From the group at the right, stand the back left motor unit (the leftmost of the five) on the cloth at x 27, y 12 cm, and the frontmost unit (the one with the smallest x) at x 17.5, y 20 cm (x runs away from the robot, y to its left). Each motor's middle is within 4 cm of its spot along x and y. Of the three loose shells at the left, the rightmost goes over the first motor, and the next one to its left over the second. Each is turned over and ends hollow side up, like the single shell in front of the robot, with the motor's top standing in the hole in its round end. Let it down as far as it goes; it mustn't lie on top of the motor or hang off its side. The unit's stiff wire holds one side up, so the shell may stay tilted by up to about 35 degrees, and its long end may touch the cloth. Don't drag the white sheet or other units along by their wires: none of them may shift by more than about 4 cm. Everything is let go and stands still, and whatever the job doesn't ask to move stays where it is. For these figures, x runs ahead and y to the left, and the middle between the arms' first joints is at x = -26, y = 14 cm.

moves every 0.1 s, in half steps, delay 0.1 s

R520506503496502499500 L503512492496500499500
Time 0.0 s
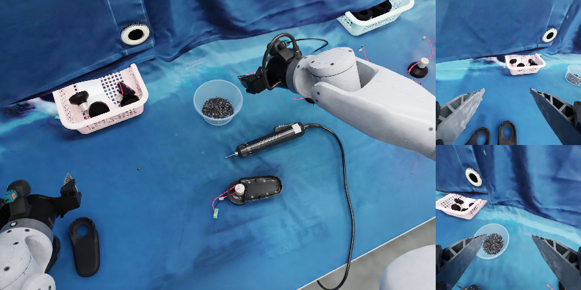C561 R521665391449559563577499563082e607613294 L417661317476556579596499529083e432648190

R539510505493504496495 L504522487494500498500
R561514508490508492489 L507534479492498497500e483482482
R567514508490508492491 L506540475491498497500e476476477
R571516509490508492489 L508544471488500498500
R571516509490508492492 L507542473488500498500
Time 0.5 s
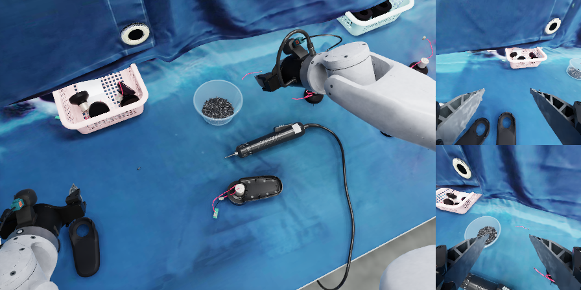C561 R534668392455567560580500560069e610609293 L419669312477562575595499530083e429645186

R571516509488508492489 L509544473488500498495e482480483
R571516509488508492493 L507544473489500496495e476476483
R568514510490508492490 L506546470488500498500
R569514509490508492492 L506546470490498499500
R569516509490508492489 L510546472488498498500
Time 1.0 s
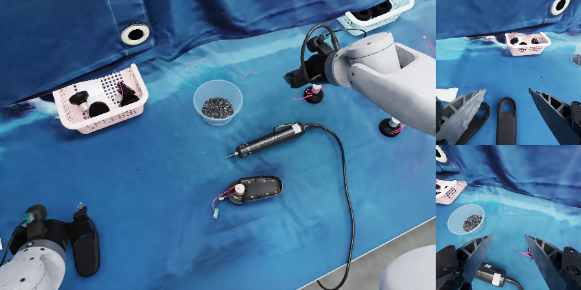C561 R549672394463575555584501555054e611606292 L421678306478568570595499530078e427642183

R568518510490508492493 L508544471488500498500e480480491
R564526511491508495493 L509542473489500496500e475476492
R557530513495506496500 L503544472488500498500
R533524507 L503528484494500498500
R521524507 L505524485494500498495
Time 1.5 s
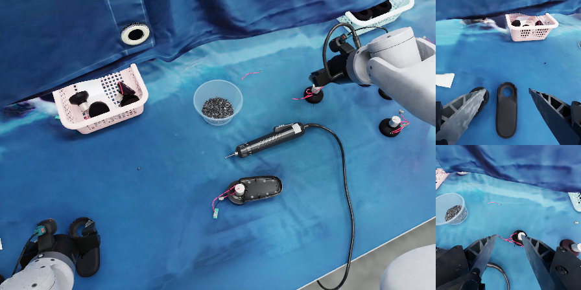C561 R565678396470580552587500550043e611606292 L423688300480575563595500531078e425639181

R521528507 L505522485494500498495e485488499
R523530506 L505524485494498498500e483484501
R518524504 L499518489
R511520504 L501512492496500501500
R509518503 L501512492
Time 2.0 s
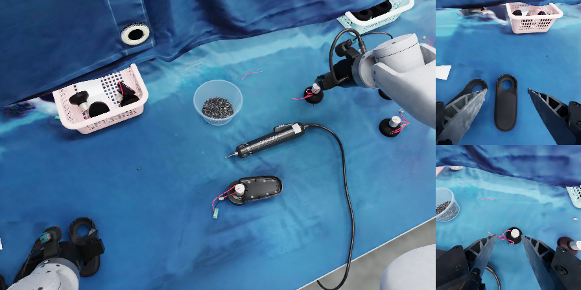C561 R570684398470580552587500550043e610608293 L424693296480578560595500532074e423637180

R508514503 L500510494
R508512503 L502510494498500499500
R508512503 L503510492e486490504
R508512503 L502510494496500499500e486488504
R506510502 L497506495
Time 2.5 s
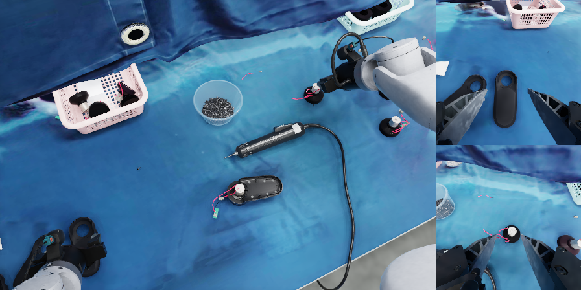C561 R572687398470580552587500550043e609609294 L425696295481579558595500532074e422636180

R502506501 L498502499
R500502500
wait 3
R497516508 L496516505
R495534515 L494530511500504500500
R490542516 L496536513
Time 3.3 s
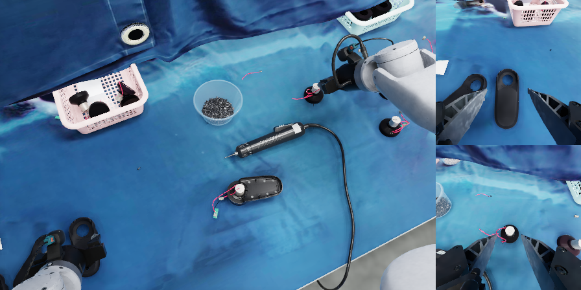C561 R573691400471580552587500550043e607612295 L424699296481579558595500530074e421636182

R489538513 L493532515
R490530511 L496526511500502500500
R492524510 L499520510
R493518508 L497516508500502500500
R496516507 L500512506
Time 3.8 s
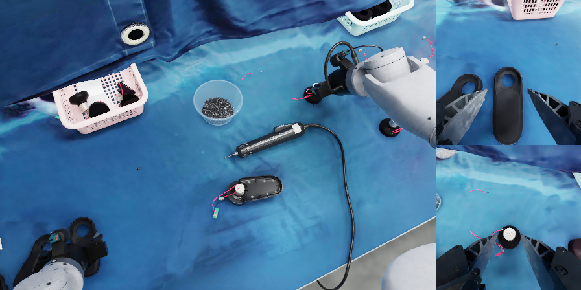C561 R571699403470580551587500550043e601617298 L423705298482579558596500529074e421638185

R496514505 L498512506
R496514505 L500512506501502498500
R496512505 L500510506
R496512505 L498510506
R497508503 L501506504
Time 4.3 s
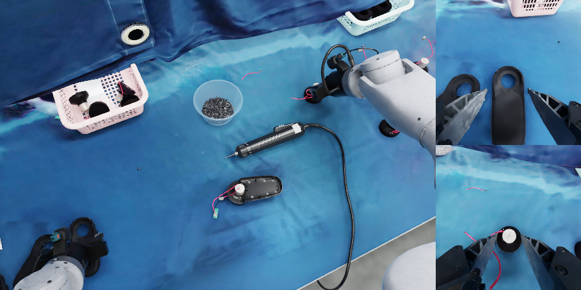C561 R571702404470580551587500550043e599619300 L422708299483579558596500528074e421638186

R497504501 L501502503
hold
hold
hold
hold
R500500500498500499460 L502500501500502500460
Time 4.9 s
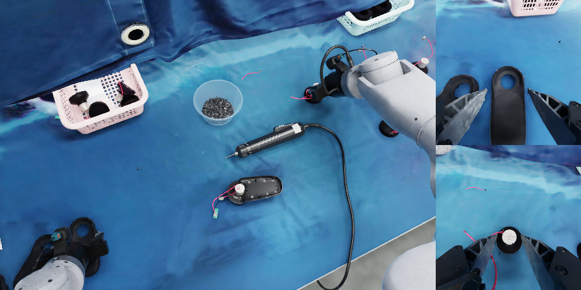C561 R570702404470580551587500550043e598619300 L422708300483579559596500528074e421639186

R500500500498500499460 L502500501500502500460
R499500502500500500471 L498500499500500500460
R500500500500500500478 L496500499499500502460
R500500500500500500478 L498500499499500502460
R500500500500500500478 L499500497
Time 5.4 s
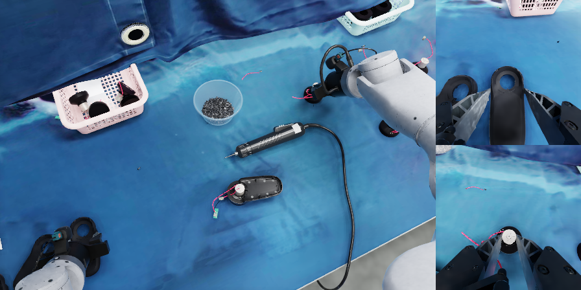C561 R570702404470581551587500550022e599618299 L422708300483579559596500527061e421638186

R497468490 L499466497
R491434482 L499432497
R470420469502504501490 L492420506508498488490
R448426455503508499490 L488430504513496475490
R437446449501506498490 L480454502512494472490
R445460456498504499490 L482474502511494474490
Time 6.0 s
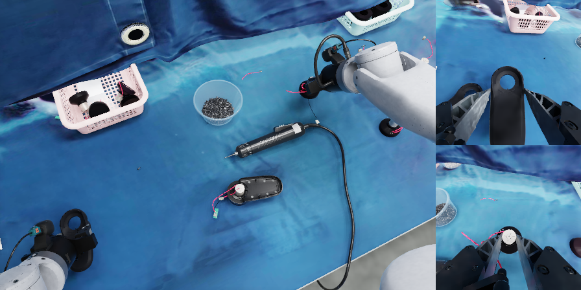C561 R560686396473580553589500545022e607612294 L422692301495577564594483528061e418634183

R462474468498502499490 L485490499508494482490
R458478473500504500490 L485490499510494478490
R450480468500508500490 L487488502510494470490
R436484466500506500490 L478486501510492470490
R431492466500506500490 L480484502513492468490
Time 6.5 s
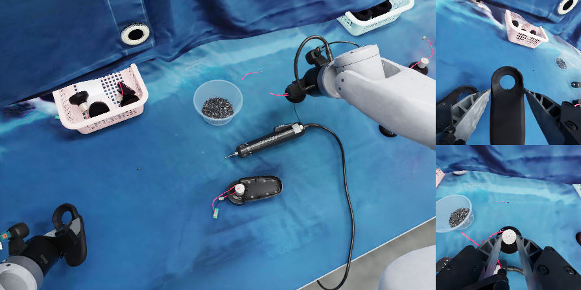C561 R549681389478581554592499539022e609612293 L419688303510569572585457530061e418631179

R429496467499508502490 L480486502513492468490
R427498467499508502490 L480488502513492468490
R427500467501506503490 L482486502513492467490
R425498466501506504490 L482486502513490467490
R427500467499508502490 L482486502512492466490
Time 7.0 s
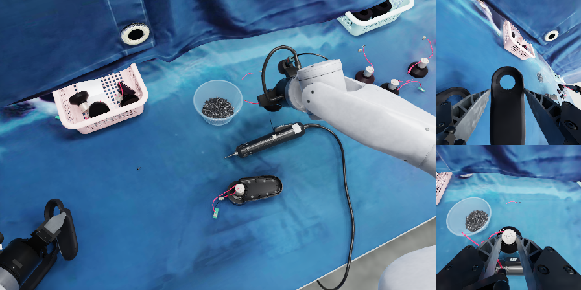C561 R533681381482581556595499531022e603619294 L416684304524554581566430527061e419632178

R426500469499508502490 L484486503512492466490
R422498467499506504490e459532516 L481482506513492468490
R425498466499506504490e457530515 L483482507515492467490
R426496469499508502490 L483482507515492467490
R426496469499508502490 L483484507513492467490
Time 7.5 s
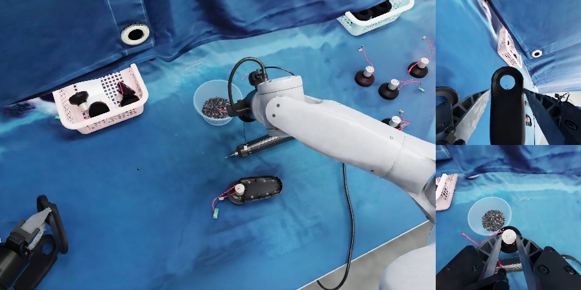C561 R517681374488581558598499522022e593628297 L413679305533534588539410520061e422635180

R423496465499506502490 L483482507513492467490
R425498466499506502490 L483482507513492467490
R425498466499506504490 L485482506513494467490
R428500469499508502490 L485484506513494467490e497506516
R427502471499508502490 L485484508513492467490e495502515
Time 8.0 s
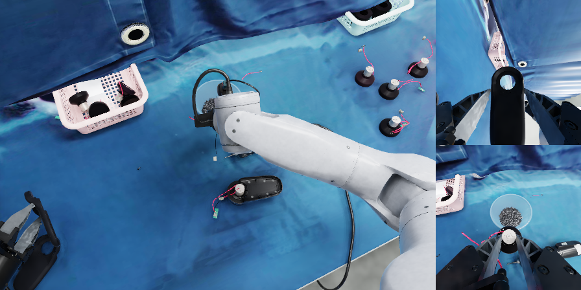C561 R501681367492581558599499514022e578636299 L409674307534511593508401509061e424640184

R426506471499508502490 L485486506513494468490
R429510474499508502490e435510510 L487484506513494467490
R429514474499506502490e435506510 L485484506513492467490
R431516479500506500490 L488484504512494470490e497504514
R431522479500506500490 L490486505511494474490e490496511
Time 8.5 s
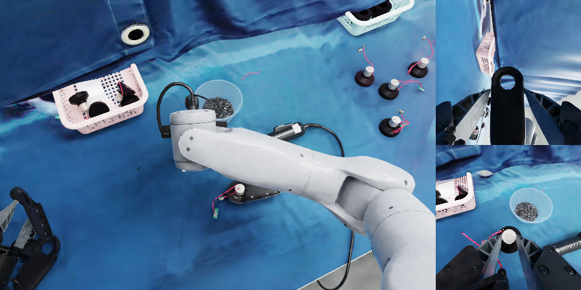C561 R484684361496581559600500507022e562640300 L406669308528489595478403496061e425642187

R431526481500504500490 L495496503504498487490
R434528482500504500490
R434530482500506500490
R436530483 Le481484500
R458518488497502501490 Le479482499
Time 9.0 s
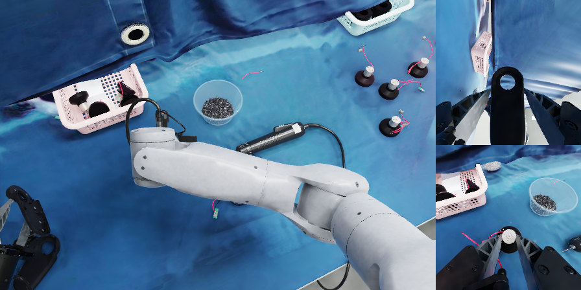C561 R468692357499580559600500502022e546641298 L405669309526485595472404493061e424642188

R472520490
R477526494
R477528492500502500490
R482520496 Le485488501
R489518496 Le483484501
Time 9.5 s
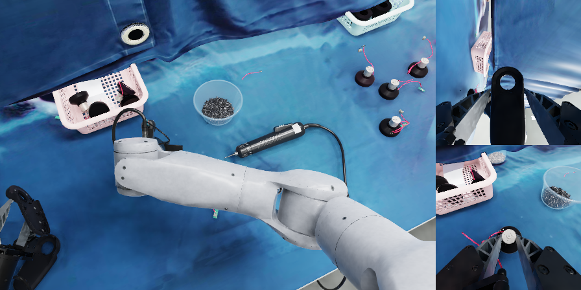C561 R462697355500581559600501500022e539641296 L405669309526485595472404493061e421639188

R494516498
R499516497
R499516497
R499516497
R499516497
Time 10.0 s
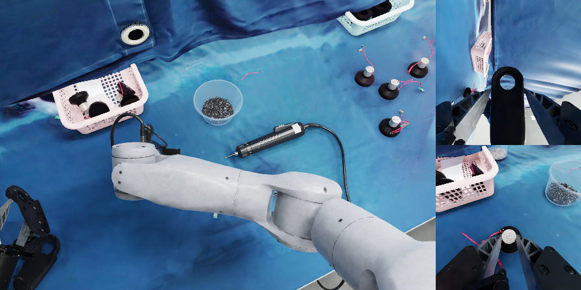C561 R461701355499581559600501500022e537642295 L405669309527486595472404494061e420638188

R499514496 Le487488502
R501510496 Le487488502
R501506496
R501506496
R501506496
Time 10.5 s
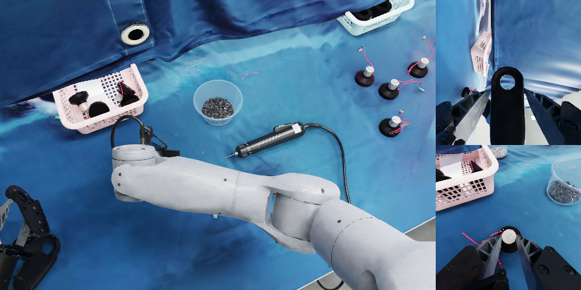C561 R461702355499580560600501500022e536642295 L405669309527486595472404494061e418636189

R501506496
R501506496
R501506496
R501504496
R501504496
R501506496
R501506496
R501504496
R501504496
R501506496498500499520
R501506496498500499520
R501504496498500499516
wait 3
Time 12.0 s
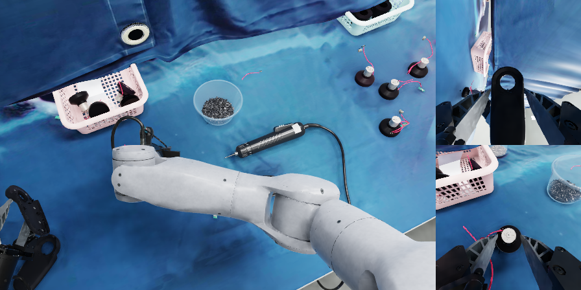C561 R461703355500581559600500500040e537642295 L405669309527486595472404494061e418636189

hold
R501472492497498508505
R499442483495496515505
R503450492496496511500
R506460494494494517506 L517500512
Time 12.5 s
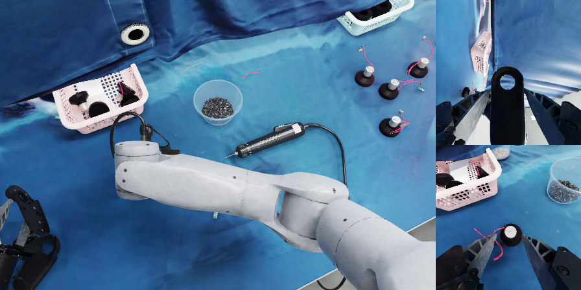C561 R461696352494582557600506502045e541643295 L405669309527486595472404494061e418637189

R507456485488490528505 L536502525
R512460489489488532507 L556500534
R515472492489490532505 L561500538e509514510
R518480489488490530506 L562498540
R518478491488490530500 L565498539
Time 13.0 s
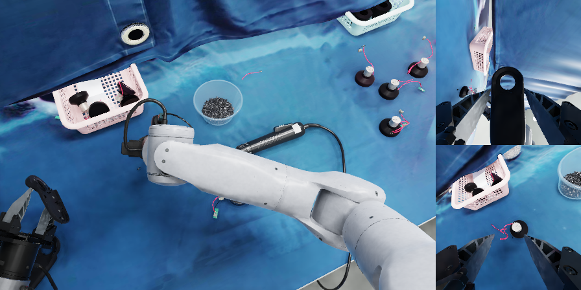C561 R461686348464582545593535511055e558644295 L416670317526487596473404494061e421640191

R516478491488490530506 L565498539
R518480491488490530505 L567498540
R518480491488490530506 L564498541
R518480491488490530500 L564498541
R516480491490490530506 L564498541
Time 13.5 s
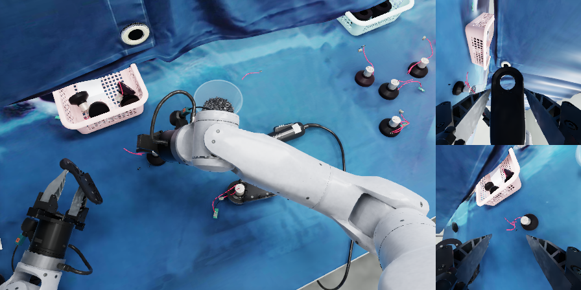C561 R462680344439573531579560514062e572644293 L430670326526487596473404494061e425644195

R518482491488490530505 L565496539
R518484489488490530507 L565496539501502498490
R517482493488492528505 L564498541
R516486491487490527506 L564496541e539526528
R516484491488490530500 L562498540e541526529
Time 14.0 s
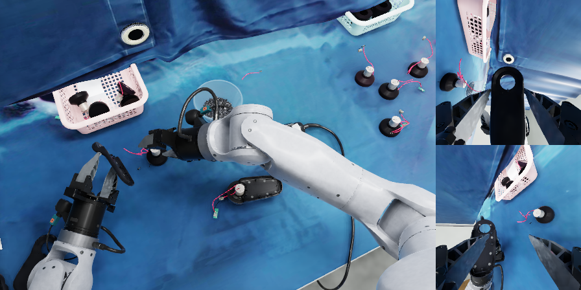C561 R464673340416552514554583513073e583643288 L447671337527487595473404495061e431650202

R513494498492496516500 L534498524
R512494496493496515500 L532498519
R507482492490492524500 L535502522
R511494498492494516500 L532498517
R497498495492494516507 L512500508
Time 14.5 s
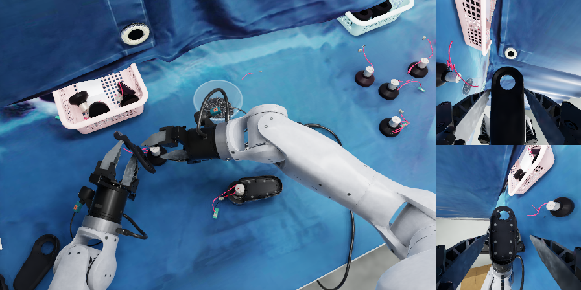C561 R465670338407537505538592509075e586643286 L454670342527486595472404494061e437653206

R484492490491492520507
R487498494493496515500
R488502498 L504498499
R485504499e494496511 L504498499
R484504499e494496513
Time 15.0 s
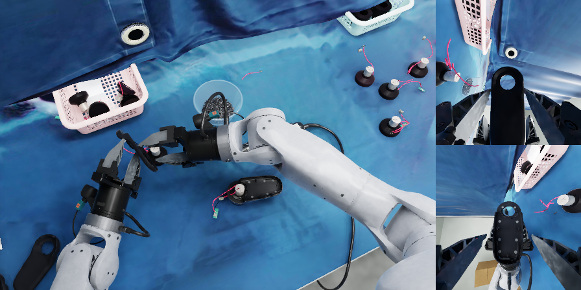C561 R462669336404527500527596506081e584644286 L455670342527486595472404494061e437654207

R487502502
R487502502
R485504499
R487504500
R494502500
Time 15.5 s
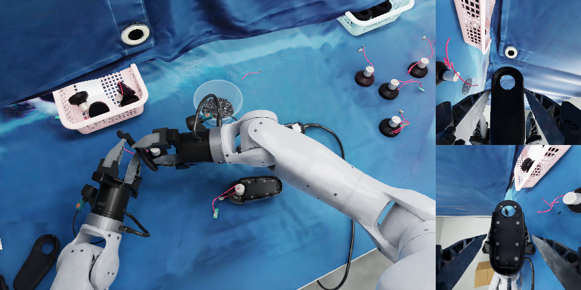C561 R459670335404527500527596506081e582644287 L455670342527486595472404494061e437654207

hold
hold
hold
R499500502501500498460
R499500502501500498460
R500498500500500500460
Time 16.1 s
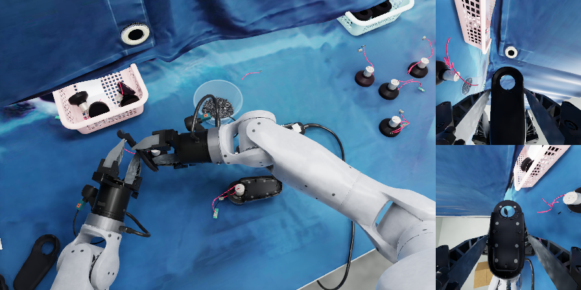C561 R458670335404527500527596506064e582645287 L455670342527486595472404494061e437654207

R502500501500500500460
R502500501500500500460
R502500501500500500460
L500498500498500499516
L500498500498500499516
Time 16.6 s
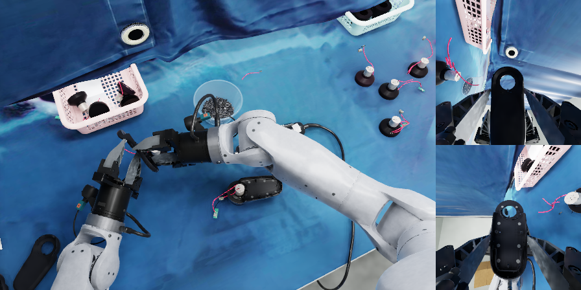C561 R458670335404527500527596506059e582645287 L456671342527487595472404495062e437654207

L500498500500500500513
L496506501
L496506501
L497504501
hold
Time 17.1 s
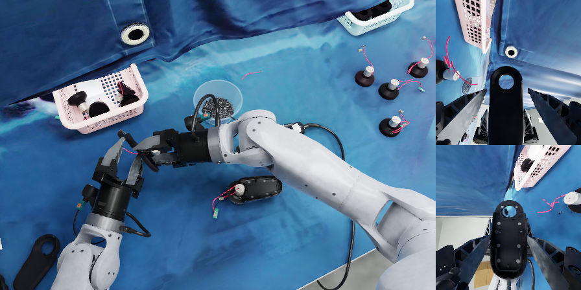C561 R459670335404527500527596506059e582644287 L456670342527486595472404494075e437653205

L489498482
L481492462
R506498506511494498490 L472494444499502504500
R515498511522490493490 L469494437498502506500
R521500518527488488490 L462500438498506518500
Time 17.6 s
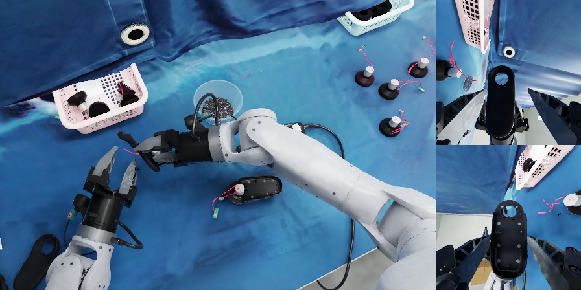C561 R460670336404529498529595514059e583643289 L451668333528487595473404494075e433650199

R522506516532486488490 L460506444497512528500
R522510516534486488490 L455510457497514533500
R524516517532486488490e516468529 L458512467499514535500
R524518517532484488490e515466530 L458512473498514537500
R525520519534484486490 L458510473498514537500
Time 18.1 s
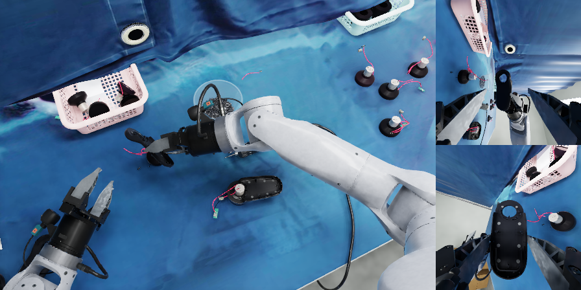C561 R466674339409541496535582545059e585637294 L443670322543498590501400497075e422641192

R524518517532486486490 L458510473498512537500
R524518517532486488490 L458512473497512535500
R522516516534484488490 L458512473497514535500
R524518517534486488490 L456512474498514537500
R525516515532486488490 L458512473498514537500e479470495
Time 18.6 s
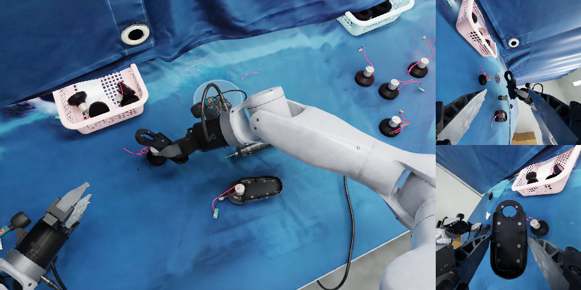C561 R471678343414551497535563570059e588632298 L435672316551513585529405497075e414633190

R523518512532484486490 L458512473499514535500e480470495
R521516513534484488490 L456510474499512535500
R521514513532484488490 L458512473496512537500
R523516512532486488490 L461510472499514535500
R521514513534484488490 L461508472499516535500
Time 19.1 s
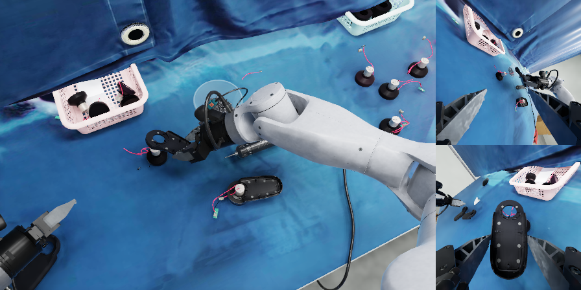C561 R478684347422562504529531590059e590627300 L425676308555533576560421491075e408623189

R521518511532484488490 L458510473499514535500
R521516513532484488490 L458508475499514535500
R507524511527486490490 L462510475497512533500
R494526511522490493490 L467506480499510529500
R489524509515492494490 L476504483499510523500
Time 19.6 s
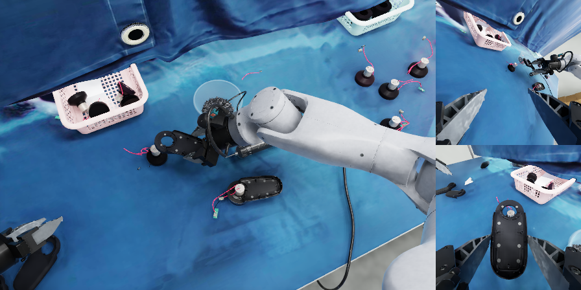C561 R482690350427568511519504598059e591625301 L416679301552551569579442484075e404616188

R485518506507496498490 L481504487501508517500
R482512502 L484504490499504515500
R485510501 L486504491498504512500
R486508504 L488504492501504511500
R486508504 L488504492501502509500
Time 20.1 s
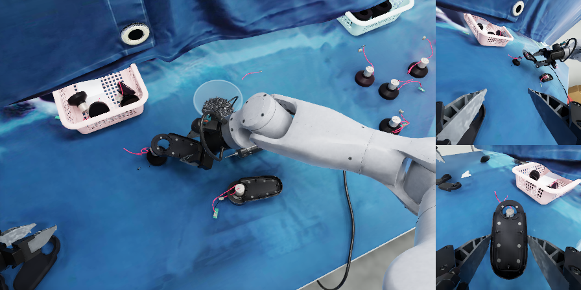C561 R479693351428568512517501598059e588627302 L413679299549557566585451479075e403612188

R485508501 L489506490499504510500
R487508502 L489508490499504510500
R491506501 L493502496
R496502501 L496500499
hold
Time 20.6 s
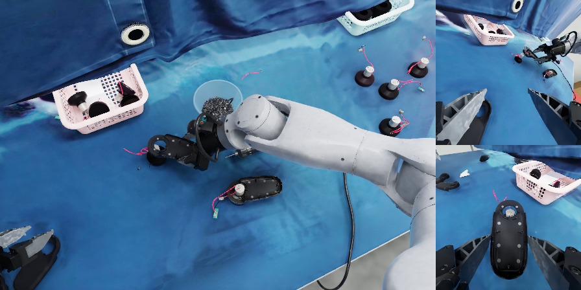C561 R477695351428568512517501598059e585628303 L411680297547560565587456477075e403610187

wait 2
R488504504 L484512486499506516500
R479510506502500501490 L471522473498512531500
R475514504 L468528470499514535500
R480516504 L471536467497514535500
R487516502 L474544466497514533500
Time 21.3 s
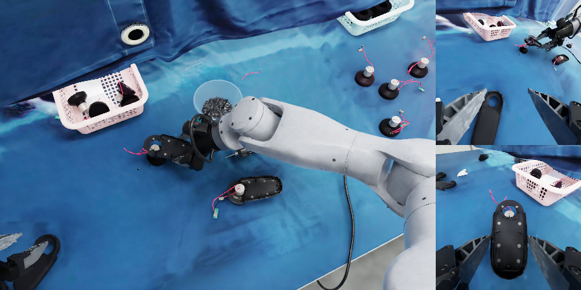C561 R473698353428568513517500598059e582630303 L405686292537571560592478469075e402607186

R494516498 L479542468499512529500
R499512497 L487532475497508520500
R501512498 L490526480497506516500
R499512497 L489522483499506515500
R499514496 L491520484500506513500
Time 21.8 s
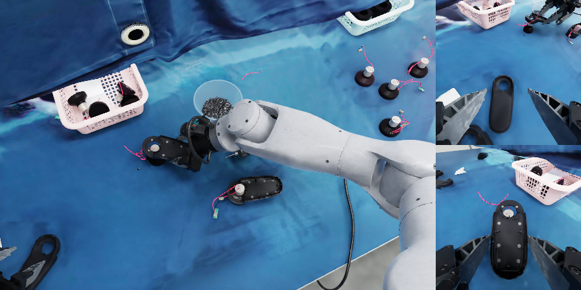C561 R472700353428568513518500598059e580631303 L401693287528577557592495462075e402604185

R499512496 L492518487499504510500
R501512496501500504490 L496510492
R501514496502500507490 L499502497
R503516497
R503514499499500508490
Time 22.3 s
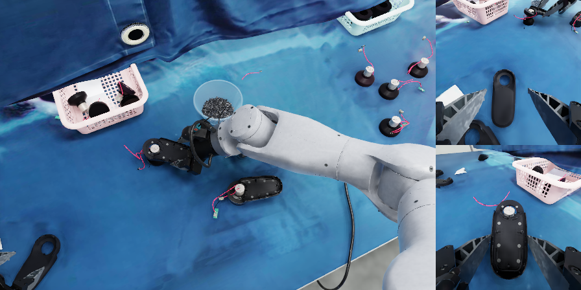C561 R472703353426565514517499598059e580632302 L400696285525579556591500459075e402604184

R501512498502500513490
R506516496501502511490
R503510497
R503506499
hold
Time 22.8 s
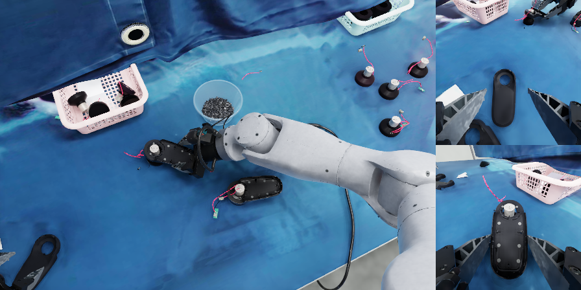C561 R472705353421559515518499598059e580634301 L400696285525579556591500459075e402604184

hold
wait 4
R501502498500500500519
R501502498500500500519
R500502500500500500516
hold
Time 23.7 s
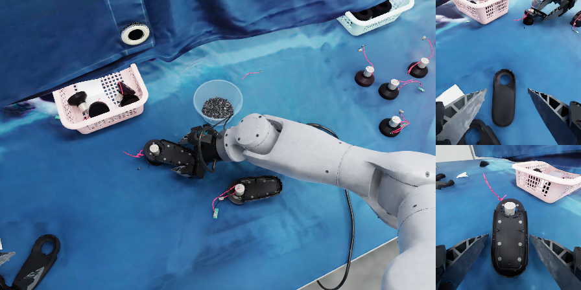C561 R473706352421560515518500598077e581634300 L400696285525579556591500459075e402604184

R498496499
R498494499
R498494499
R509462499
R520430496
R549412506502506501500
R572412512500514500500
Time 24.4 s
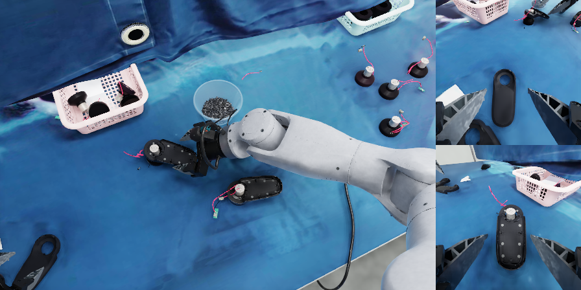C561 R477695351421559515520501598077e588629299 L400696285525579556591500459075e402604184

R590424516498520499495
R597432518499524497495
R600436517497524497494
R599434514497524497500
R596440516499524497495
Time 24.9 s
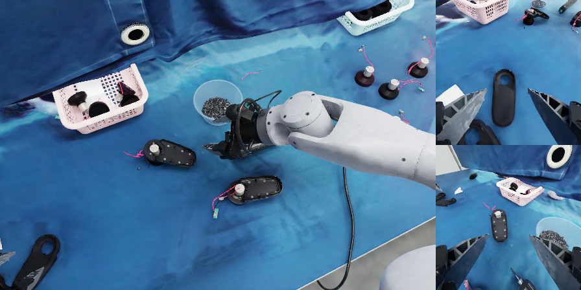C561 R500677356426561529540504592070e607614293 L400696285525579556591500459075e402604184

R590448514499522497500
R582464513497524495500
R576474513497526495500
R573486510497530497500
R575496511495532496500
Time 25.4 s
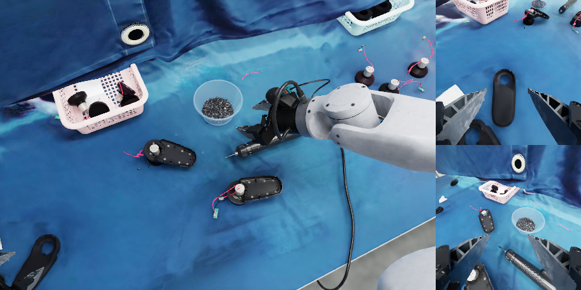C561 R520669359436563545561506579067e617597287 L400696285525579556591500459075e402604184

R572506505495534496494
R571512507495536496494
R570514505492536497494
R570512507492536497500
R570512507494536498500
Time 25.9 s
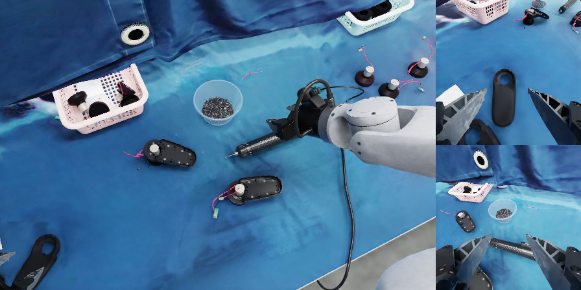C561 R537671362453567558582509556060e619587283 L400696285525579556591500459075e402604184

R567512508494536498500
R567512508493536496495
R565510507494536498495
R565510507494536498495
R567512508494536498500
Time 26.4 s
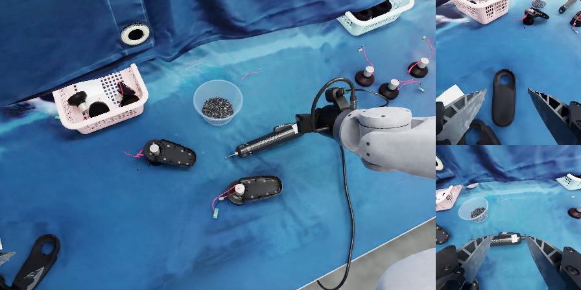C561 R557675364479572566597509521054e620583282 L400696285525579556591500459075e402604184

R564508511494536498500
R568508512494536498500
R565506514496536499500
R568510512496538499500
R565510514494538498494
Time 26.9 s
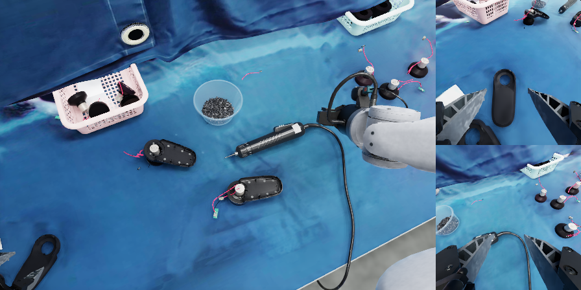C561 R575678366503576565599508487053e620583282 L400696285525579556591500459075e402604184

R565510514494536498494
R563506515496536501494
R563508513496538499500
R563508515496536499500
R561510514496536501500
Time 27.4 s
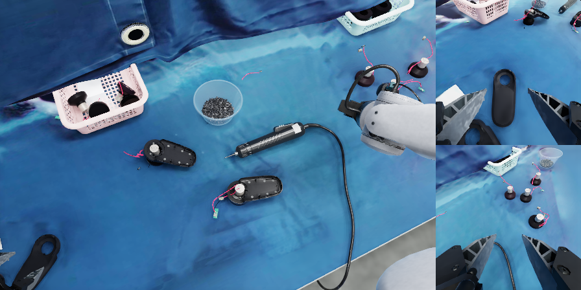C561 R593682368526579555589503454045e620587283 L400696285525579556591500459075e402604184

R564510516498534499500
R560512516498528499500
R537508510498516499500
R528508510499510502500
R531510508499510502500
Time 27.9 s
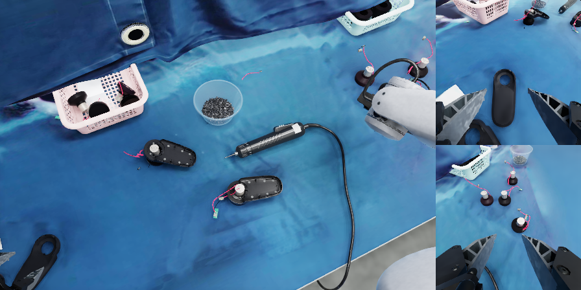C561 R606684370537581547577501437045e619591285 L400696285525579556591500459075e402604184

R535510508500510500500
R524510504500508500500
R520510505498506499500
R516508503498506499500
R513506504
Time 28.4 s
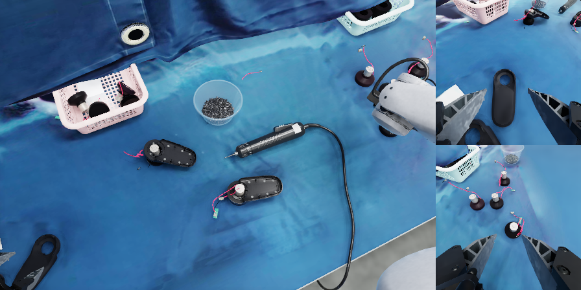C561 R613687371541581543573500431045e618593285 L400696285525579556591500459075e402604184

R511502506501504503500
R511504504
R511504504500504500500
R512504502
R503502503
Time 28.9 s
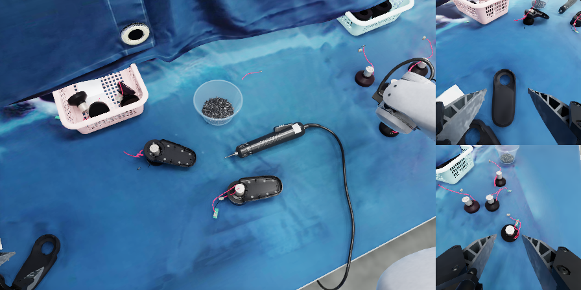C561 R616688372542581542571500429045e618594285 L400696285525579556591500459075e402604184

R499498504
R497498503
hold
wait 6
R504518506 L499514510500504500500
R509534510 L498528518
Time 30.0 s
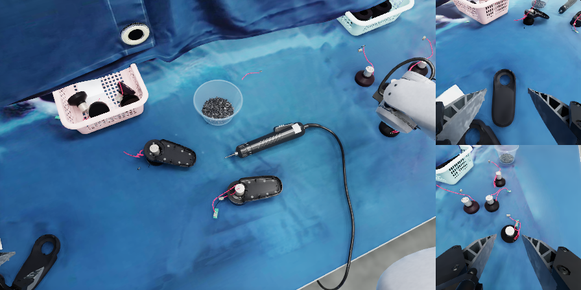C561 R617689373542581542571501429045e618595286 L400697285525579555591500458075e402606185

R512544508 L501534522501502498500
R511542504 L502532518
R509536503 L501528515500502500500
R508528503 L502520511
R506524500 L504516508
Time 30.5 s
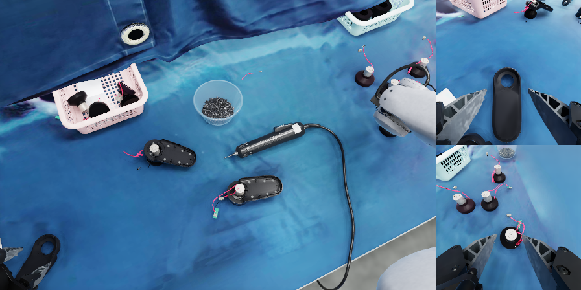C561 R619697375541581542570501429045e616601287 L400704289526579555590500456075e404614189

R506520500 L504514506
R506518500 L503514505
R506516500 L503512505
R506516500 L503514503
R506516502 L503514503
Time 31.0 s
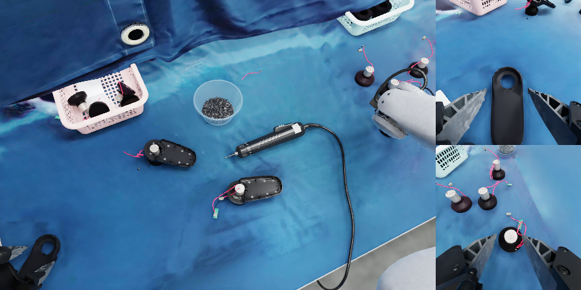C561 R620701376541581542570501429045e615604288 L400707290526579555590500456075e404617190

R504512499 L503510503
R501506498 L501504503
hold
hold
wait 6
R500500500500500500460 L500500500500500500460
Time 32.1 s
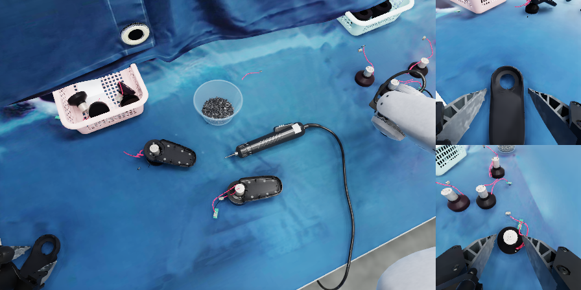C561 R620702376542581542571500429045e614605288 L401709290527579555590500456075e405618191

R500500500500500500460 L500500500500500500460
R500500500500500500468 L500500500500500500460
R500500500500500500479 L500500500500500500460
R500500500500500500479 L500500500500500500460
R500500500500500500479 L500500500500500500460
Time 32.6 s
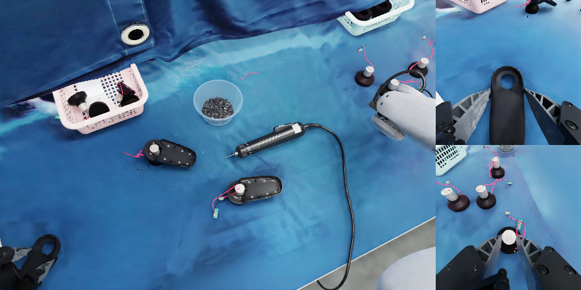C561 R620702376542581542571500429022e615604288 L401709290527579555590500456061e404617190

R492466497500498500490 L500464500
R485432495500496500490 L500428500
R460422493502480501490 L498420506503494486490
R439434486503466499490 L501432509501488473490
R436450478501464498490 L499458508500486468490
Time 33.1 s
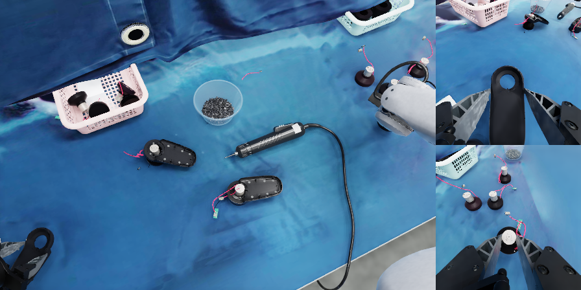C561 R612690374535581547579501439022e618595286 L402695291533576556591490460061e403613189

R442458478498466499490 L496472511502486469490
R464472488500478500490 L497490508500490481490
R462478487501480498490 L499490510501490479490
R447480482501474498490 L502482513502486469490
R433484479500472500490 L497482514501482466490
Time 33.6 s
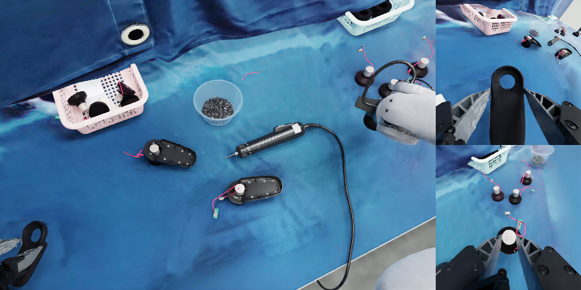C561 R598683370523581554592500460022e620586283 L402690293545565561589467470061e404615190

R434490478500472500490 L499482515501484465490
R430496476499472502490 L501484515503484465490
R432498475500474500490 L499484515503482467490
R432498477500474500490 L502484511501484465490
R428500476498474499490 L503486510500484464490
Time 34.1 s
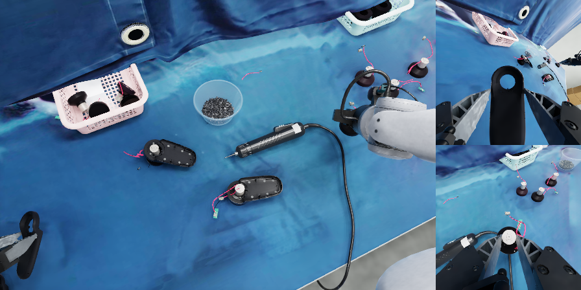C561 R583682365511580558598500481022e620584282 L403685297553550569580443480061e405620192

R427500477499474502490 L500486513501484465490
R425500479499474502490 L500484513501484465490
R427500477500472500490 L502486511500484464490
R425498477499472502490 L502484511501484466490
R425500477499474502490 L502486511501484466490
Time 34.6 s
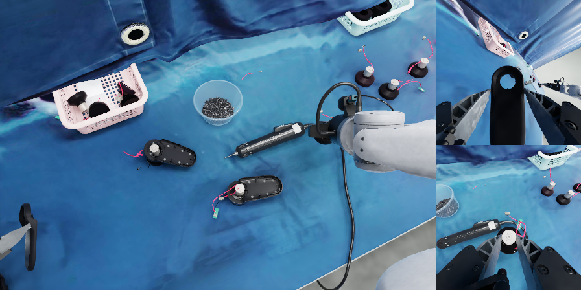C561 R564682359496581559600500507022e619587283 L404680300556529578557418490061e408626194

R427498479499474502490 L503488510501484465490
R425498477499474502490 L503488510501484465490
R425496479501474503490 L501488509500486464490
R423496478501474503490 L501486509500486464490
R425496479499474502490 L501488511501484466490
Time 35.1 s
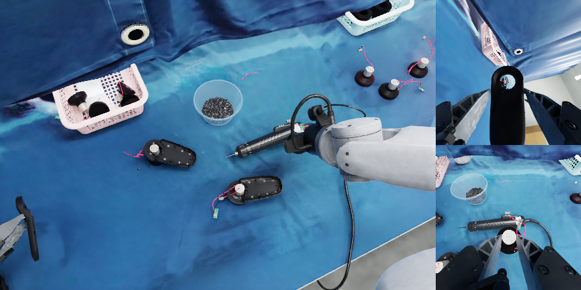C561 R546683353483581556595499530022e618593285 L404676303551511585528404495061e411631194

R423496478499474502490 L505488510501484466490
R422494480501474503490 L507486511501486465490
R422494480501472504490 L506486508501486465490
R423494478501472504490 L505486510501484465490
R427494479501474503490 L508486509501486465490
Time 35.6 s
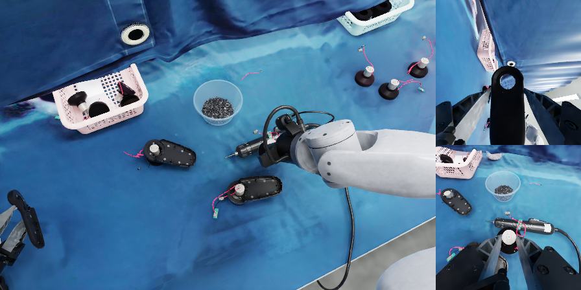C561 R528683347470581550585500553022e615602288 L404672307539495592497400496061e416635192

R425496479499474502490 L508486509501486465490
R423496478499474502490 L506486508500488468490e505500485
R424496481501474503490 L506488506501490473490e500494487
R425496479501474503490 L506498502498496487490
R425496479499476502490 L507504498
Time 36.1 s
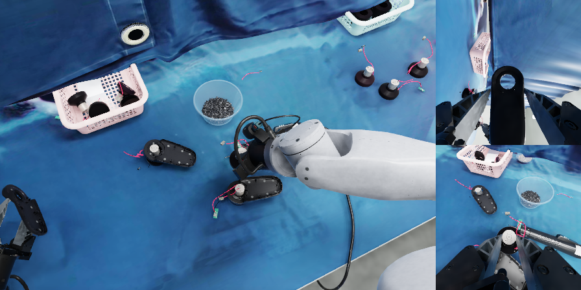C561 R511683341459581541570499571022e610612291 L405669309527486595473404493061e418637189

R425496479499474502490
R424494481499474504490
R426496481499474502490
R424494481501474503490 Le489488501
R425496479501474503490 Le487488502
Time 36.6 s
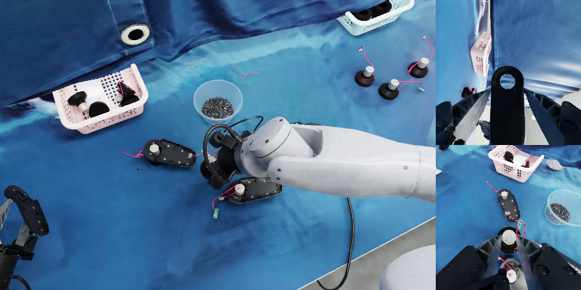C561 R493683336450581530551500586022e600620297 L405669308526486595473404494061e418637189

R427500479499474502490e452506536
R427504479499472502490e450498542 L499496502
R429504484502472501490 L497496501
R429510484502472501490 L497496501
R429514480502470501490
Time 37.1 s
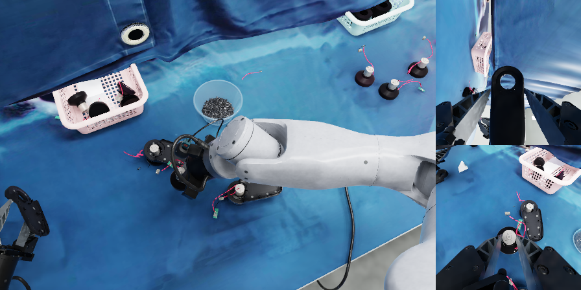C561 R475685330444581516528500596022e588622305 L405669309527486595473404494061e417635189

R431518481500470500490
R432520483499470502490e437486538
R434524484501470503490e433482534 Le489490502
R439522488503472499490 Le489488502
R458512492502484501490
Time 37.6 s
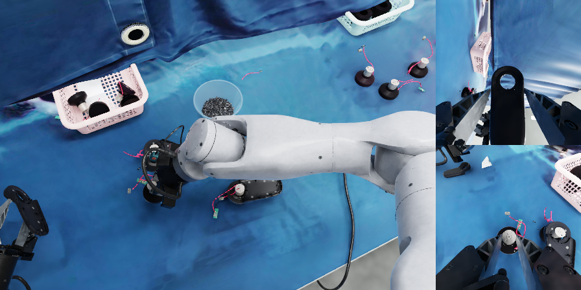C561 R461692325441581501504501600022e575622311 L405669309527486595473404493061e416635189

R468514495502488501490
R475526494500488500490
R473524493500490500490
R480518495500492500490
R488516498
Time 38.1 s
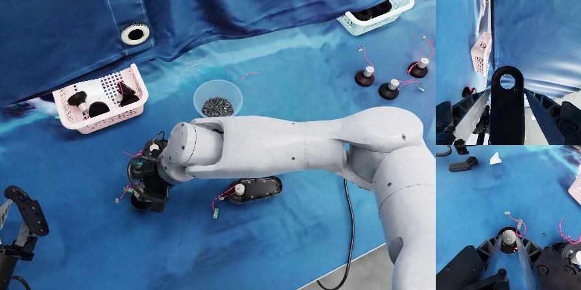C561 R453697322441581495493501600022e565622313 L405669309527486595473404494061e415634189

R494516500
R496514499
R498514499 Le491492501
R498514499 Le490490503
R499514497
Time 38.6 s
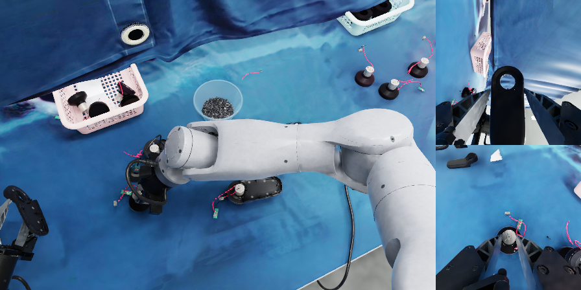C561 R452701323441581495492500600022e563623313 L405669309527486595473404494061e415633189

R499514497
R500510500
R503508499
R504508499
R504508499
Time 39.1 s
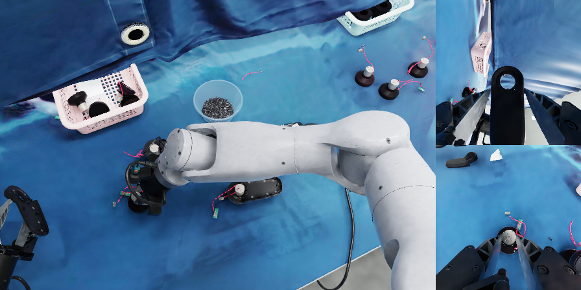C561 R451702322440580495491500600022e562624313 L405669309527486595473404494061e414633190

R504508499
R506508500
R506508500
R506508500
R506508500
R506508500
R506506500
R506506500
R506506500
R506506500
R506506500501500498521
R504506499501500498521
R504504499501500498516
R497496501
R497496501
R496496501
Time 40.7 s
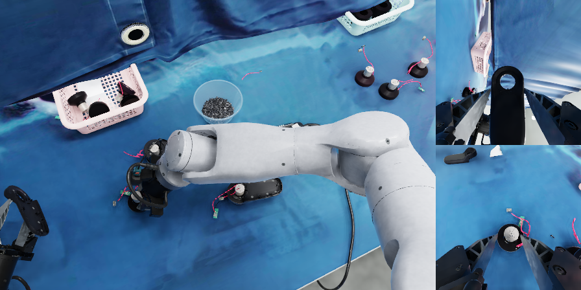C561 R452703322442581495491500600041e562624313 L405669309527486595473404494061e414633190

R496496501
R504466501492506506505
R510436501483512507505
R510442508487510506500
R506450506484514509505
R506448500475520513505
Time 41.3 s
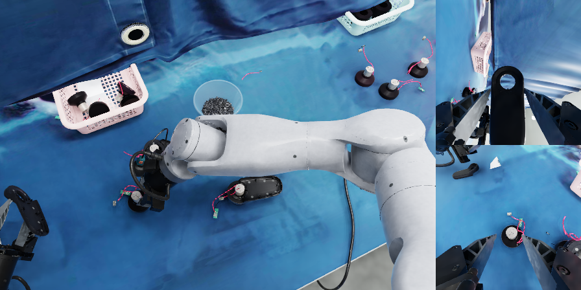C561 R454694322438578490499512599047e568623312 L405669309527486595473404494061e414633190

R506456500472522514506
R504470499471522511500
R503476497471524511506
R501474496470524513500
R502474494470522513506 L519500506
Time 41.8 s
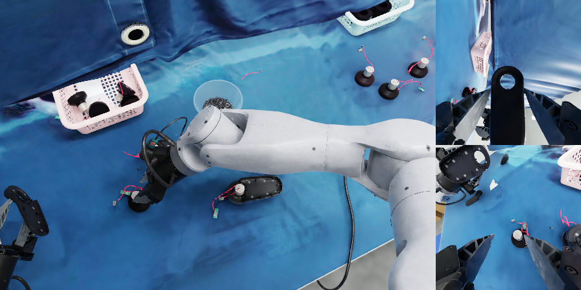C561 R455687321429569485515536592055e574625309 L405669309527486595473404494061e414633190

R501474498471522511500 L538500513
R501474498470522513505 L560504516
R501474496472522514500 L568506519
R503478497473522512506 L572504518
R503476497471522511500 L572504518
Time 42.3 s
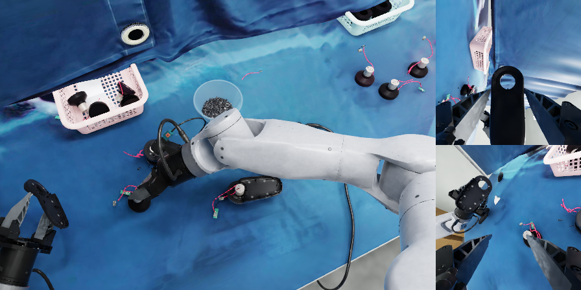C561 R456680319418555483528564572064e581629304 L417669313526486596474404493061e417635189

R503474497471522511506 L571504520
R503474497470522513500 L571504520
R503474497470522513505 L569502519
R505476497471524511500 L570504517
R503476497471524511506 L569502519
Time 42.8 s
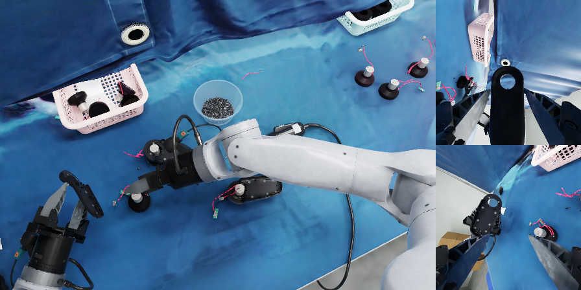C561 R456675318410541488532583545071e586632299 L433670318526486596474404493061e421639189

R504476495471522511500 L569502519499502497490
R503484499485512508500 L545500511
R503484499485512508500 L537500508
R500476500477518511500 L540504512
R501484498483512507500 L535500510
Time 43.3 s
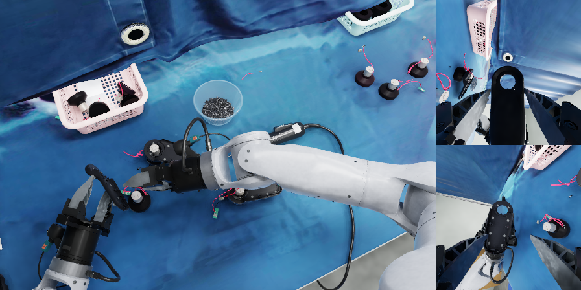C561 R457671317406533494531592524076e589634295 L443670322526487596473404494061e424642191

R491488497483512507506 L516498503
R480482497478518509506 L504498501
R484486492485512508500
R483492494494504504500
R483496501
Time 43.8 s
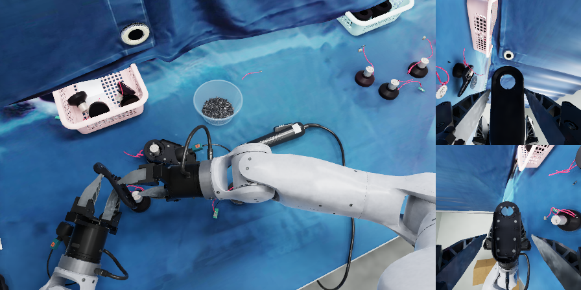C561 R454669316404527499527596507081e589637292 L446670322527487595473404494061e425644191

R480498502
R482498502
R484496503
R484496503
R484496503
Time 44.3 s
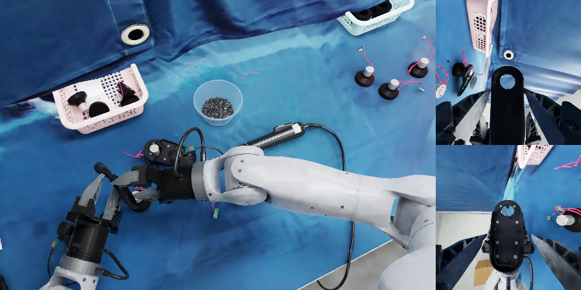C561 R451670315404527499527596506081e586639292 L447670322527487595473404494061e425644191

R489496502
R495494503
R499494504
R499494504
R499494504
R499494504
R499494504
R499494504
R499496504
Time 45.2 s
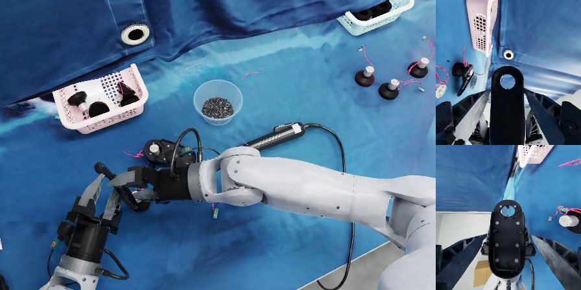C561 R449670315404527500527596506081e585639292 L447670322527487595473404494061e425644191

R499496502
hold
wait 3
R499500502500500500460
R499500502500500500460
R500500500500500500460
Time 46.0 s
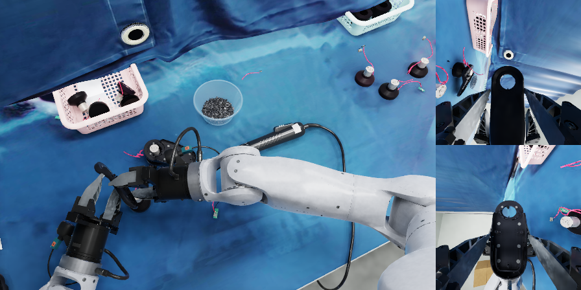C561 R449670316404527500527596506059e585639292 L447670322527487595473404494061e425644191

R500500500500500500460
R500500500500500500460
R500500500500500500460
L500500500500500500516
L500500500500500500516
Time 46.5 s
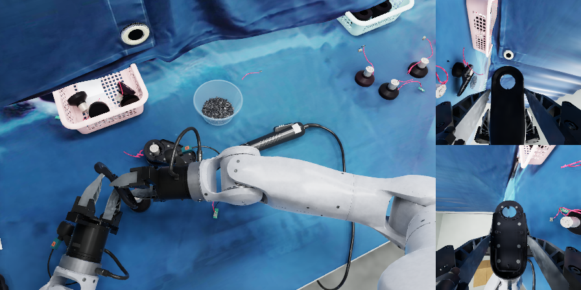C561 R449670316404527500527596506059e585639292 L447670322527487595473404494062e425644191

L500500500500500500513
hold
hold
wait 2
L492496480
L484490461
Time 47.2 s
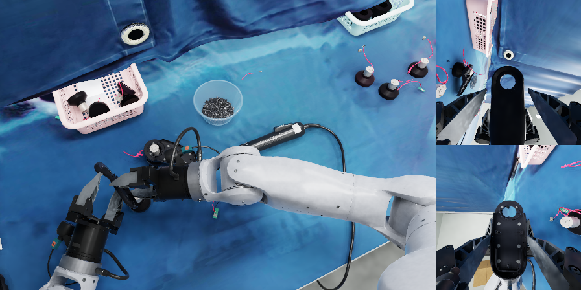C561 R449670316404527500527596506059e585639292 L447670322527486595473404494075e425643190

R508500507509500492490 L472490446
R517498512518500485490 L469488441497500501500
R519500506524500479490 L457490447496500507500
R518508496527500475490 L447488457494502513500
R518514485529498476490 L436488472490502516500
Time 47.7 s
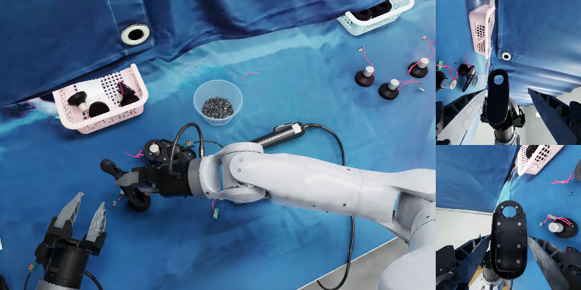C561 R453671317409541506541589521059e587636294 L437666309528490595477403496075e418632182

R517518482529498476490 L432488481489502520500
R515520480527498475490 L431488485491502520500
R513518479527498475490 L430488487491502520500e475454492
R513518479527498475490 L434494488492500518500e481460494
R512518477527498477490 L441494488492500516500
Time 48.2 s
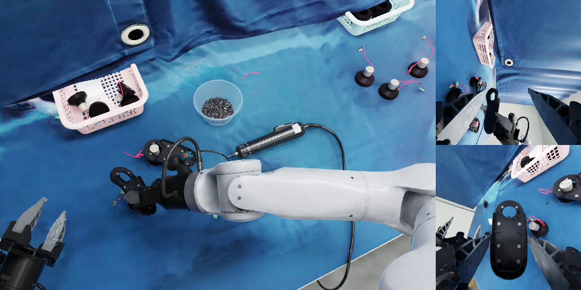C561 R458677314421558519560568543059e587635295 L421663305530502595493400504075e411620179

R510518476529498478490 L467498491495500509500
R510518476527498477490 L486498497
R510518476527498477490
R510518476527498475490
R509520473527498475490
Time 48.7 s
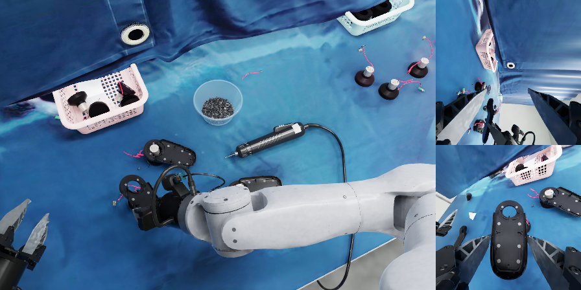C561 R463683311436567537573539557059e582637296 L417663304530505595497400506075e409616179

R507518473527496477490
R509520473525496477490
R508518475527498477490
R500528487524498481490
R491534495517498482490
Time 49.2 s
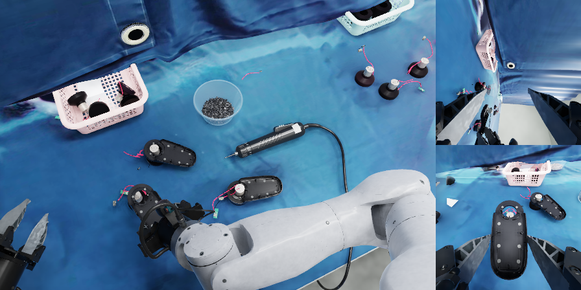C561 R466688307450568553577508563059e574642295 L416663304530505595497400507075e409616179

R492530504513500487490
R488520504506498496490e483514488
R489516507e491512489
R491514508
R492512506
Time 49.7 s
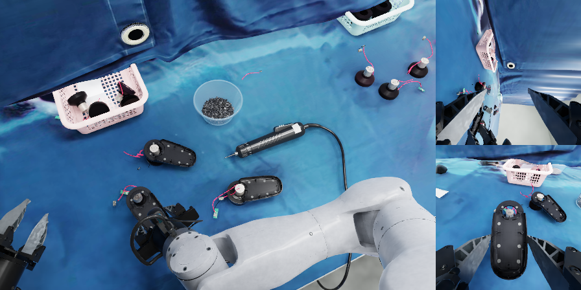C561 R464693309453568556577500564059e570644293 L416663304530505595497400507075e409616179

R491510508
R491510508
R490508509
R494504504
hold
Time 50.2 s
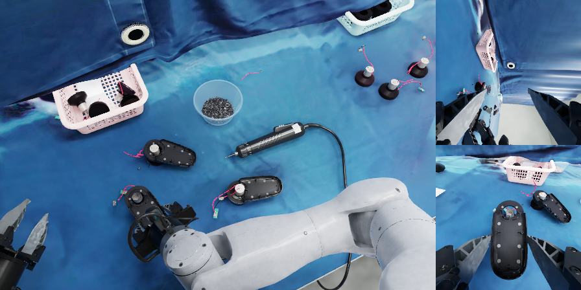C561 R462695310453568556577500564059e568645293 L416663304530505595497400507075e409616179

hold
hold
R490506509
R486512516
R487514519501500503490
R489516515
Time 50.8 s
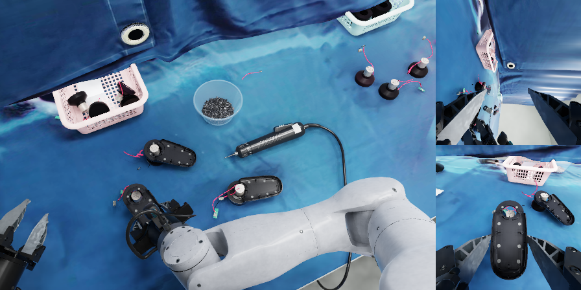C561 R460697313452567556577501564059e567645294 L416663304530505595497400507075e409616179

R495518509
R497518503
R498520499
R501522498
R501516496
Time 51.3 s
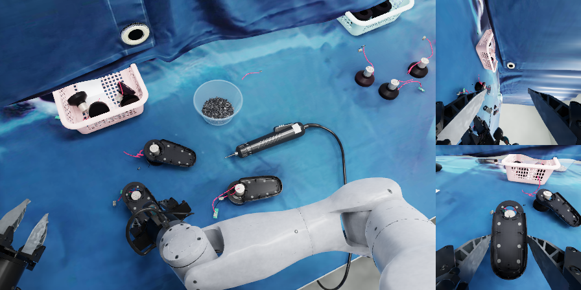C561 R459701314452567557577501564059e566645293 L416663304530505595497400507075e409616179

R501514496502498501490
R501514496505498504490
R506516496
R508518496507500504490
R505518497510500508490
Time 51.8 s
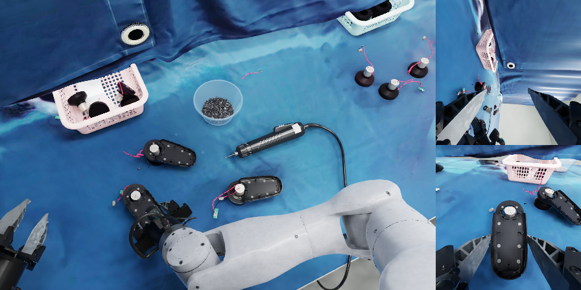C561 R459703314450563559577501564059e567646293 L416663304530505595497400507075e409616179

R508520494507500504490
R506512496
R503508497
R503506497
R503506497
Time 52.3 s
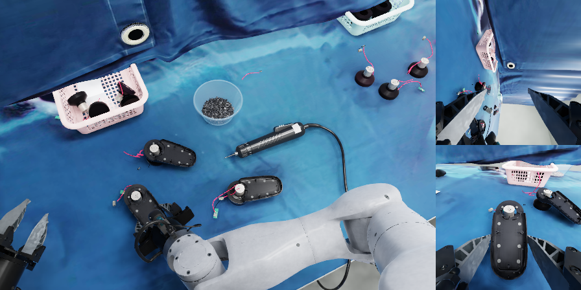C561 R460705314448558562577501564059e567647291 L416663304530505595497400507075e409616179

R503506497
R503506497
R503506497
R503506497
R503506497
R503506499
R503504499
R503504499
R503504499
R503504499
R503504499
R503504499
R503504499
R503504499
R503504499
R503504499500500500519
R503504499500500500519
R502502501500500500516
R497492503
R497492503
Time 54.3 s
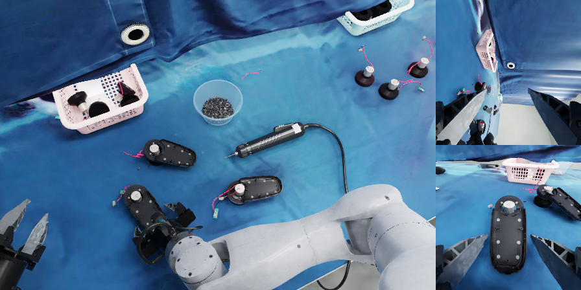C561 R460706313448559561577500564077e568647291 L416663304530505595497400507075e409616179

R495492503
R495492503
R502460494
R511426485
R519402475
R528394467
R527404463
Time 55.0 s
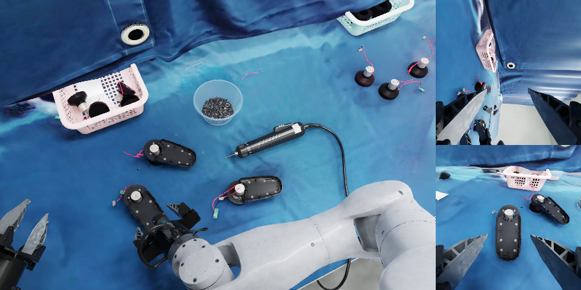C561 R465693309449560562577500564077e572645292 L416663304530505595497400507075e409616179

R527416465
R515450480e517504487
R501478496e509506486
R499492502
R497490503
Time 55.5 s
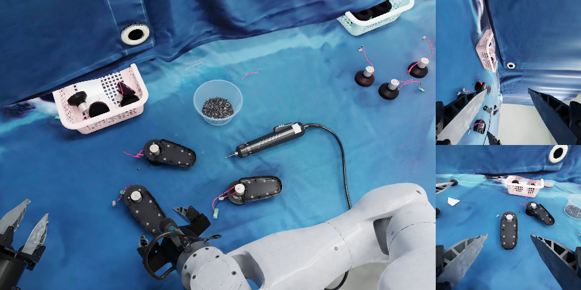C561 R469682303448560561577500564077e576644291 L416663304530505595497400507075e409616179

R496490505
R496490505
R496490505
R496490505
R496490505
R497492503
R497494501
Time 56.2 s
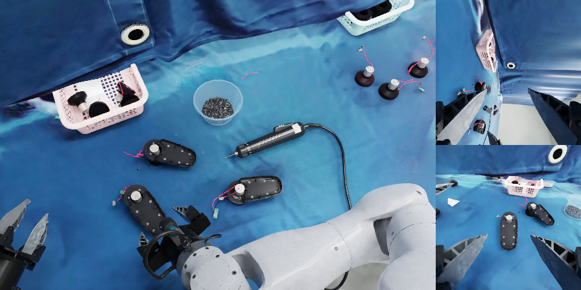C561 R469681303448559562577501564077e576644291 L416663304530505595497400507075e409616179

R497496501
hold
hold
hold
hold
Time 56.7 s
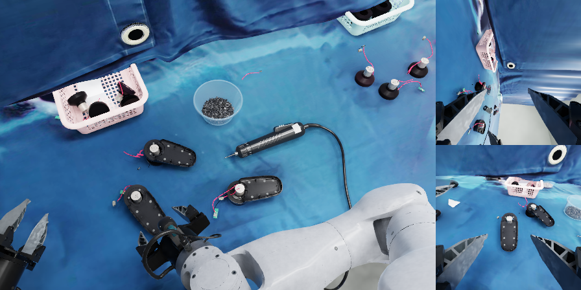C561 R469681303448559562577501564077e576644291 L416663304530505595497400507075e409616179

hold
hold
hold
hold
hold
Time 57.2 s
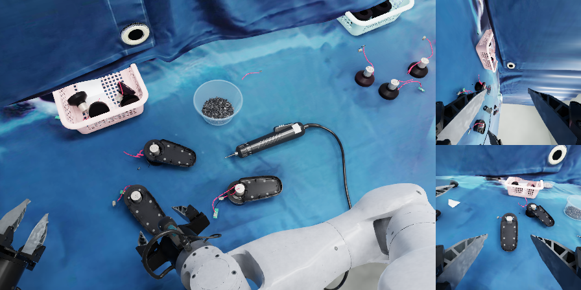C561 R469681303448559562577501564077e576644291 L416663304530505595497400507075e409616179

hold
hold
hold
hold
hold
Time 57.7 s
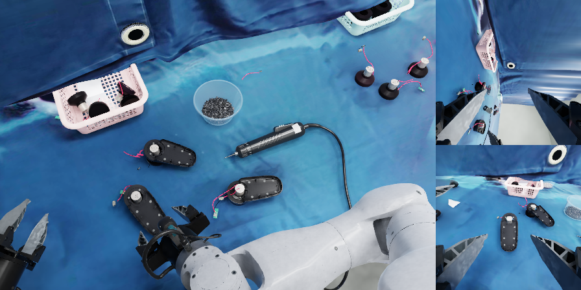C561 R469681303448559562577501564077e576644291 L416663304530505595497400507075e409616179

done
